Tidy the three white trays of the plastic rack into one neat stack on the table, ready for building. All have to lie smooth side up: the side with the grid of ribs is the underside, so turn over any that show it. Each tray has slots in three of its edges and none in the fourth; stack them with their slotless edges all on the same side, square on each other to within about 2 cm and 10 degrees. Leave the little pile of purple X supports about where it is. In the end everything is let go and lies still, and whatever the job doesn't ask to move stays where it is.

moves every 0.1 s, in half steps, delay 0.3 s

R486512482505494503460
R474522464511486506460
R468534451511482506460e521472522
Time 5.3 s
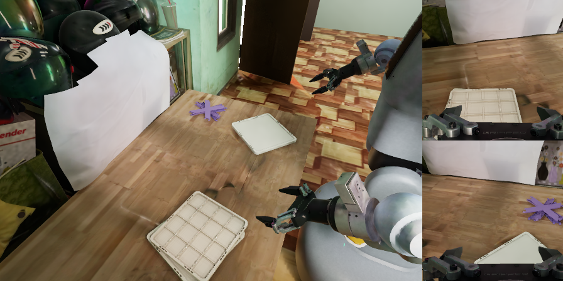C540 R603635496419557515519501598104e730596423 L532634351439556556567498574104e668598295

R465538448513482505460e523472534
R469540445513482504469
R469540445511482504482
R465538448511482506495
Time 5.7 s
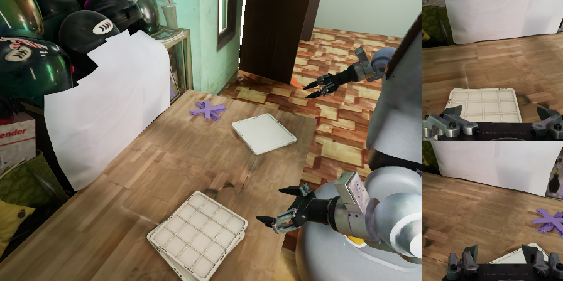C540 R597639490415552512509493599056e732594425 L532634351439556556567498574104e668598295

R463538446511484506500e498506533
R476526464507490505500e502500532
R476528460507488505500
R469534455511484504500
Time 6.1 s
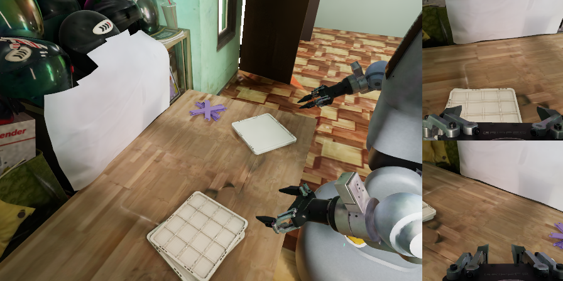C540 R590646479412548506497483598032e732594429 L532634351439556556567498574104e668598295

R463538446511482506500
R475526466509488504500
R476528464507490503500
R467532456511486506500
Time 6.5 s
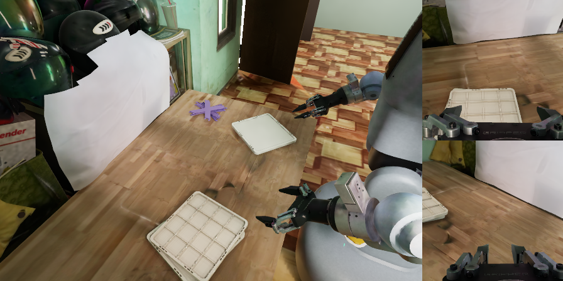C540 R584652470410544500488475596032e731596433 L532634351439556556567498574104e668598295

R463538446511482506500
R476528464509488502500
R474526464509488504500
R469532455511486506500
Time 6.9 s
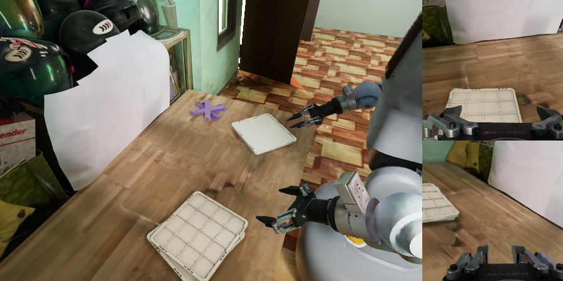C540 R578657462409541494480467592032e728601436 L532634351439556556567498574104e668598295

R463540448511484506500
R474526464507488505500e479520517
R474528464509488504500e477520519
R471534455513484505500
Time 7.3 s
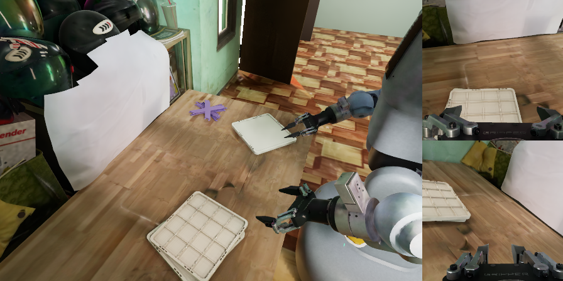C540 R571663453408538489472459587032e723606438 L532634351439556556567498574104e668598295

R465540446511484506500
R475528466507490503500
R474528464509488502500
R469532455513484505500
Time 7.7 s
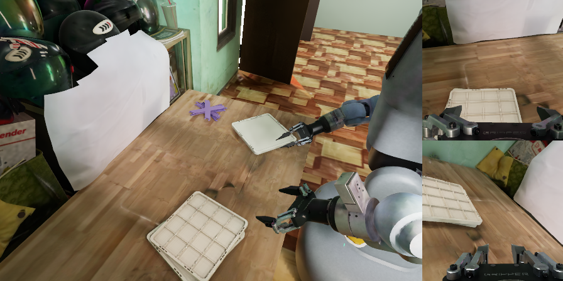C540 R565669444408536482465450580032e718611441 L532634351439556556567498574104e668598295

R463538446511484506500
R476530464507488505500
R476528464509488504500e469518520
R471536457513484505500e460522524
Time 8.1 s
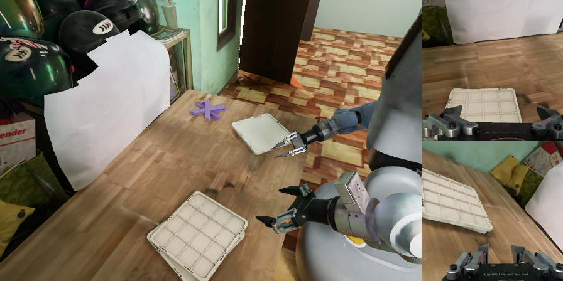C540 R559675436409534476460443572032e711617443 L532634351439556556567498574104e668598295

R465540446513482505500
R477528468509490502500
R477526466509488504500
R471536457513482505500
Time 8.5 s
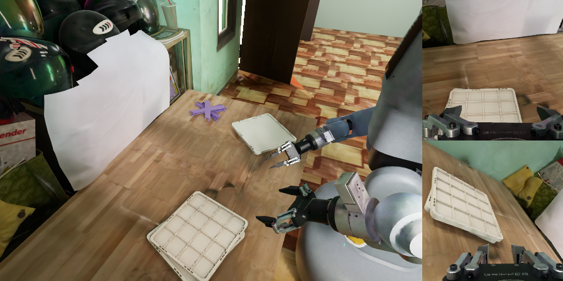C540 R553681428411533469455436562032e703621446 L532634351439556556567498574104e668598295

R468538453513482505500e446520525
R468540453516480507500e443518530
R468544451518476507500
R476532464511484504500
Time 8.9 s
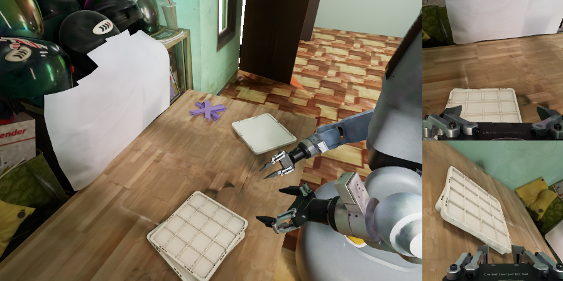C540 R547687419413532463452429552032e695625447 L532634351439556556567498574104e668598295

R477530466513482505500
R475538458520476508500
R472536461522474510500e430508537
R476534462522472510500e429504543
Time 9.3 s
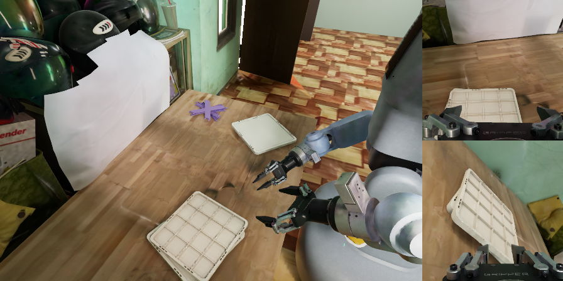C540 R542693411417533454449422536032e683629452 L532634351439556556567498574104e668598295

R482534471522470510500
R483530475522472510500
R485528478522474508500
R487524476520474508500e437492533
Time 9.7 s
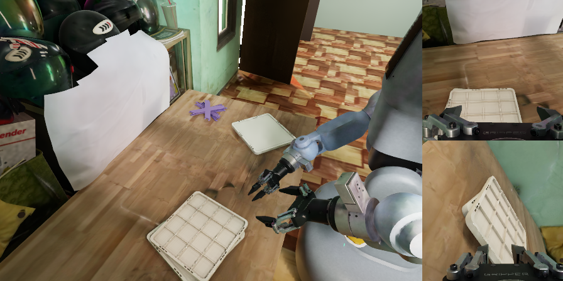C540 R536700403425535444451414513032e671630458 L532634351439556556567498574104e668598295

R491514487513484505500e455490531
R495516495515482505500
R496520491518478507500
R491512494513484505500
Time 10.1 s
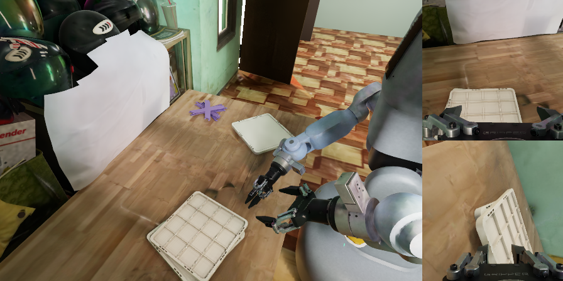C540 R533704398433538437456410492032e659630463 L532634351439556556567498574104e668598295

R496510491511486506500
R500512490513484505500e462486526
R496510491513482505500e455482529
R495510497513482505500
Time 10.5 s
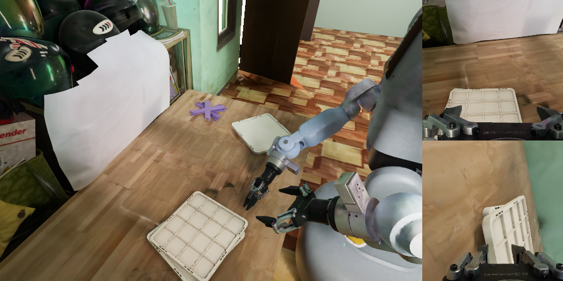C540 R532707397439543433462410478032e651628466 L532634351439556556567498574104e668598295

R497514496513486505500
R499512494509490504500
R499506496502494502500
Re489494508
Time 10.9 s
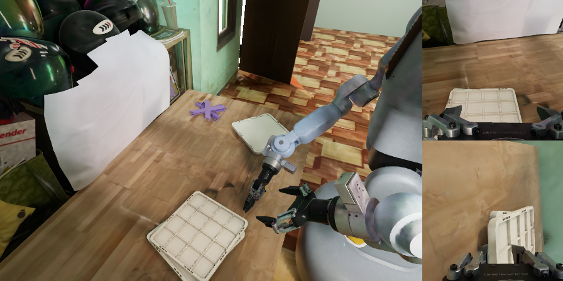C540 R531709395445547430469412465032e644625470 L532634351439556556567498574104e668598295

hold
hold
hold
hold
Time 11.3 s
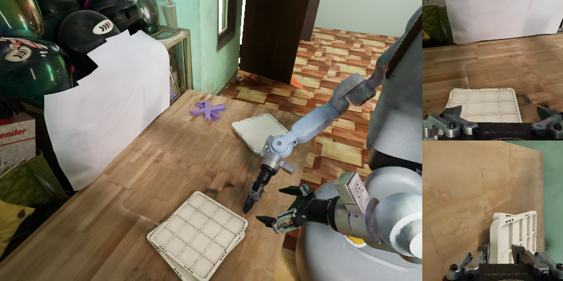C540 R531709394448547429472412462032e642625470 L532634351439556556567498574104e668598295

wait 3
R493508487
R487516476500502500500
R485518468
R487520474
R489518484
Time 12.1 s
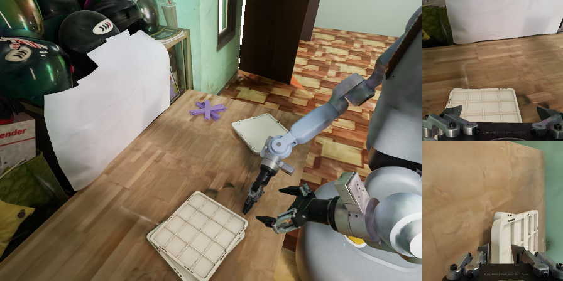C540 R530711393447547430471412462032e640625470 L532634351439556556567498574104e668598295

R489514486e476496493
R494510491502500500467e480494500
R496506493502500500468
R499504494500500500477
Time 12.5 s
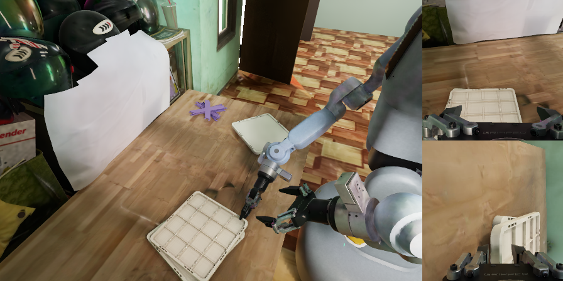C540 R527714388447547430471412463032e636626465 L532634351439556556567498574104e668598295

R500504498500500500477
R502504500502500500477
hold
hold
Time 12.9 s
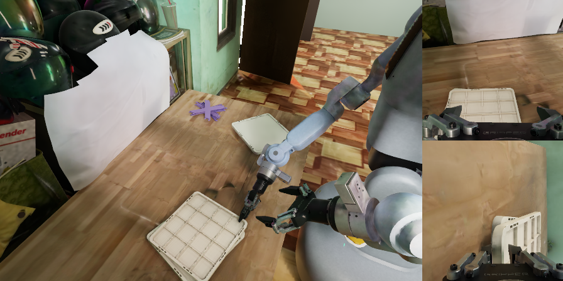C540 R526714387446547430471412463023e634625464 L532634351439556556567498574104e668598295

R502504502
R502492500
R502480498
R496448493
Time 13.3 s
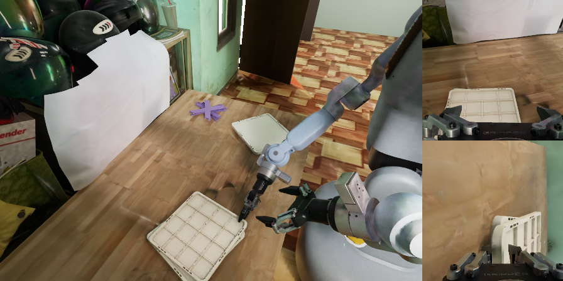C540 R526714387446547430471412463023e634625465 L532634351439556556567498574104e668598295

R491418486e516488540
R488400480e514486540
R489398478497496505479
R489400478496498503481
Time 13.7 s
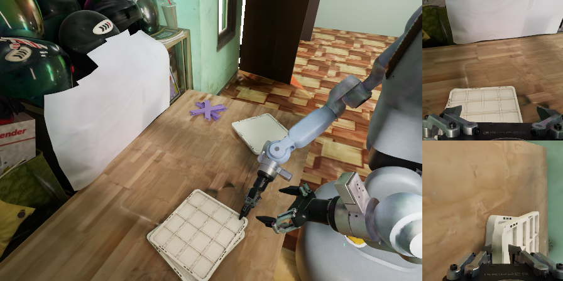C540 R526709387447549431469413461022e636624468 L532634351439556556567498574104e668598295

R488400482498498502482
R488398480498498502483
R488398482498500502484
R491434486497500505485
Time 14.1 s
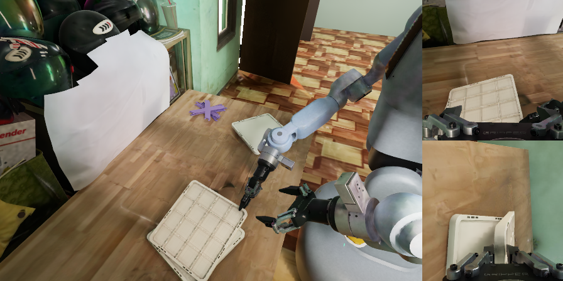C540 R525692385447549431470413461017e639622475 L532634351439556556567498574104e668598295

R494468489497498505485
R500494498
R500494498
R499494496
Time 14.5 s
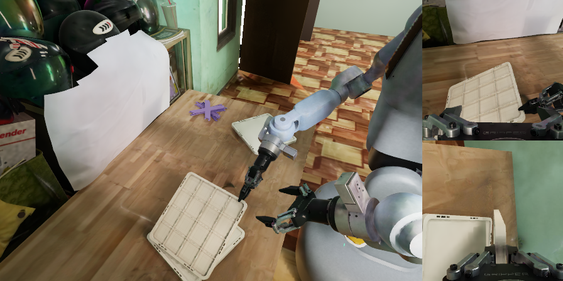C540 R523677383447548430471412462015e640621477 L532634351439556556567498574104e668598295

R499492494
R499492494
R499492494
R499492494
R499492494
R499492496
R500494498
hold
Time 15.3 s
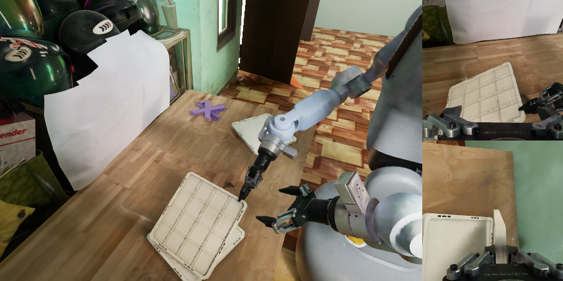C540 R523677383447548430471412462015e640621477 L532634351439556556567498574104e668598295

hold
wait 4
R506472507496504499490 L491520506502502498460
R513444514494506499490 L484538509503506493460
R510450510494504501490 L485532507501504496460e464492454
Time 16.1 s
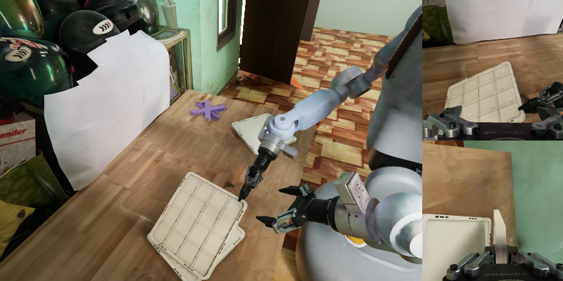C540 R523677382447548430471412462015e640621478 L532634351439556556567498574104e667598294

R520454516491506496490 L487528509503504495468e465484450
R533456530486512491490 L495538513502508491480
R536450538484514491490 L488542513502508491490
R526468519489508494490 L492526510503506493500
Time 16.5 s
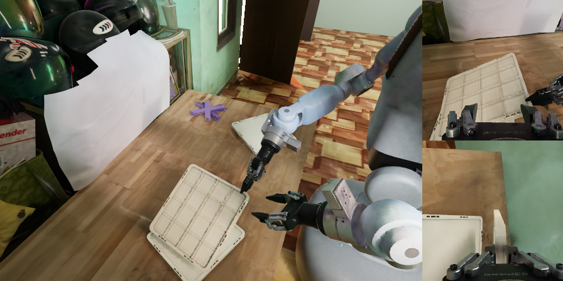C540 R525668385445546430469411467015e645620481 L530639352442557559569495572057e662599290

R527472523489508494490 L494522509503506493500e465492468
R536468536485512489490 L493526514503506493500e458488462
R542466547485514489490 L494534511502508491500
R543464542482514489490e570486514 L495532513504510489500
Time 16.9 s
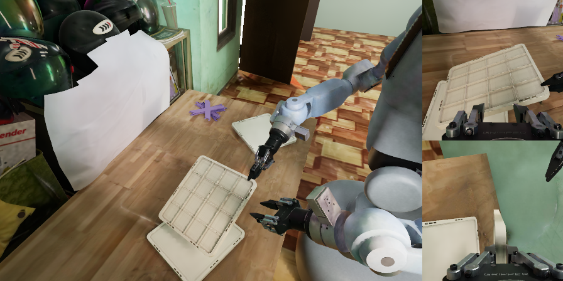C540 R531660391442542430462410478015e654618486 L528646355448558563572490569042e655599284

R547468541477516486490e576484511 L491528514504510489500
R537480529484512489490 L492522510502506491500e455490470
R533482530482512489490 L494522509504508491500e450482465
R538476537475516487490 L498528511504512489500
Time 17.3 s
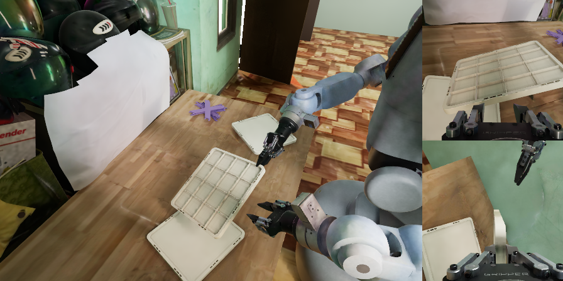C540 R539653401439538431453412494015e666614490 L527651357456560567575483564042e646598278

R541484541474516485490 L494528509504512487500
R537484533472516483490 L492522510505512487500
R530486529472516483490 L491518508504508489500e441478471
R528492527473514485490 L493518507502506491500e447472470
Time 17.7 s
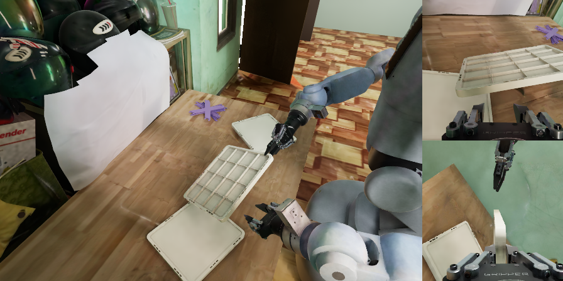C540 R547648408435533432445417513015e678610493 L526656360466561572578476558042e636596273

R517496515484508491490 L501514504499506496500
R515500513484508491490 L502508500
R515494513477512488490
R516500511484508491490 Le484474483
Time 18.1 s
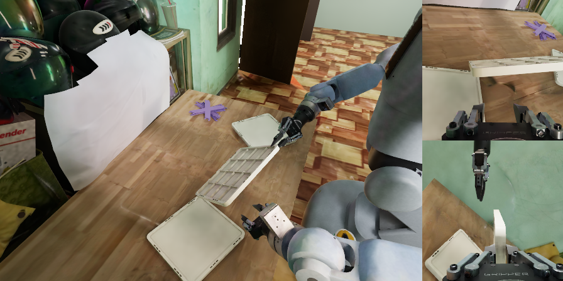C540 R552645414431527433440428534015e687605494 L525659362474561575579469553042e625593268

R514500507484506491490 Le479468478
R510496508482508491490e520500490 L504506497
R510500508484508491490e520500488 L504506497
R509500504488504492490
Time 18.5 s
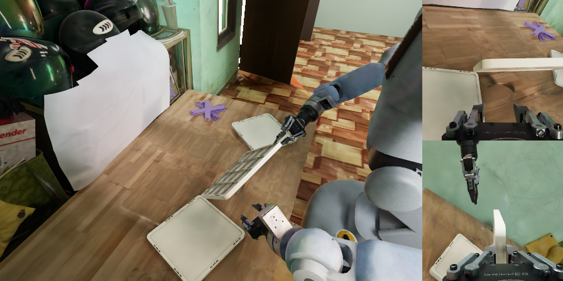C540 R555644417428522434438437547015e691603494 L525659362474560576579469552042e623591267

R509500504486504493490 Le485474485
R509498506482506491490 Le482470481
R512502508481506487490 L505506497
R507504507490504492490 L504504499
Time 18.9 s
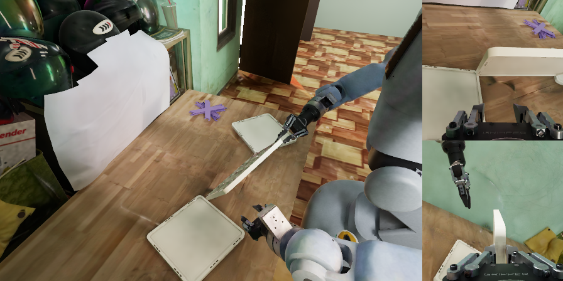C540 R556643418426519436437446556015e694603493 L525659362474560575579469552042e622589265

R502506502477506478490
R502504498456510462490 Le485480489
R504502497441512451490 Le483476487
R504502497431514442490 L504504499
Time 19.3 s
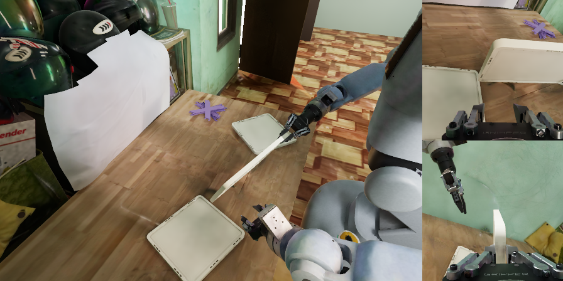C540 R557643420425518436436460565015e696602493 L525659362475561575579469552042e619585263

R504504497429516441490e516520470 L504504499
R504504497429516441490e519524462
R504502497429516441490 Le490484492
R502500498429516441490 Le488480490
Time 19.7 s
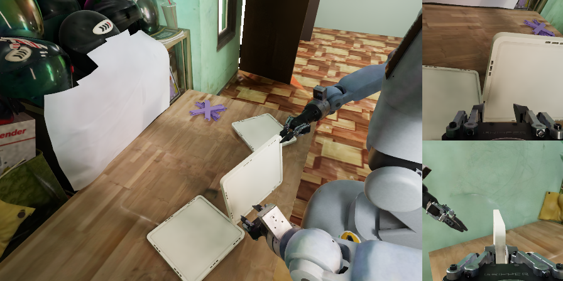C540 R557643420425517436439518577015e696603491 L525659362475561575579469552042e617583262

R502500498444512454490 L504504497
R503498495459508468490 L504502499
R502500498480504484490e507510482
R504500497495500495490
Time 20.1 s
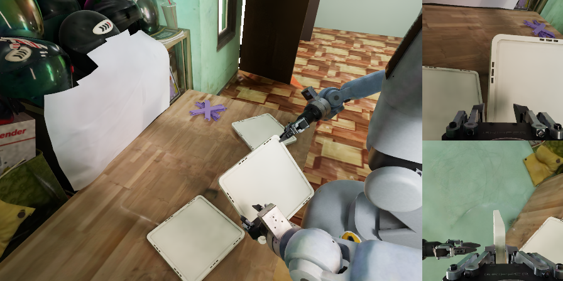C540 R557644420424517437469575558015e699607485 L525659362475561575579469552042e616581261

hold
R503498495
R503500495
R503500495
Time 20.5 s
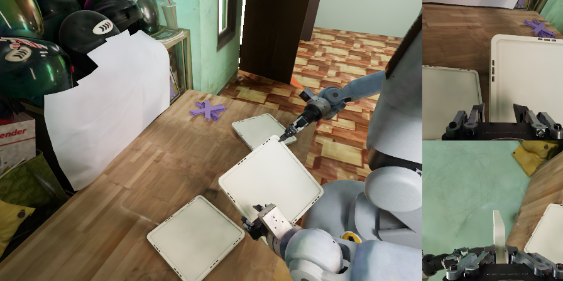C540 R557644421424517437479585549015e700608482 L525659362475561575579469552042e616580261

R503500495
R503500495
R503500495
hold
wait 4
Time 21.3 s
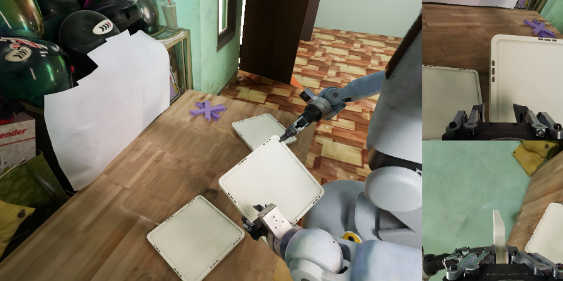C540 R557644420425517437479585548015e701608482 L525659362475561575579469552042e616580261

L496512503
L493520506500498500500
L493518506
L493512507
L493514506
L493512506502498502500
L496508503
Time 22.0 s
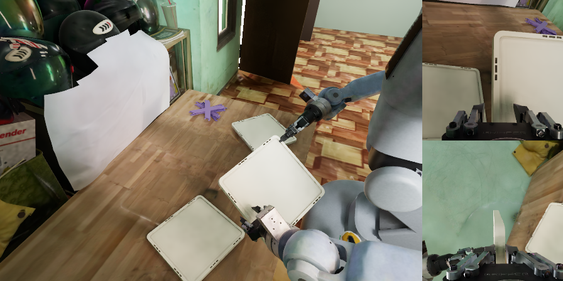C540 R557644420425517437479585548015e701608482 L524662363474561575579468553042e615582261

L497508505e492498500
L495510505e485498499
L497510505
L497506505500500500460
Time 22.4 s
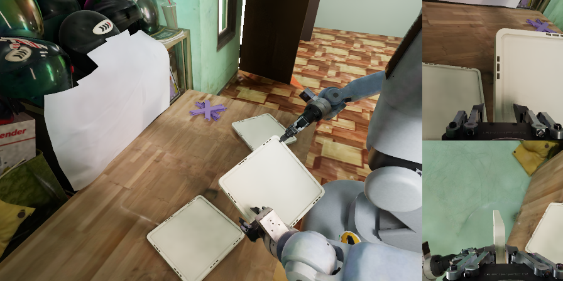C540 R557644420425517437479585548015e701608482 L524664364473560575579468553042e614583262

L496504503500500500460
L496502503500500500470
L498502500500500500490
L498502500500500500491
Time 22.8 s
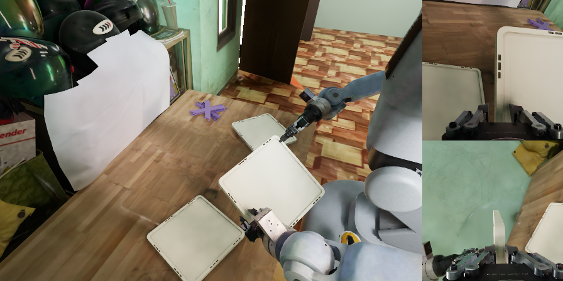C540 R557644420425517437479585548015e701608482 L523666364474560575579468553020e612583262

L498502498500500500491
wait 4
R500498500500500502525
R500498500500500500525
R498502502500500500521
R499506504500500500506 L501496504
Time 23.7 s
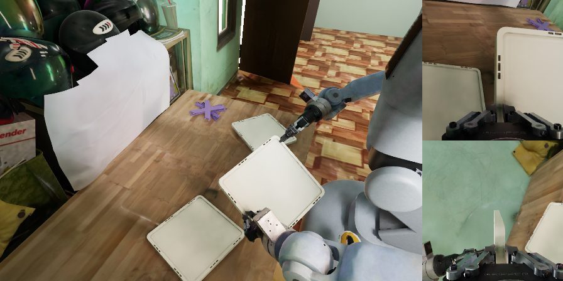C540 R558644420425517436479585548016e701608482 L523666365474560575579468553010e612584262

R499508504 L501496504
R499510504 L501498504
R499508504 L501498504
R511506516
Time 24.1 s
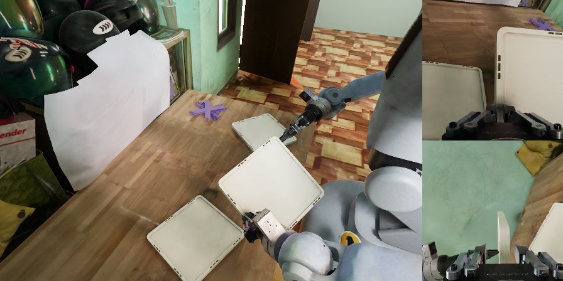C540 R558643419425515436478586546038e701608482 L523667364474561575579468553010e612584262

R526502527
R541498541
R550494545
R535500532
R517520531511498496500 L497512517496500499491
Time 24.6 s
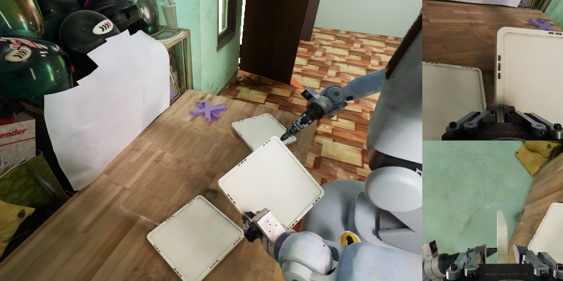C540 R561642423425515436478586546038e703605484 L523667364474560575579468553010e612584262

R510536541517496494500 L497524533491500496491
R510550557523496493500 L496528550491502496491
R512556561523496493500 L492530553489502496491
R512552561521496494500 L492532551489500496491e453526520
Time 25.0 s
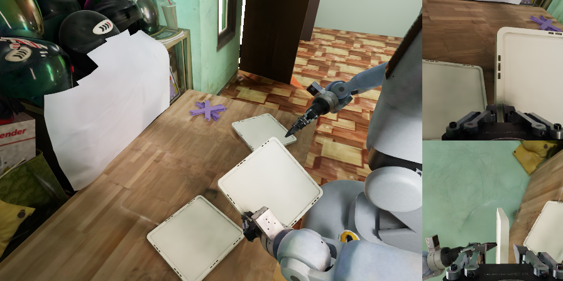C540 R567643429426519435478584549038e707597488 L523669366474563573578469554010e610585263

R512554561521496494500 L490532553491500498491e449526522
R512556561523496493500 L494536552491502496491
R513558563521496494500 L493538555491502496491
R509540545513496495500 L491524538495500497491
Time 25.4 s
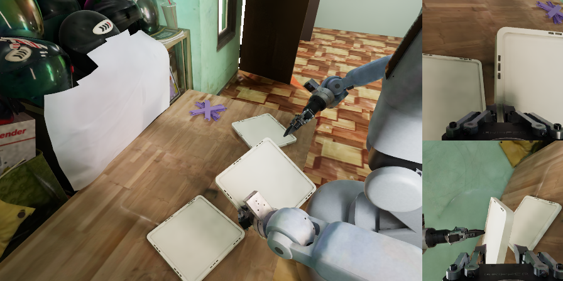C540 R570652440429531436479577560038e706593493 L521675376476569568577471557010e602592267

R509542547515498493500 L491522538495500497491e457512521
R511550553519496494500 L490534543491500496491e447516529
R513558563521496494500 L492538551489502496491
R509542547515498495500 L495526538493500497491
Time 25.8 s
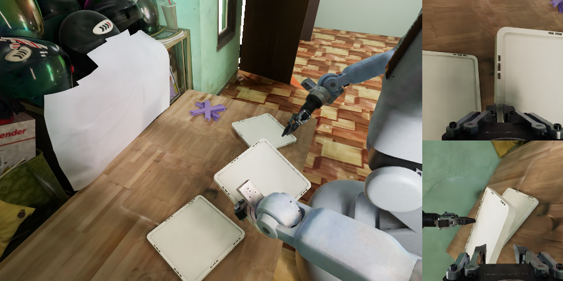C540 R572660449432540438479570568038e704590497 L520682385479574564576472558010e596600274

R509542547515498495500 L493526538493500497491e463516530
R513550553519496494500 L490536543489500496491e451518540
R515558564521496492500e483490518 L493540555489502496491
R511538545515496495500 L495526538
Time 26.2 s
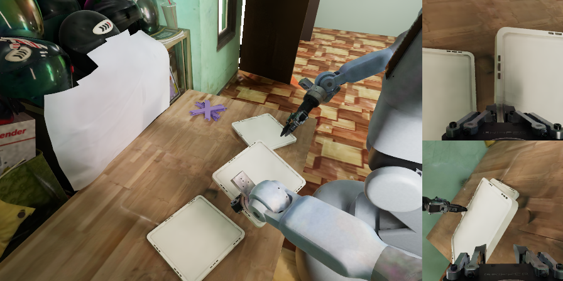C540 R574668458436549441479562575038e702589499 L519689393481578559576474560010e588605281

R509538547516496497500 L494524532493500497491
R511548553519496494500 L491532535489500496491e436492537
R513558565523496493500 L491534547489502496491
R508534541513498495500 L491520528494500499491
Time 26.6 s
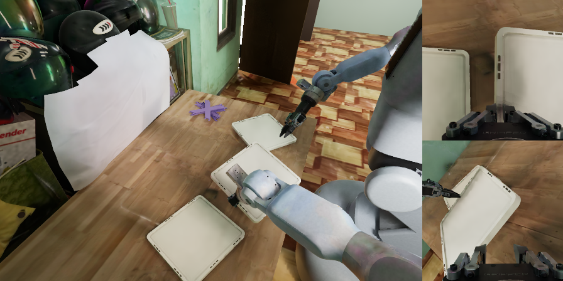C540 R576676466440558445478554581038e700588501 L518695401483582554575476561010e580608289

R508534539515498495500 L495522526493500497491
R510548551523496493500 L496532529489500494491e436484546
R510544549521496494500 L494524532489502496491e438482547
R509542545523494493500 L487522527487502496491
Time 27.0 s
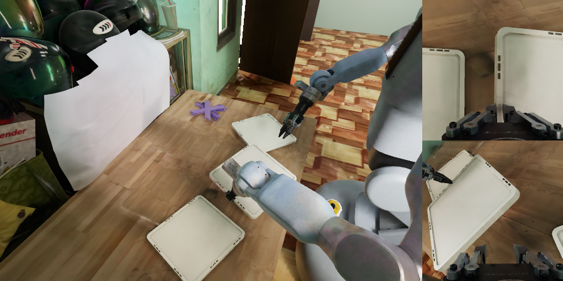C540 R578684475443566450477545586038e697588502 L517701408485586549575478563010e569607296

R510550551529492492500 L491532526484500493491
R510548549531494492500 L491530528485502497491
R511544545531494492500 L489528518487502498491e454482554
R509536535531492492500 L495528507493500497491e468484535
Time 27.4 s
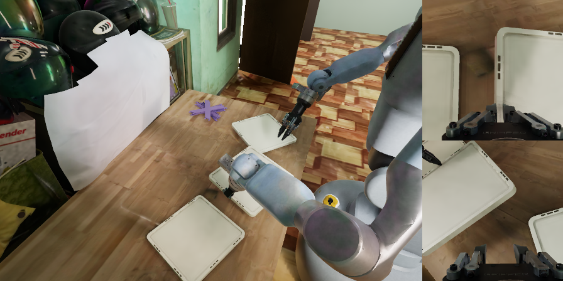C540 R580693483449575459474531591038e695589503 L516707414489591541573479565010e559605305

R506532531531490492500 L492528500
R503528524531490492500 L495528497
R502526522531492492500 L500524502
R501522516531492494500 L502520502e478482515
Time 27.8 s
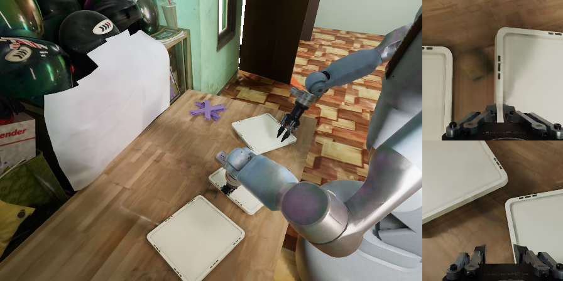C540 R582701491456586475470512595038e693590504 L515712417492593535573482565010e551602315

R501520516531490494500e481506506 L504518499e475474515
R502518508525492493500e479504506 L495510497
R500516508519494494500 L495508497
R499510506512496498500 L500504502500500500516
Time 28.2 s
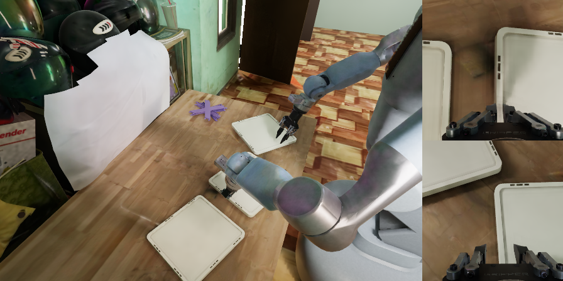C540 R583707495462592493464493593038e690592503 L516717418492593535573482566010e549601317

R499504506 L500502502500500500516e491490506
R500500508 L500502500500500500513e491490506
R500500508
R500500508
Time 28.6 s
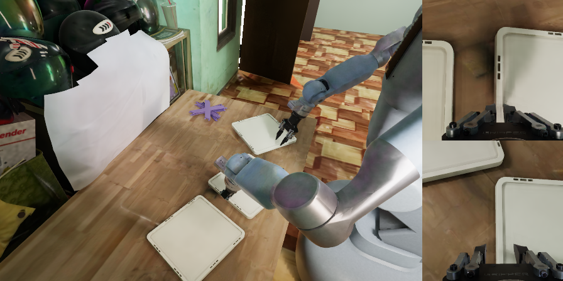C540 R583709495465594501460484590038e687594504 L515718417492593535573482566017e547599318

R500500508
R500500508
R500500508 L500488498
R501500506 L502476498
R501500504 L500454498
R501500504 L500440500e476456480
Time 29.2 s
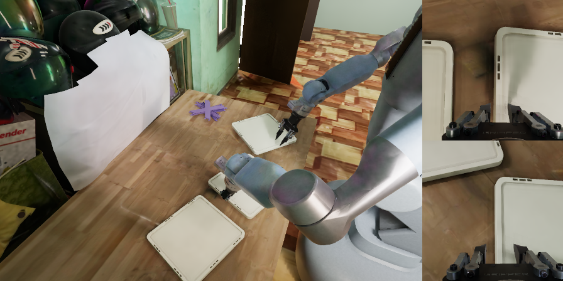C540 R582709496465594502460484590038e687594504 L515717417492593535573482566025e546597318

Re490486512 L494442489502500508517e476450474
Re489484515 L487452474499502515517
L492478459500500518512
L487490458500500522500
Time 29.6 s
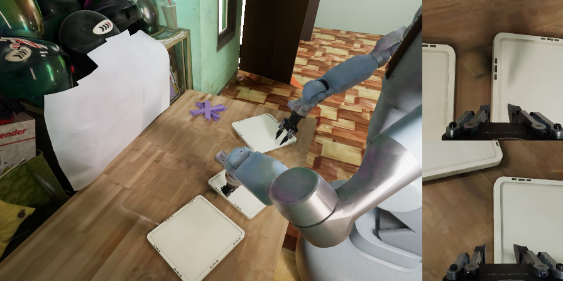C540 R583709496465594502460483590038e687593504 L515709416490593535573483566027e544593314

L497508454498500521500e510490467
L498514462500500520500e509496476
Re492488510 L503510477498500513500
Re490486512 L503512477498498513500
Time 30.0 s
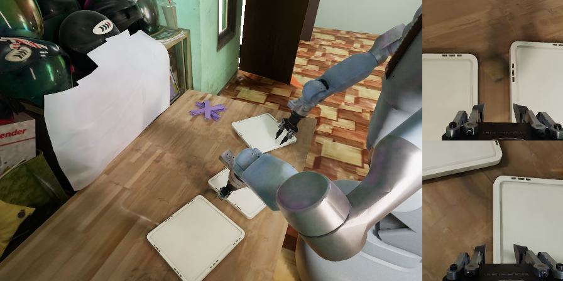C540 R583709496465594502460483590038e685592506 L510704408476591535574494567042e544588307

L496510482501498516500
L506518478498500511500
L505516485498500511500
L500512490499498515500
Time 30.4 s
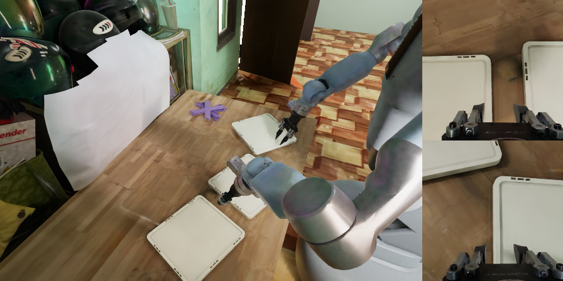C540 R582709496465594502460483590038e684590507 L508705404464587535574504567042e546588304

Re492488510 L506514491500498512500
Re488486513 L509512494499500506500
L507512493499500506500
L504512497500500508500
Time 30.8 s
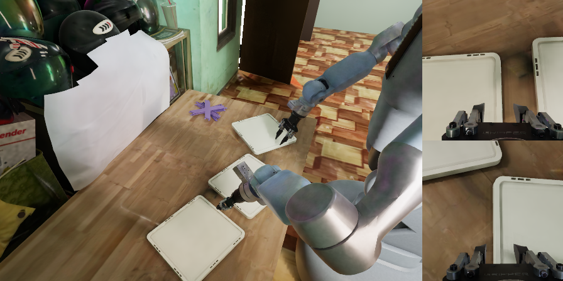C540 R583709496465594502460483590038e684590507 L507707401455583534572512568042e548590303

L507518494500500508500
L505512497
L505510495
Re493492507
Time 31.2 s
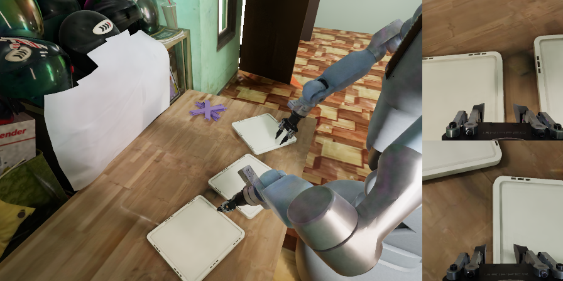C540 R582709496465594502460483590038e683588509 L507709400450580534572516568042e549592303

Re493492507
L504502501
L504502501
hold
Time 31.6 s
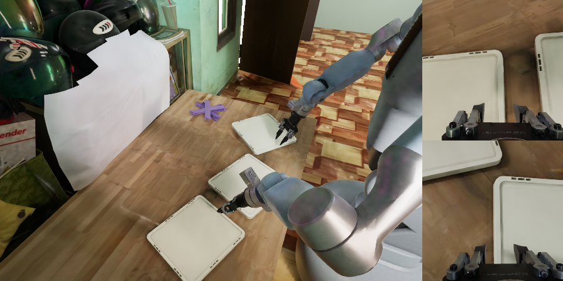C540 R583709496465594502461483590038e682588509 L507710399449579534571517568042e549593304

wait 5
R500514500 L498512502
R500526500 L496526503498498500500
R502530500 L498530500
R502528500 L498528498
R502524500 L497524496
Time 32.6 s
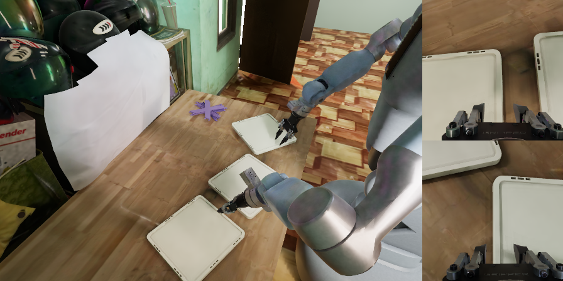C540 R582710496465594502460483590038e681588509 L508711400449579534571517568042e549594305

R502520500 L497520496
R502514500500500500461e487496505 L499514496500500500460
R502510498500500500461e487494507 L500510498500500500460
R500504502500500500473 L502508498500500500470
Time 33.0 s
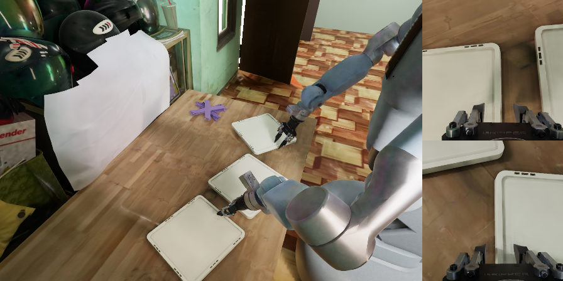C540 R582715497465594502461483590038e680591508 L507716400449579533571517569042e550596308

R502502500500500498490 L502504500500500498490
R504502499500500498490 L504504497500500498491
R504502499500500500490 L504504497500500498491
R504494499 L504496497
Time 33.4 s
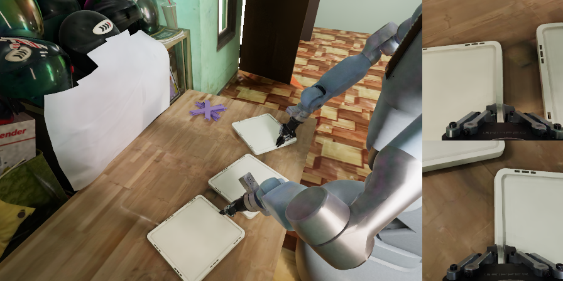C540 R582717496465593502461483590010e678590509 L507718400448579533570517569010e550597308

R504486499 L504488497
R500468498 L500472498
R495452497 L494458499
R493438497 L490448502e503486475
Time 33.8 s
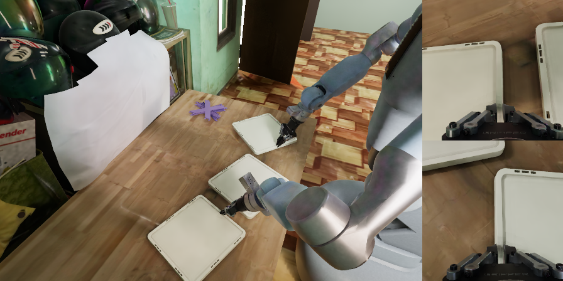C540 R583716497465594502461483590010e679589509 L508717400449580533571517569010e550597308

R493434497 L493444504e507486472
R491458496e500472512 L495466503
R493484495e495488507 L498488502
R497496495
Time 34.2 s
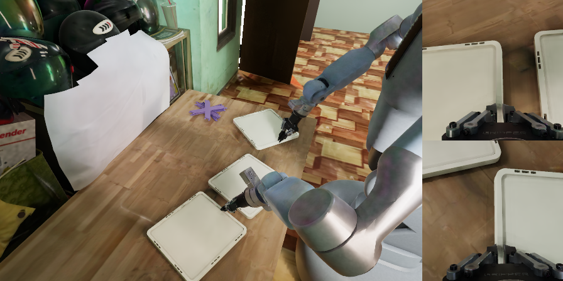C540 R583707497465594502461483590010e681585511 L508710400449580533571517568010e550594304

hold
L498498498
L497498496
L497498496
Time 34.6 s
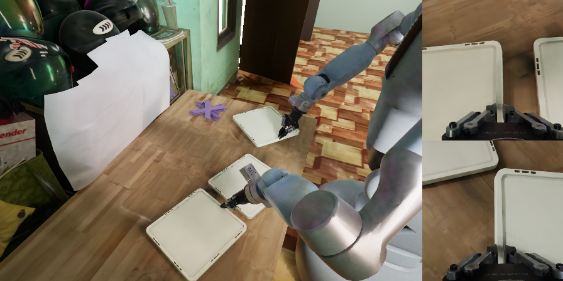C540 R583704497465594502461483590010e681582512 L508707400449580533571517569010e550593302

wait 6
L516498519
L532498536
L553498559
L555498558
L552498557
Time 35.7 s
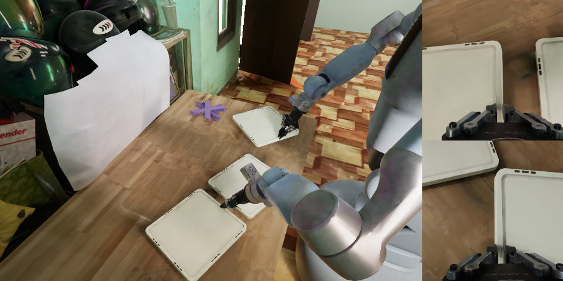C540 R582703496465594502461483590010e681582512 L509707401448579532570518569010e551594303

L552498557500504498491e518538527
L554498556e522540528
L555498558
L539498541
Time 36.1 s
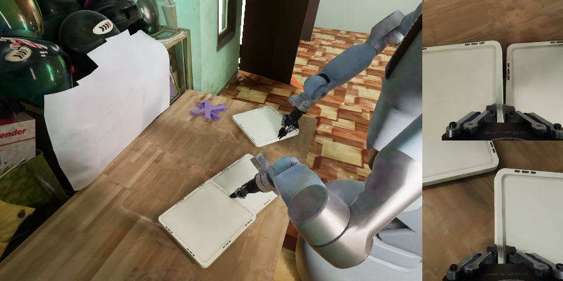C540 R582703496465594502461483590010e681582512 L518706412449580532571518568010e551600310

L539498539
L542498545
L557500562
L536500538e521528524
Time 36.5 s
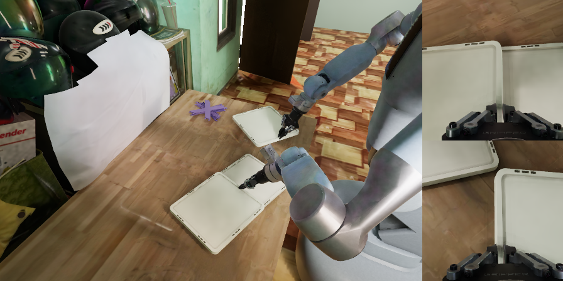C540 R582703496465594502461483590010e681582512 L527705421449580533571518568010e554606316

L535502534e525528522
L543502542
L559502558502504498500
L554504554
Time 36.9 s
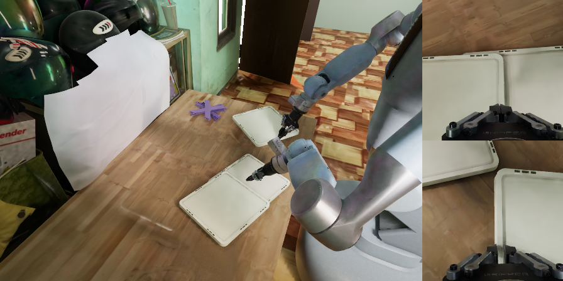C540 R582703496465594502461483590010e681582512 L535705430449580533571518568001e557611323

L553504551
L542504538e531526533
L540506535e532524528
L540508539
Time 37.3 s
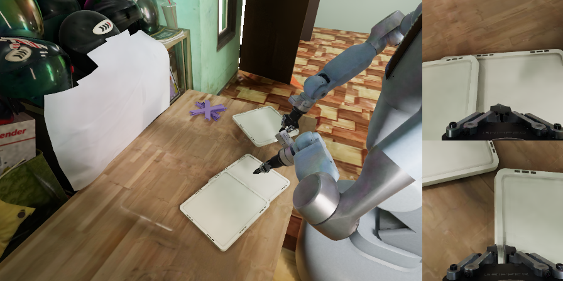C540 R582703496465594502461483590010e681582512 L544704441450580534572517567000e562616331

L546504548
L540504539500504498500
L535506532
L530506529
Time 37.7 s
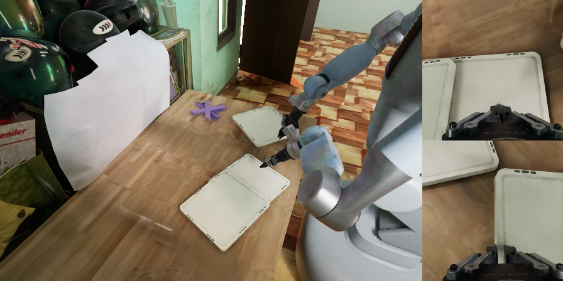C540 R582703496465594502461483590010e681582512 L552704449450580534572517567000e567621339

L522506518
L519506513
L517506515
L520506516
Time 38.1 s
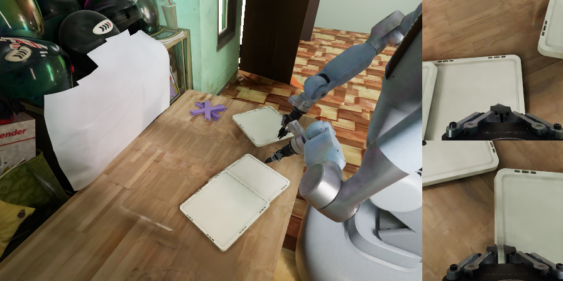C540 R582703496465594502461483590010e681582512 L558705455451580535573516566000e570623345

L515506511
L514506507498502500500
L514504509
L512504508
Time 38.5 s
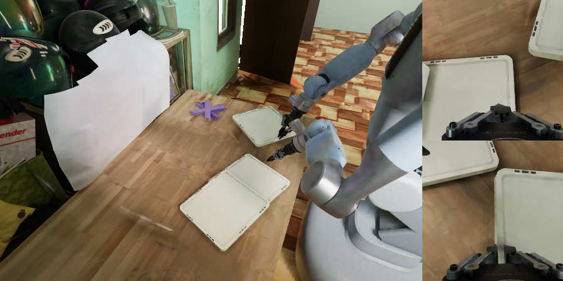C540 R582703496465594502461483590010e681582512 L560705458451580534573516566000e572623348

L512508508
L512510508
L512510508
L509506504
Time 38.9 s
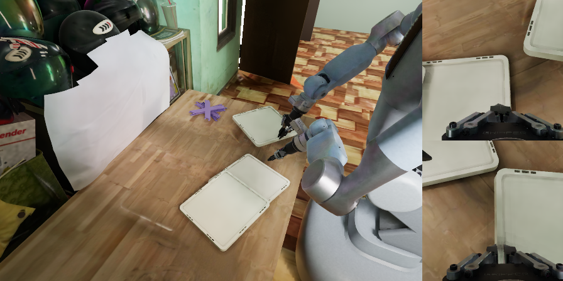C540 R582703496465594502461483590010e681582512 L562706460451580534574517566000e573624350

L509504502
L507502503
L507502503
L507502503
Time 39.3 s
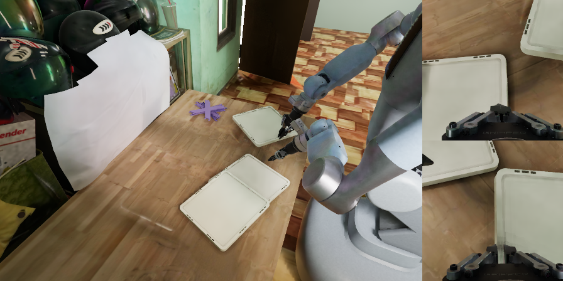C540 R582703496465594502461483590010e681582512 L563707460451580534574517565000e574624351

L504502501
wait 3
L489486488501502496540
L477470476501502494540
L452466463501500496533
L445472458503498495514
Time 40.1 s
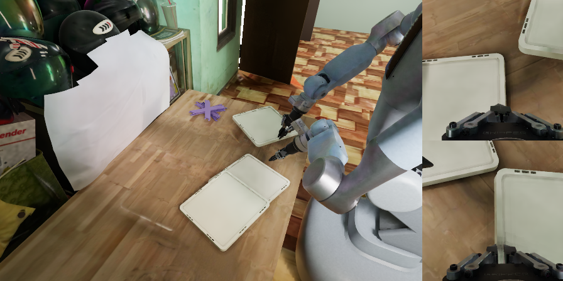C540 R582703496465594502461483590010e681582512 L564707460452581534574516565004e573624350

L446480454501498494500
L446482456501500494500
L444484456503500493500
L441488449
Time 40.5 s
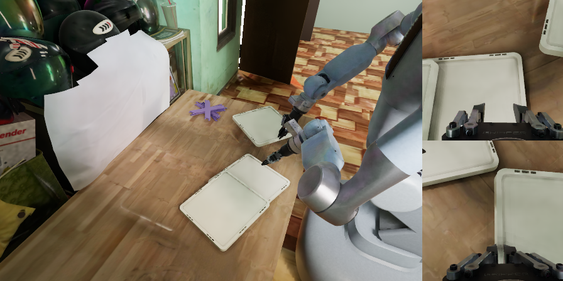C540 R582703496465594502461483590010e681582512 L556703452456583535575513565041e567621340

L459488468502500498500
L461492467501500496500
L451492459501500494500
L436492448501498496500e465456450
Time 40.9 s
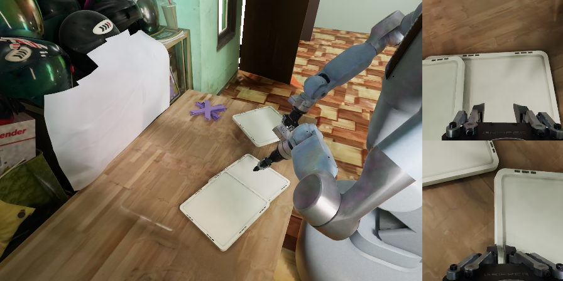C540 R582703496465594502461483590010e681582512 L546701442460584535575509565042e561615329

L455490468e470464471
L458494466500500498500
L457496458501502494500
L438496445501498496500
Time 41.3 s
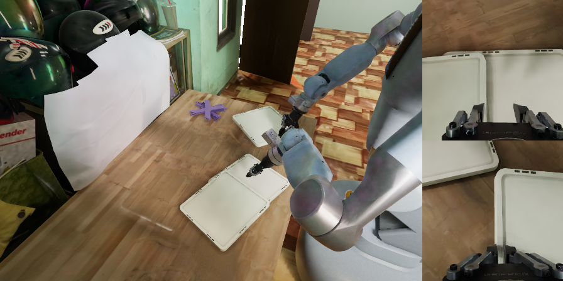C540 R582703496465594502461483590010e681582512 L537701434463586536575505565042e556609321

L454494466
L458496466499500496500
L452498457501500494500e482460469
L431498442499498496500
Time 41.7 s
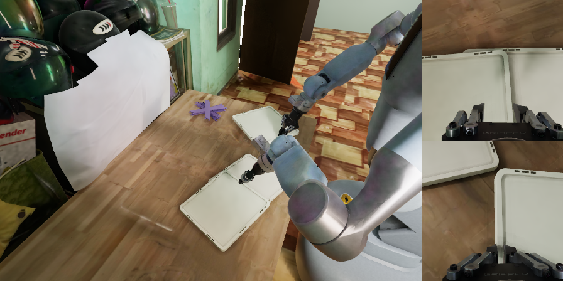C540 R582703496465594502461483590010e681582512 L529701426466587537576502565042e553603313

L454500462
L456500464500498498500
L454502456501500494500
L437504439499498494500
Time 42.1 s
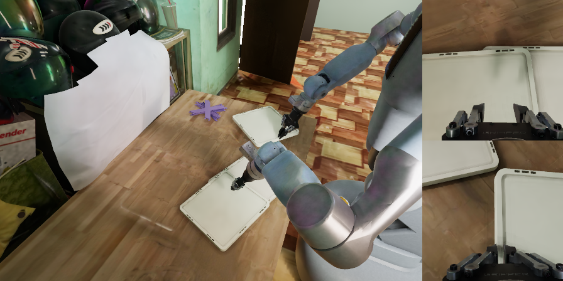C540 R582703496465594502461483590010e681582512 L521701418470588537576498565042e550596307

L451498461
L454500462500498498500
L451502459501500494500e485466487
L438504445499498496500e483462487
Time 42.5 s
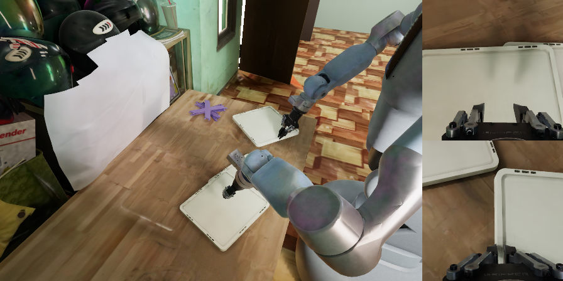C540 R582703496465594502461483590010e681582512 L513702409474589537576495565042e549592303

L441504449499498496500
L445508448500498492500
L458504462
L458504464499498496500
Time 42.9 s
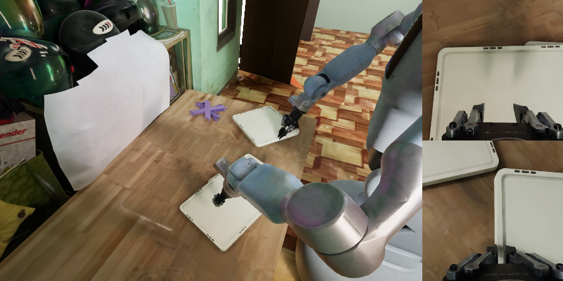C540 R582703496465594502461483590010e681582512 L505703401478590538575491565042e547587301

L465506466500500492500
L451508457498498492500e484478509
L458508464500498492500e480480514
L471504477
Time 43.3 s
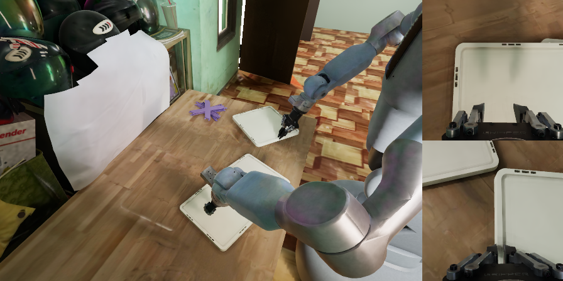C540 R582703496465594502461483590010e681582512 L498705394484591539575485565042e546584300

L476504482499498496500
L481504487500500492500
L476502484
L479504486501498496500e485486517
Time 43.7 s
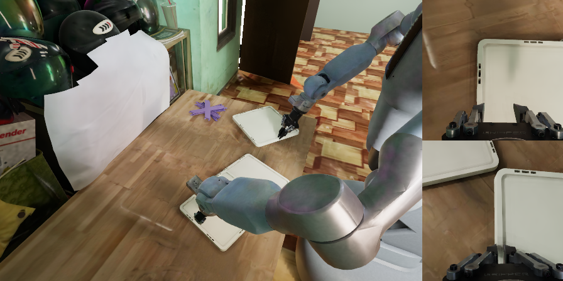C540 R582703496465594502461483590010e681582512 L492707388488591539573481566042e544581302

L488506490501500494500e482486520
L483504487499500496500
L486502493
L491506494499500496500
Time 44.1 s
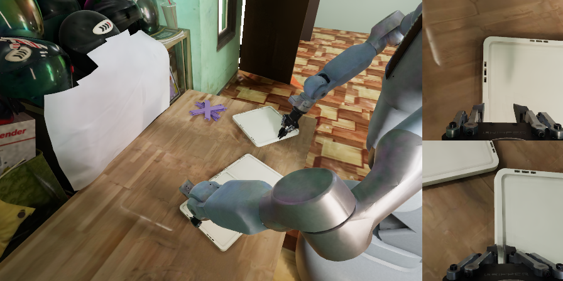C540 R582703496465594502461483590010e681582512 L490708386493591540572477565042e542580304

L493508497e488492521
L489506496499500496500e486490521
L491502496
L491500498
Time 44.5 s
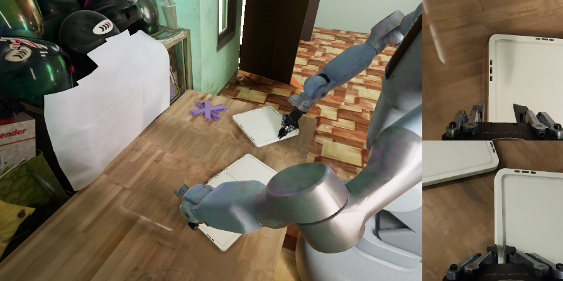C540 R582703496465594502461483590010e681582512 L488710384496592540571474565042e540580307

hold
hold
hold
hold
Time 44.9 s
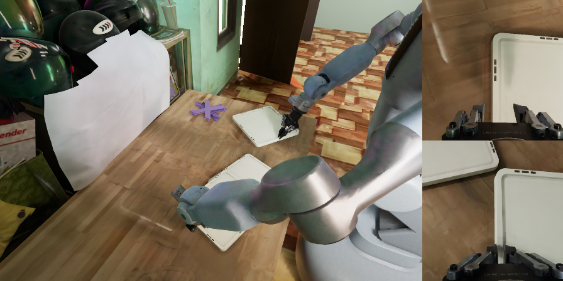C540 R582703496465594502461483590010e681582512 L487711384497592540571474565042e539579310

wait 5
L500512500
L500526500500498500500
L502534498
L505532495
L501524496
L503522495
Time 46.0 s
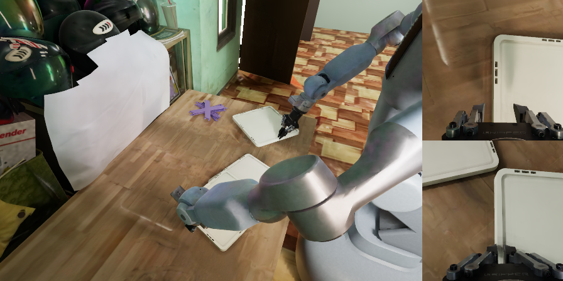C540 R582703496465594502461483590010e681582512 L487713384497592540571474566042e539581311

L504516497500500500460
L504514497500500500460e494496509
L504508497500500500471e493494507
L500500500500500500490
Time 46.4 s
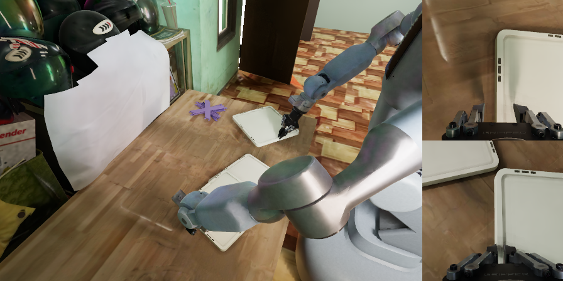C540 R582703496465594502461483590010e681582512 L487717384497592540570474566036e539583314

L500500500500500500491
L502500498500500500491
hold
L502502498500500500514
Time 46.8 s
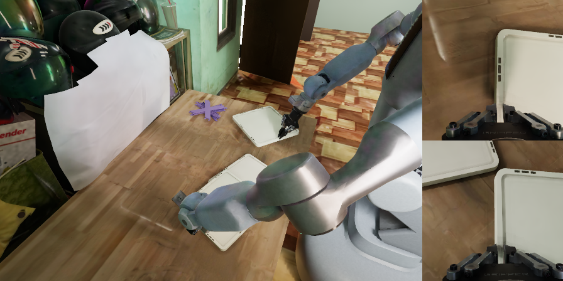C540 R582703496465594502461483590010e681582512 L487717385497591541570472566010e538583315

L502502498500500500511
L502504498500500500508
L500506498
L502506498500500500480
L504506499500500500480
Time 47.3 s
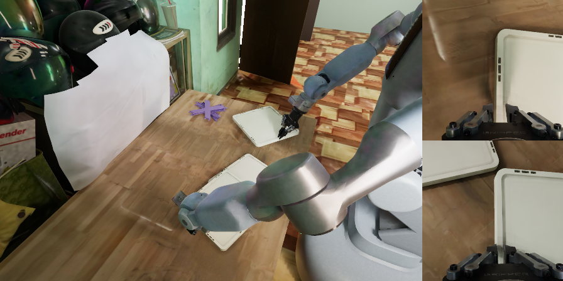C540 R582703496465594502461483590010e681582512 L487717385497591541570472566019e538583315

L504506497500500500490e495494507
L504504497500500500490e495494505
L505504495498502500490
L505504497
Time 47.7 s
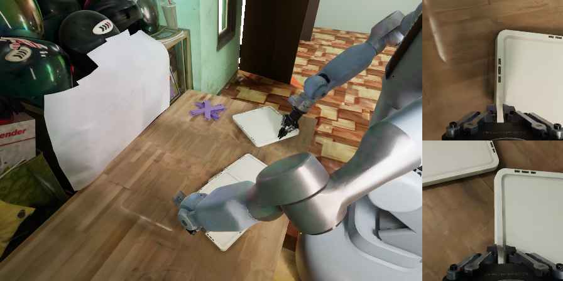C540 R582703496465594502461483590010e681582512 L487718385497591542570472566010e538583315

L505498497
L503490495496500503490
L501474496495500505490
L500460500493500506490
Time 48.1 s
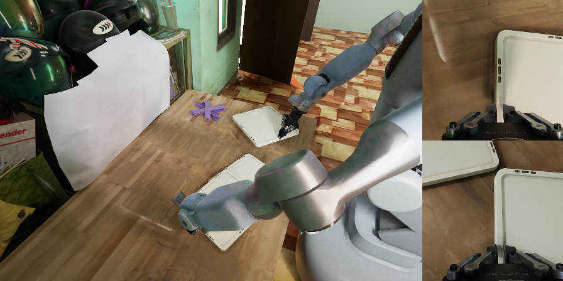C540 R582703496465594502461483590010e681582512 L487718385497591542570472566010e538582316

L501448506495500507490
L502442510497500507490
L504464507
L500486510
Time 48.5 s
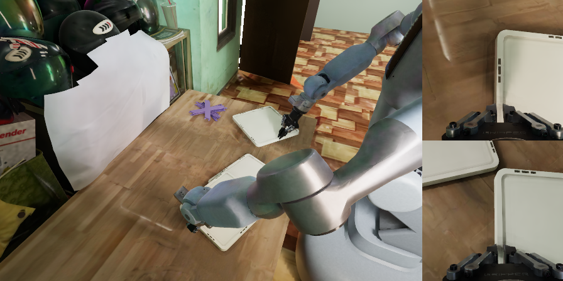C540 R582703496465594502461483590010e681582512 L487713384493593537571478567010e537578312

hold
hold
hold
L516496519
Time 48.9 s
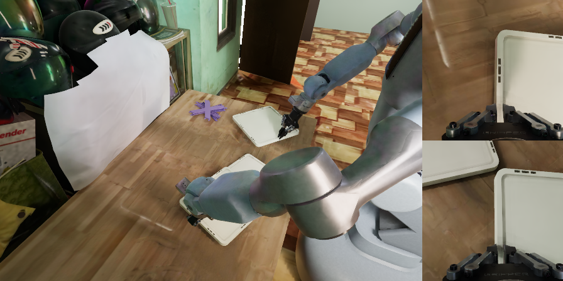C540 R582703496465594502461483590010e681582512 L487707385492593536571480568010e537574308

L532494538
L548492556
L553494559500504500490
L544496548
L547496550
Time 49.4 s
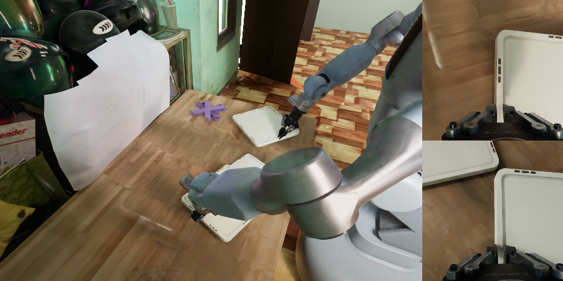C540 R582703496465594502461483590010e681582512 L490706389491593535571481568010e537574309

L547496552
L537498540e491496518
L532498536e492494520
L527498533
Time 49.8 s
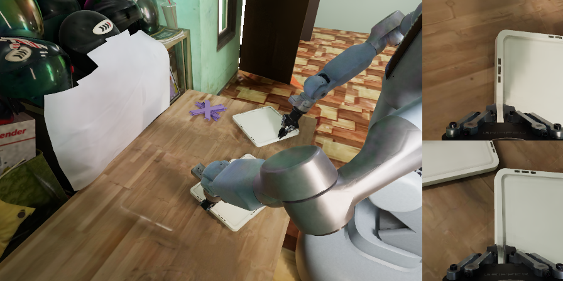C540 R582703496465594502461483590010e681582512 L498705399491593535571482568010e537575311

L538496545
L537498542
L531502533
L529502531500502500490
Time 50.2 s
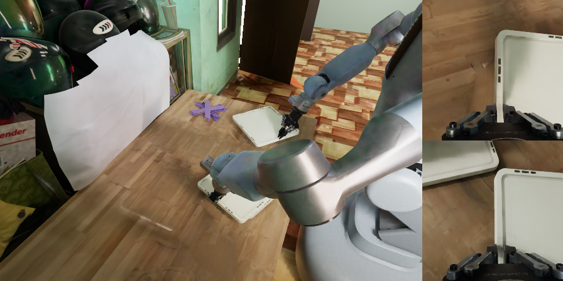C540 R582703496465594502461483590010e681582512 L505705406491593535572482567010e535576315

L518500519
L516502517e493494516
L513504516e491492518
L511500512
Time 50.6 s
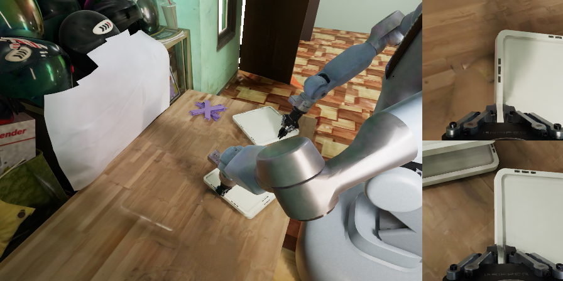C540 R582703496465594502461483590010e681582512 L510705413491593535572482567010e535577318

L506500509
L508502509
L510504510
L509504506
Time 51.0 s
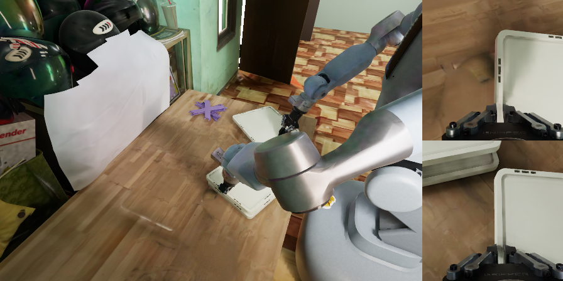C540 R582703496465594502461483590010e681582512 L513706415491593535572482567010e534577321

L507506507500502500490
L507508507e495496515
L507510505e495494517
L502504502
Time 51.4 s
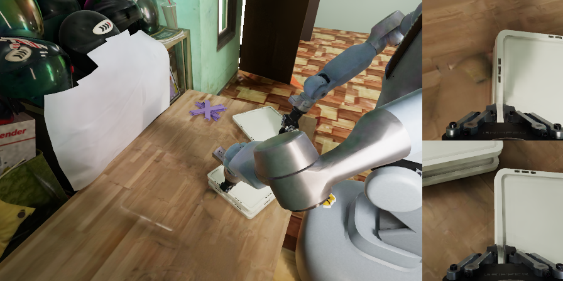C540 R582703496465594502461483590010e681582512 L514706417491593535573482566010e534577322

L496498501
hold
hold
hold
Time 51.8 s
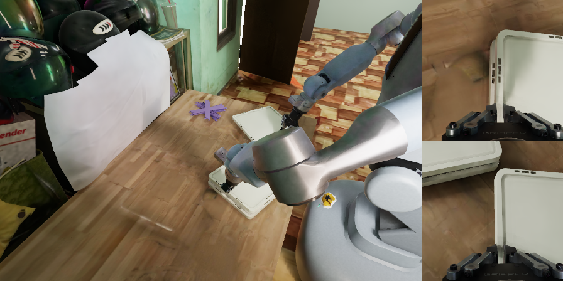C540 R582703496465594502461483590010e681582512 L515707418492593535573482566010e533577324

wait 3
L500512500
L500522500
R493498483500492500490 L502528498500502498490
R483496469500482500490 L503528495
R472492453498472500490 L501524496
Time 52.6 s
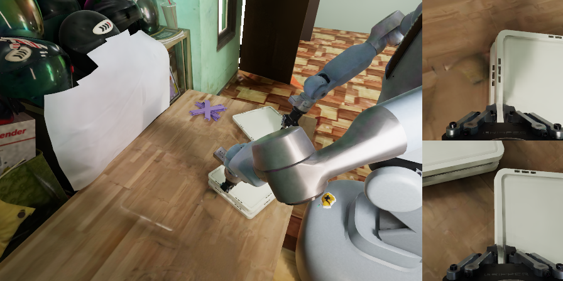C540 R582703496465594502461483590010e681582512 L515708418491593536573482566010e533577325

R469490449498466500490e464496511 L504520497
R470490451500464502490e462494512 L504514497
R471492457500464502490 L502510498
R473494458500464500490 L502508498500500500515
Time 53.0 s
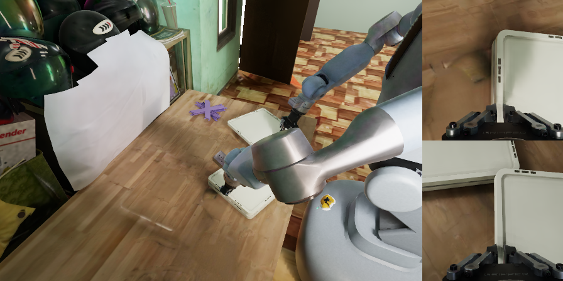C540 R580703489465594496447484583010e678582513 L515712418492593536573481565010e534579327

R474494464500466500490 L504506499500500500516
R477496468500466502490 L504504497500500500513
R480498471500464502490 L503504495
R482498473500464500490 L503492495
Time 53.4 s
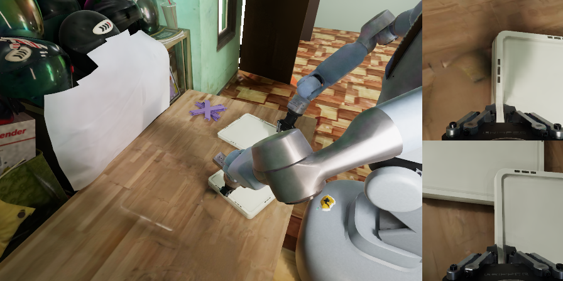C540 R574701480468594487427484566010e671582515 L515713418492593536573481565016e534580327

R481496475500466500490 L503480493
R481496477500466502490 L501458494
R483498479500466502490 L499442494
R486500480500466500490 L500438498
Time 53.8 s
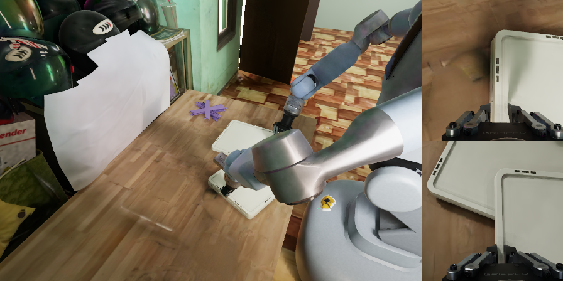C540 R571700473472594479412484545010e664582515 L515712418492593536573481565025e534579326

R484500483500464500490 L500442500
R485500487500464500490 L500450500
R487500488500466502490e472512493 L500454500
R487502488502466502490e474514491 L500462500
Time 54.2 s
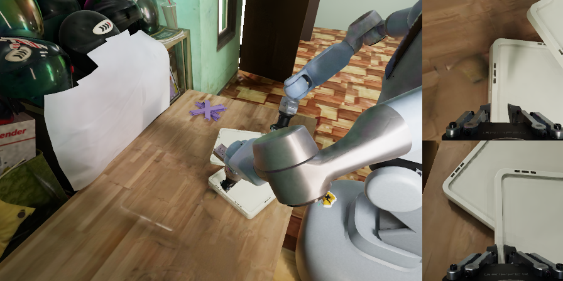C540 R569700467478593471403483520010e658582515 L515702417492593536573481565025e533573321

R489502486500466500490 L500466500
R487500486500464500490 L498470498
R488500492500466500490 L498474498e494472499
R493502495500482500490 L498486498e493476506
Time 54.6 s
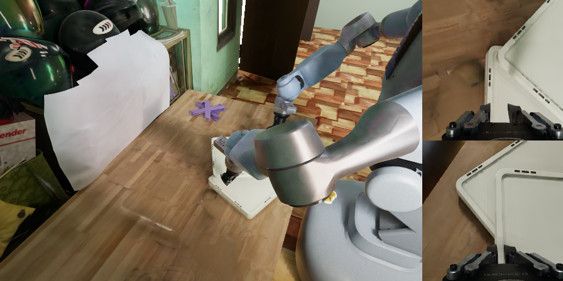C540 R567700464486593467402483494010e651584514 L515693417492593536573481565025e532569318

R494502499500480502490 L497488496
R495504495500472500490 L502488498
R491500494500480500490 L499490496
R491502498500478502490 L499496496
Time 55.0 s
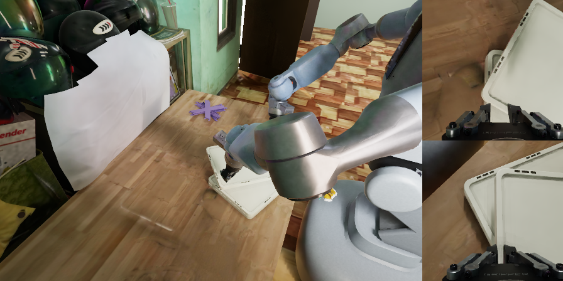C540 R566700462493593464405483474010e645584513 L515688417492593536573481565025e531565318

R497504496502470500490 Le494486509
R492504491500466500490 Le494484511
R491504494500464502490e466512482
R496508501502472500490e474512485 L502504498
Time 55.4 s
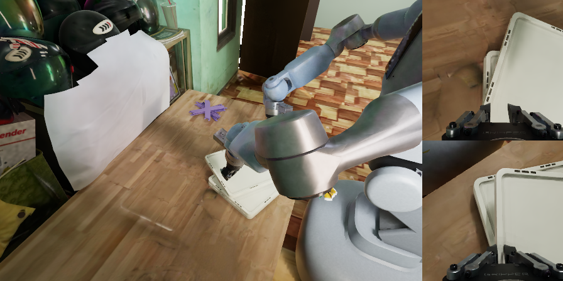C540 R565701460500593464412483456010e640585512 L515687417492593536573480565025e531563317

R495506497500478500490 L502502498
R496504499500488500490
R496502503 Le497492507
Le497492507
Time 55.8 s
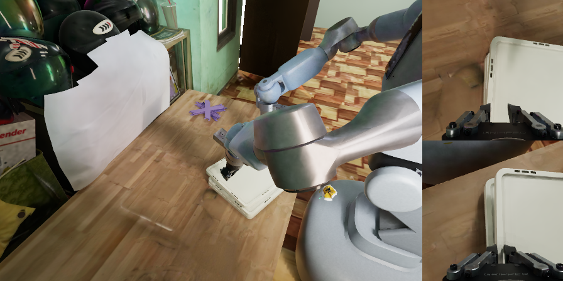C540 R564702459508593465424482437010e633586509 L515687417492593536573481565025e530561319

hold
hold
hold
hold
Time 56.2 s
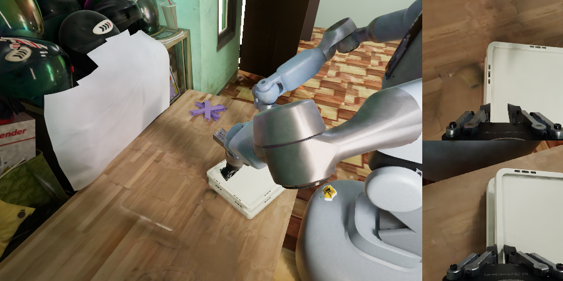C540 R564702459509593465426483435010e632587508 L515687417492593536573481565025e530560319

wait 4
R502510500
R506520499
R510526500
R510526500498500500490
R506520501
R505518505
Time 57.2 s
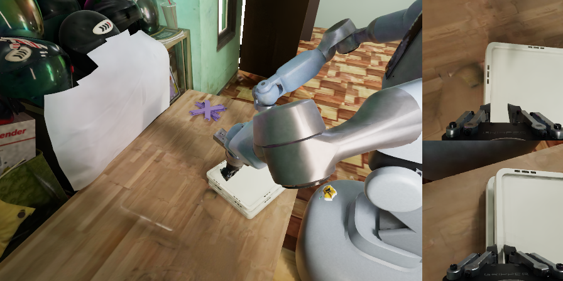C540 R564704459509593465426482435010e632588508 L515687417492593536573481565025e530560319

R502512502
R502510502
R502506502502500500515e490492500
R502504502502500500515e490492502
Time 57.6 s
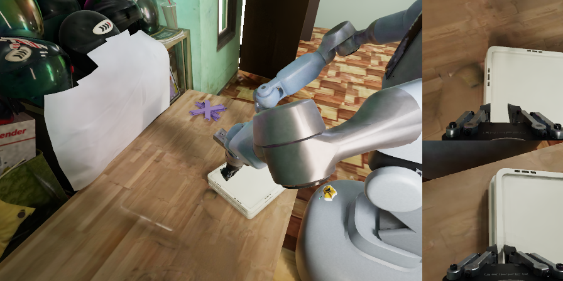C540 R565708459508593464426481435010e632589507 L515687417492593536573481565025e530560319

R500500502500500500513
hold
R504502501
R502502502
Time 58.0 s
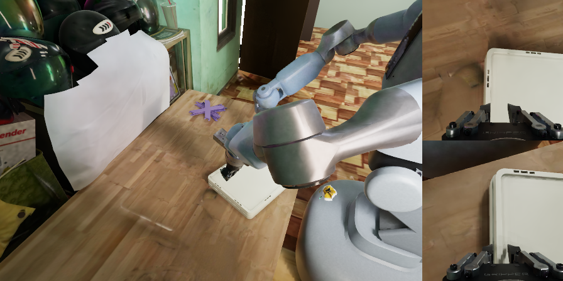C540 R565709459508593464426481435022e631588507 L515687417492593536573481565025e530560319

R502502502
R503490504
R503478505
R499456506
R499442506
R502438500
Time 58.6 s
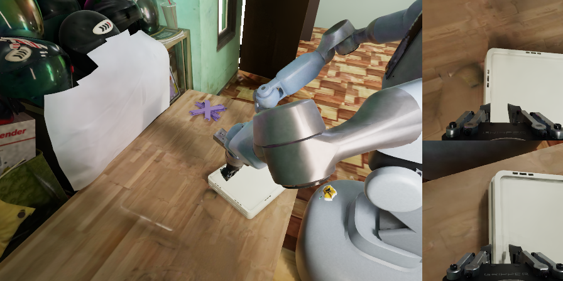C540 R565707459508593463426481435024e631587507 L515687417492593536573481565025e530560319

R511440494
R520448488
R522456487
R526466487
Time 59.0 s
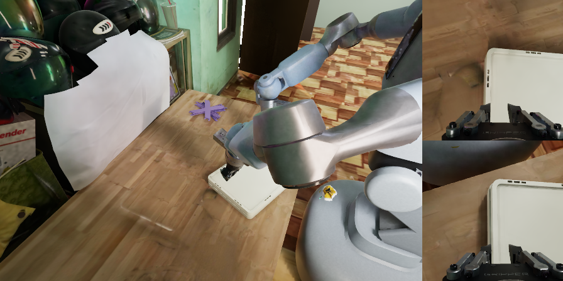C540 R566696459508593464426481436024e634582511 L515687417492593536573481565025e530560319

R524470487
R524474487
R522478487
R520482490
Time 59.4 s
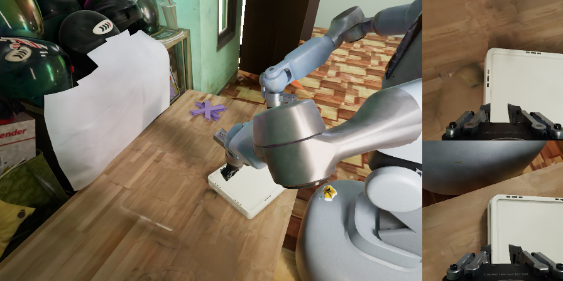C540 R570688457508593464426481435024e639578514 L515687417492593536573481565025e530560319

R517484493
R515486495
R515488495
R509494496
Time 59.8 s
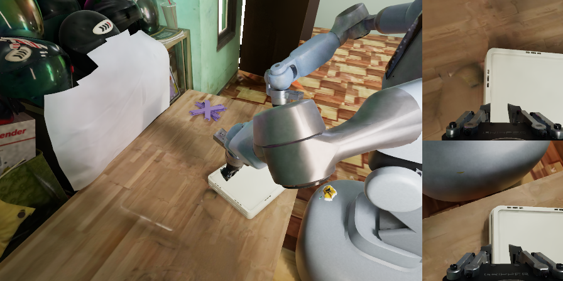C540 R574684455508593464426481435024e643576516 L515687417492593536573481565025e530560319

R504498499
hold
hold
hold
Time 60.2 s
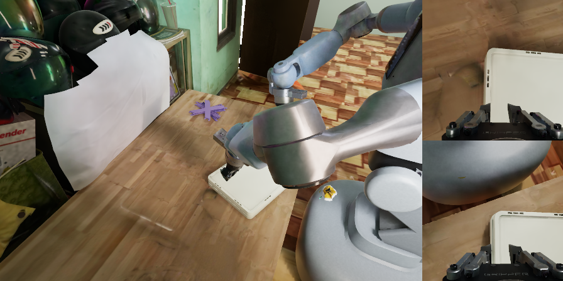C540 R576682454508593463426481435024e644575517 L515687417492593536573481565025e530560319

hold
hold
hold
hold
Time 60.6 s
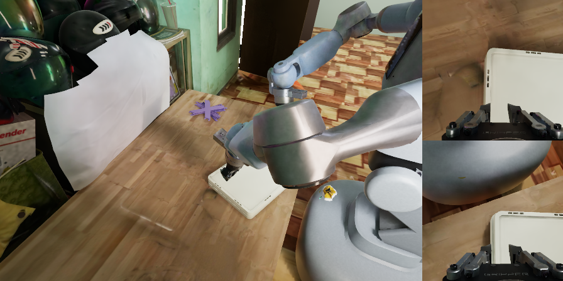C540 R576682454508593464426481435024e645575517 L515687417492593536573481565025e530560319

hold
hold
hold
hold
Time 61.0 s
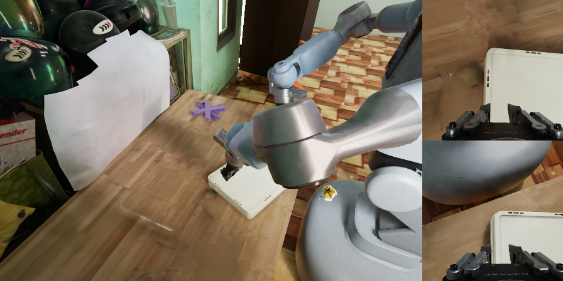C540 R576682454508593464426481435024e645575517 L515687417492593536573481565025e530560319

hold
hold
hold
hold
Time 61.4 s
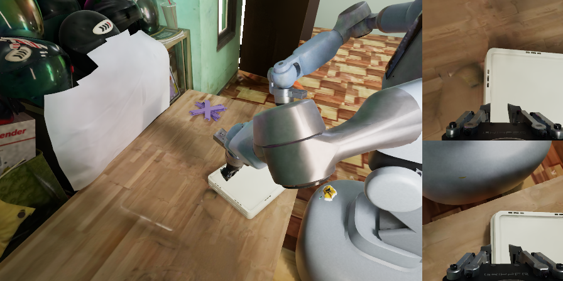C540 R576682454508593464426481435024e645575517 L515687417492593536573481565025e530560319

done
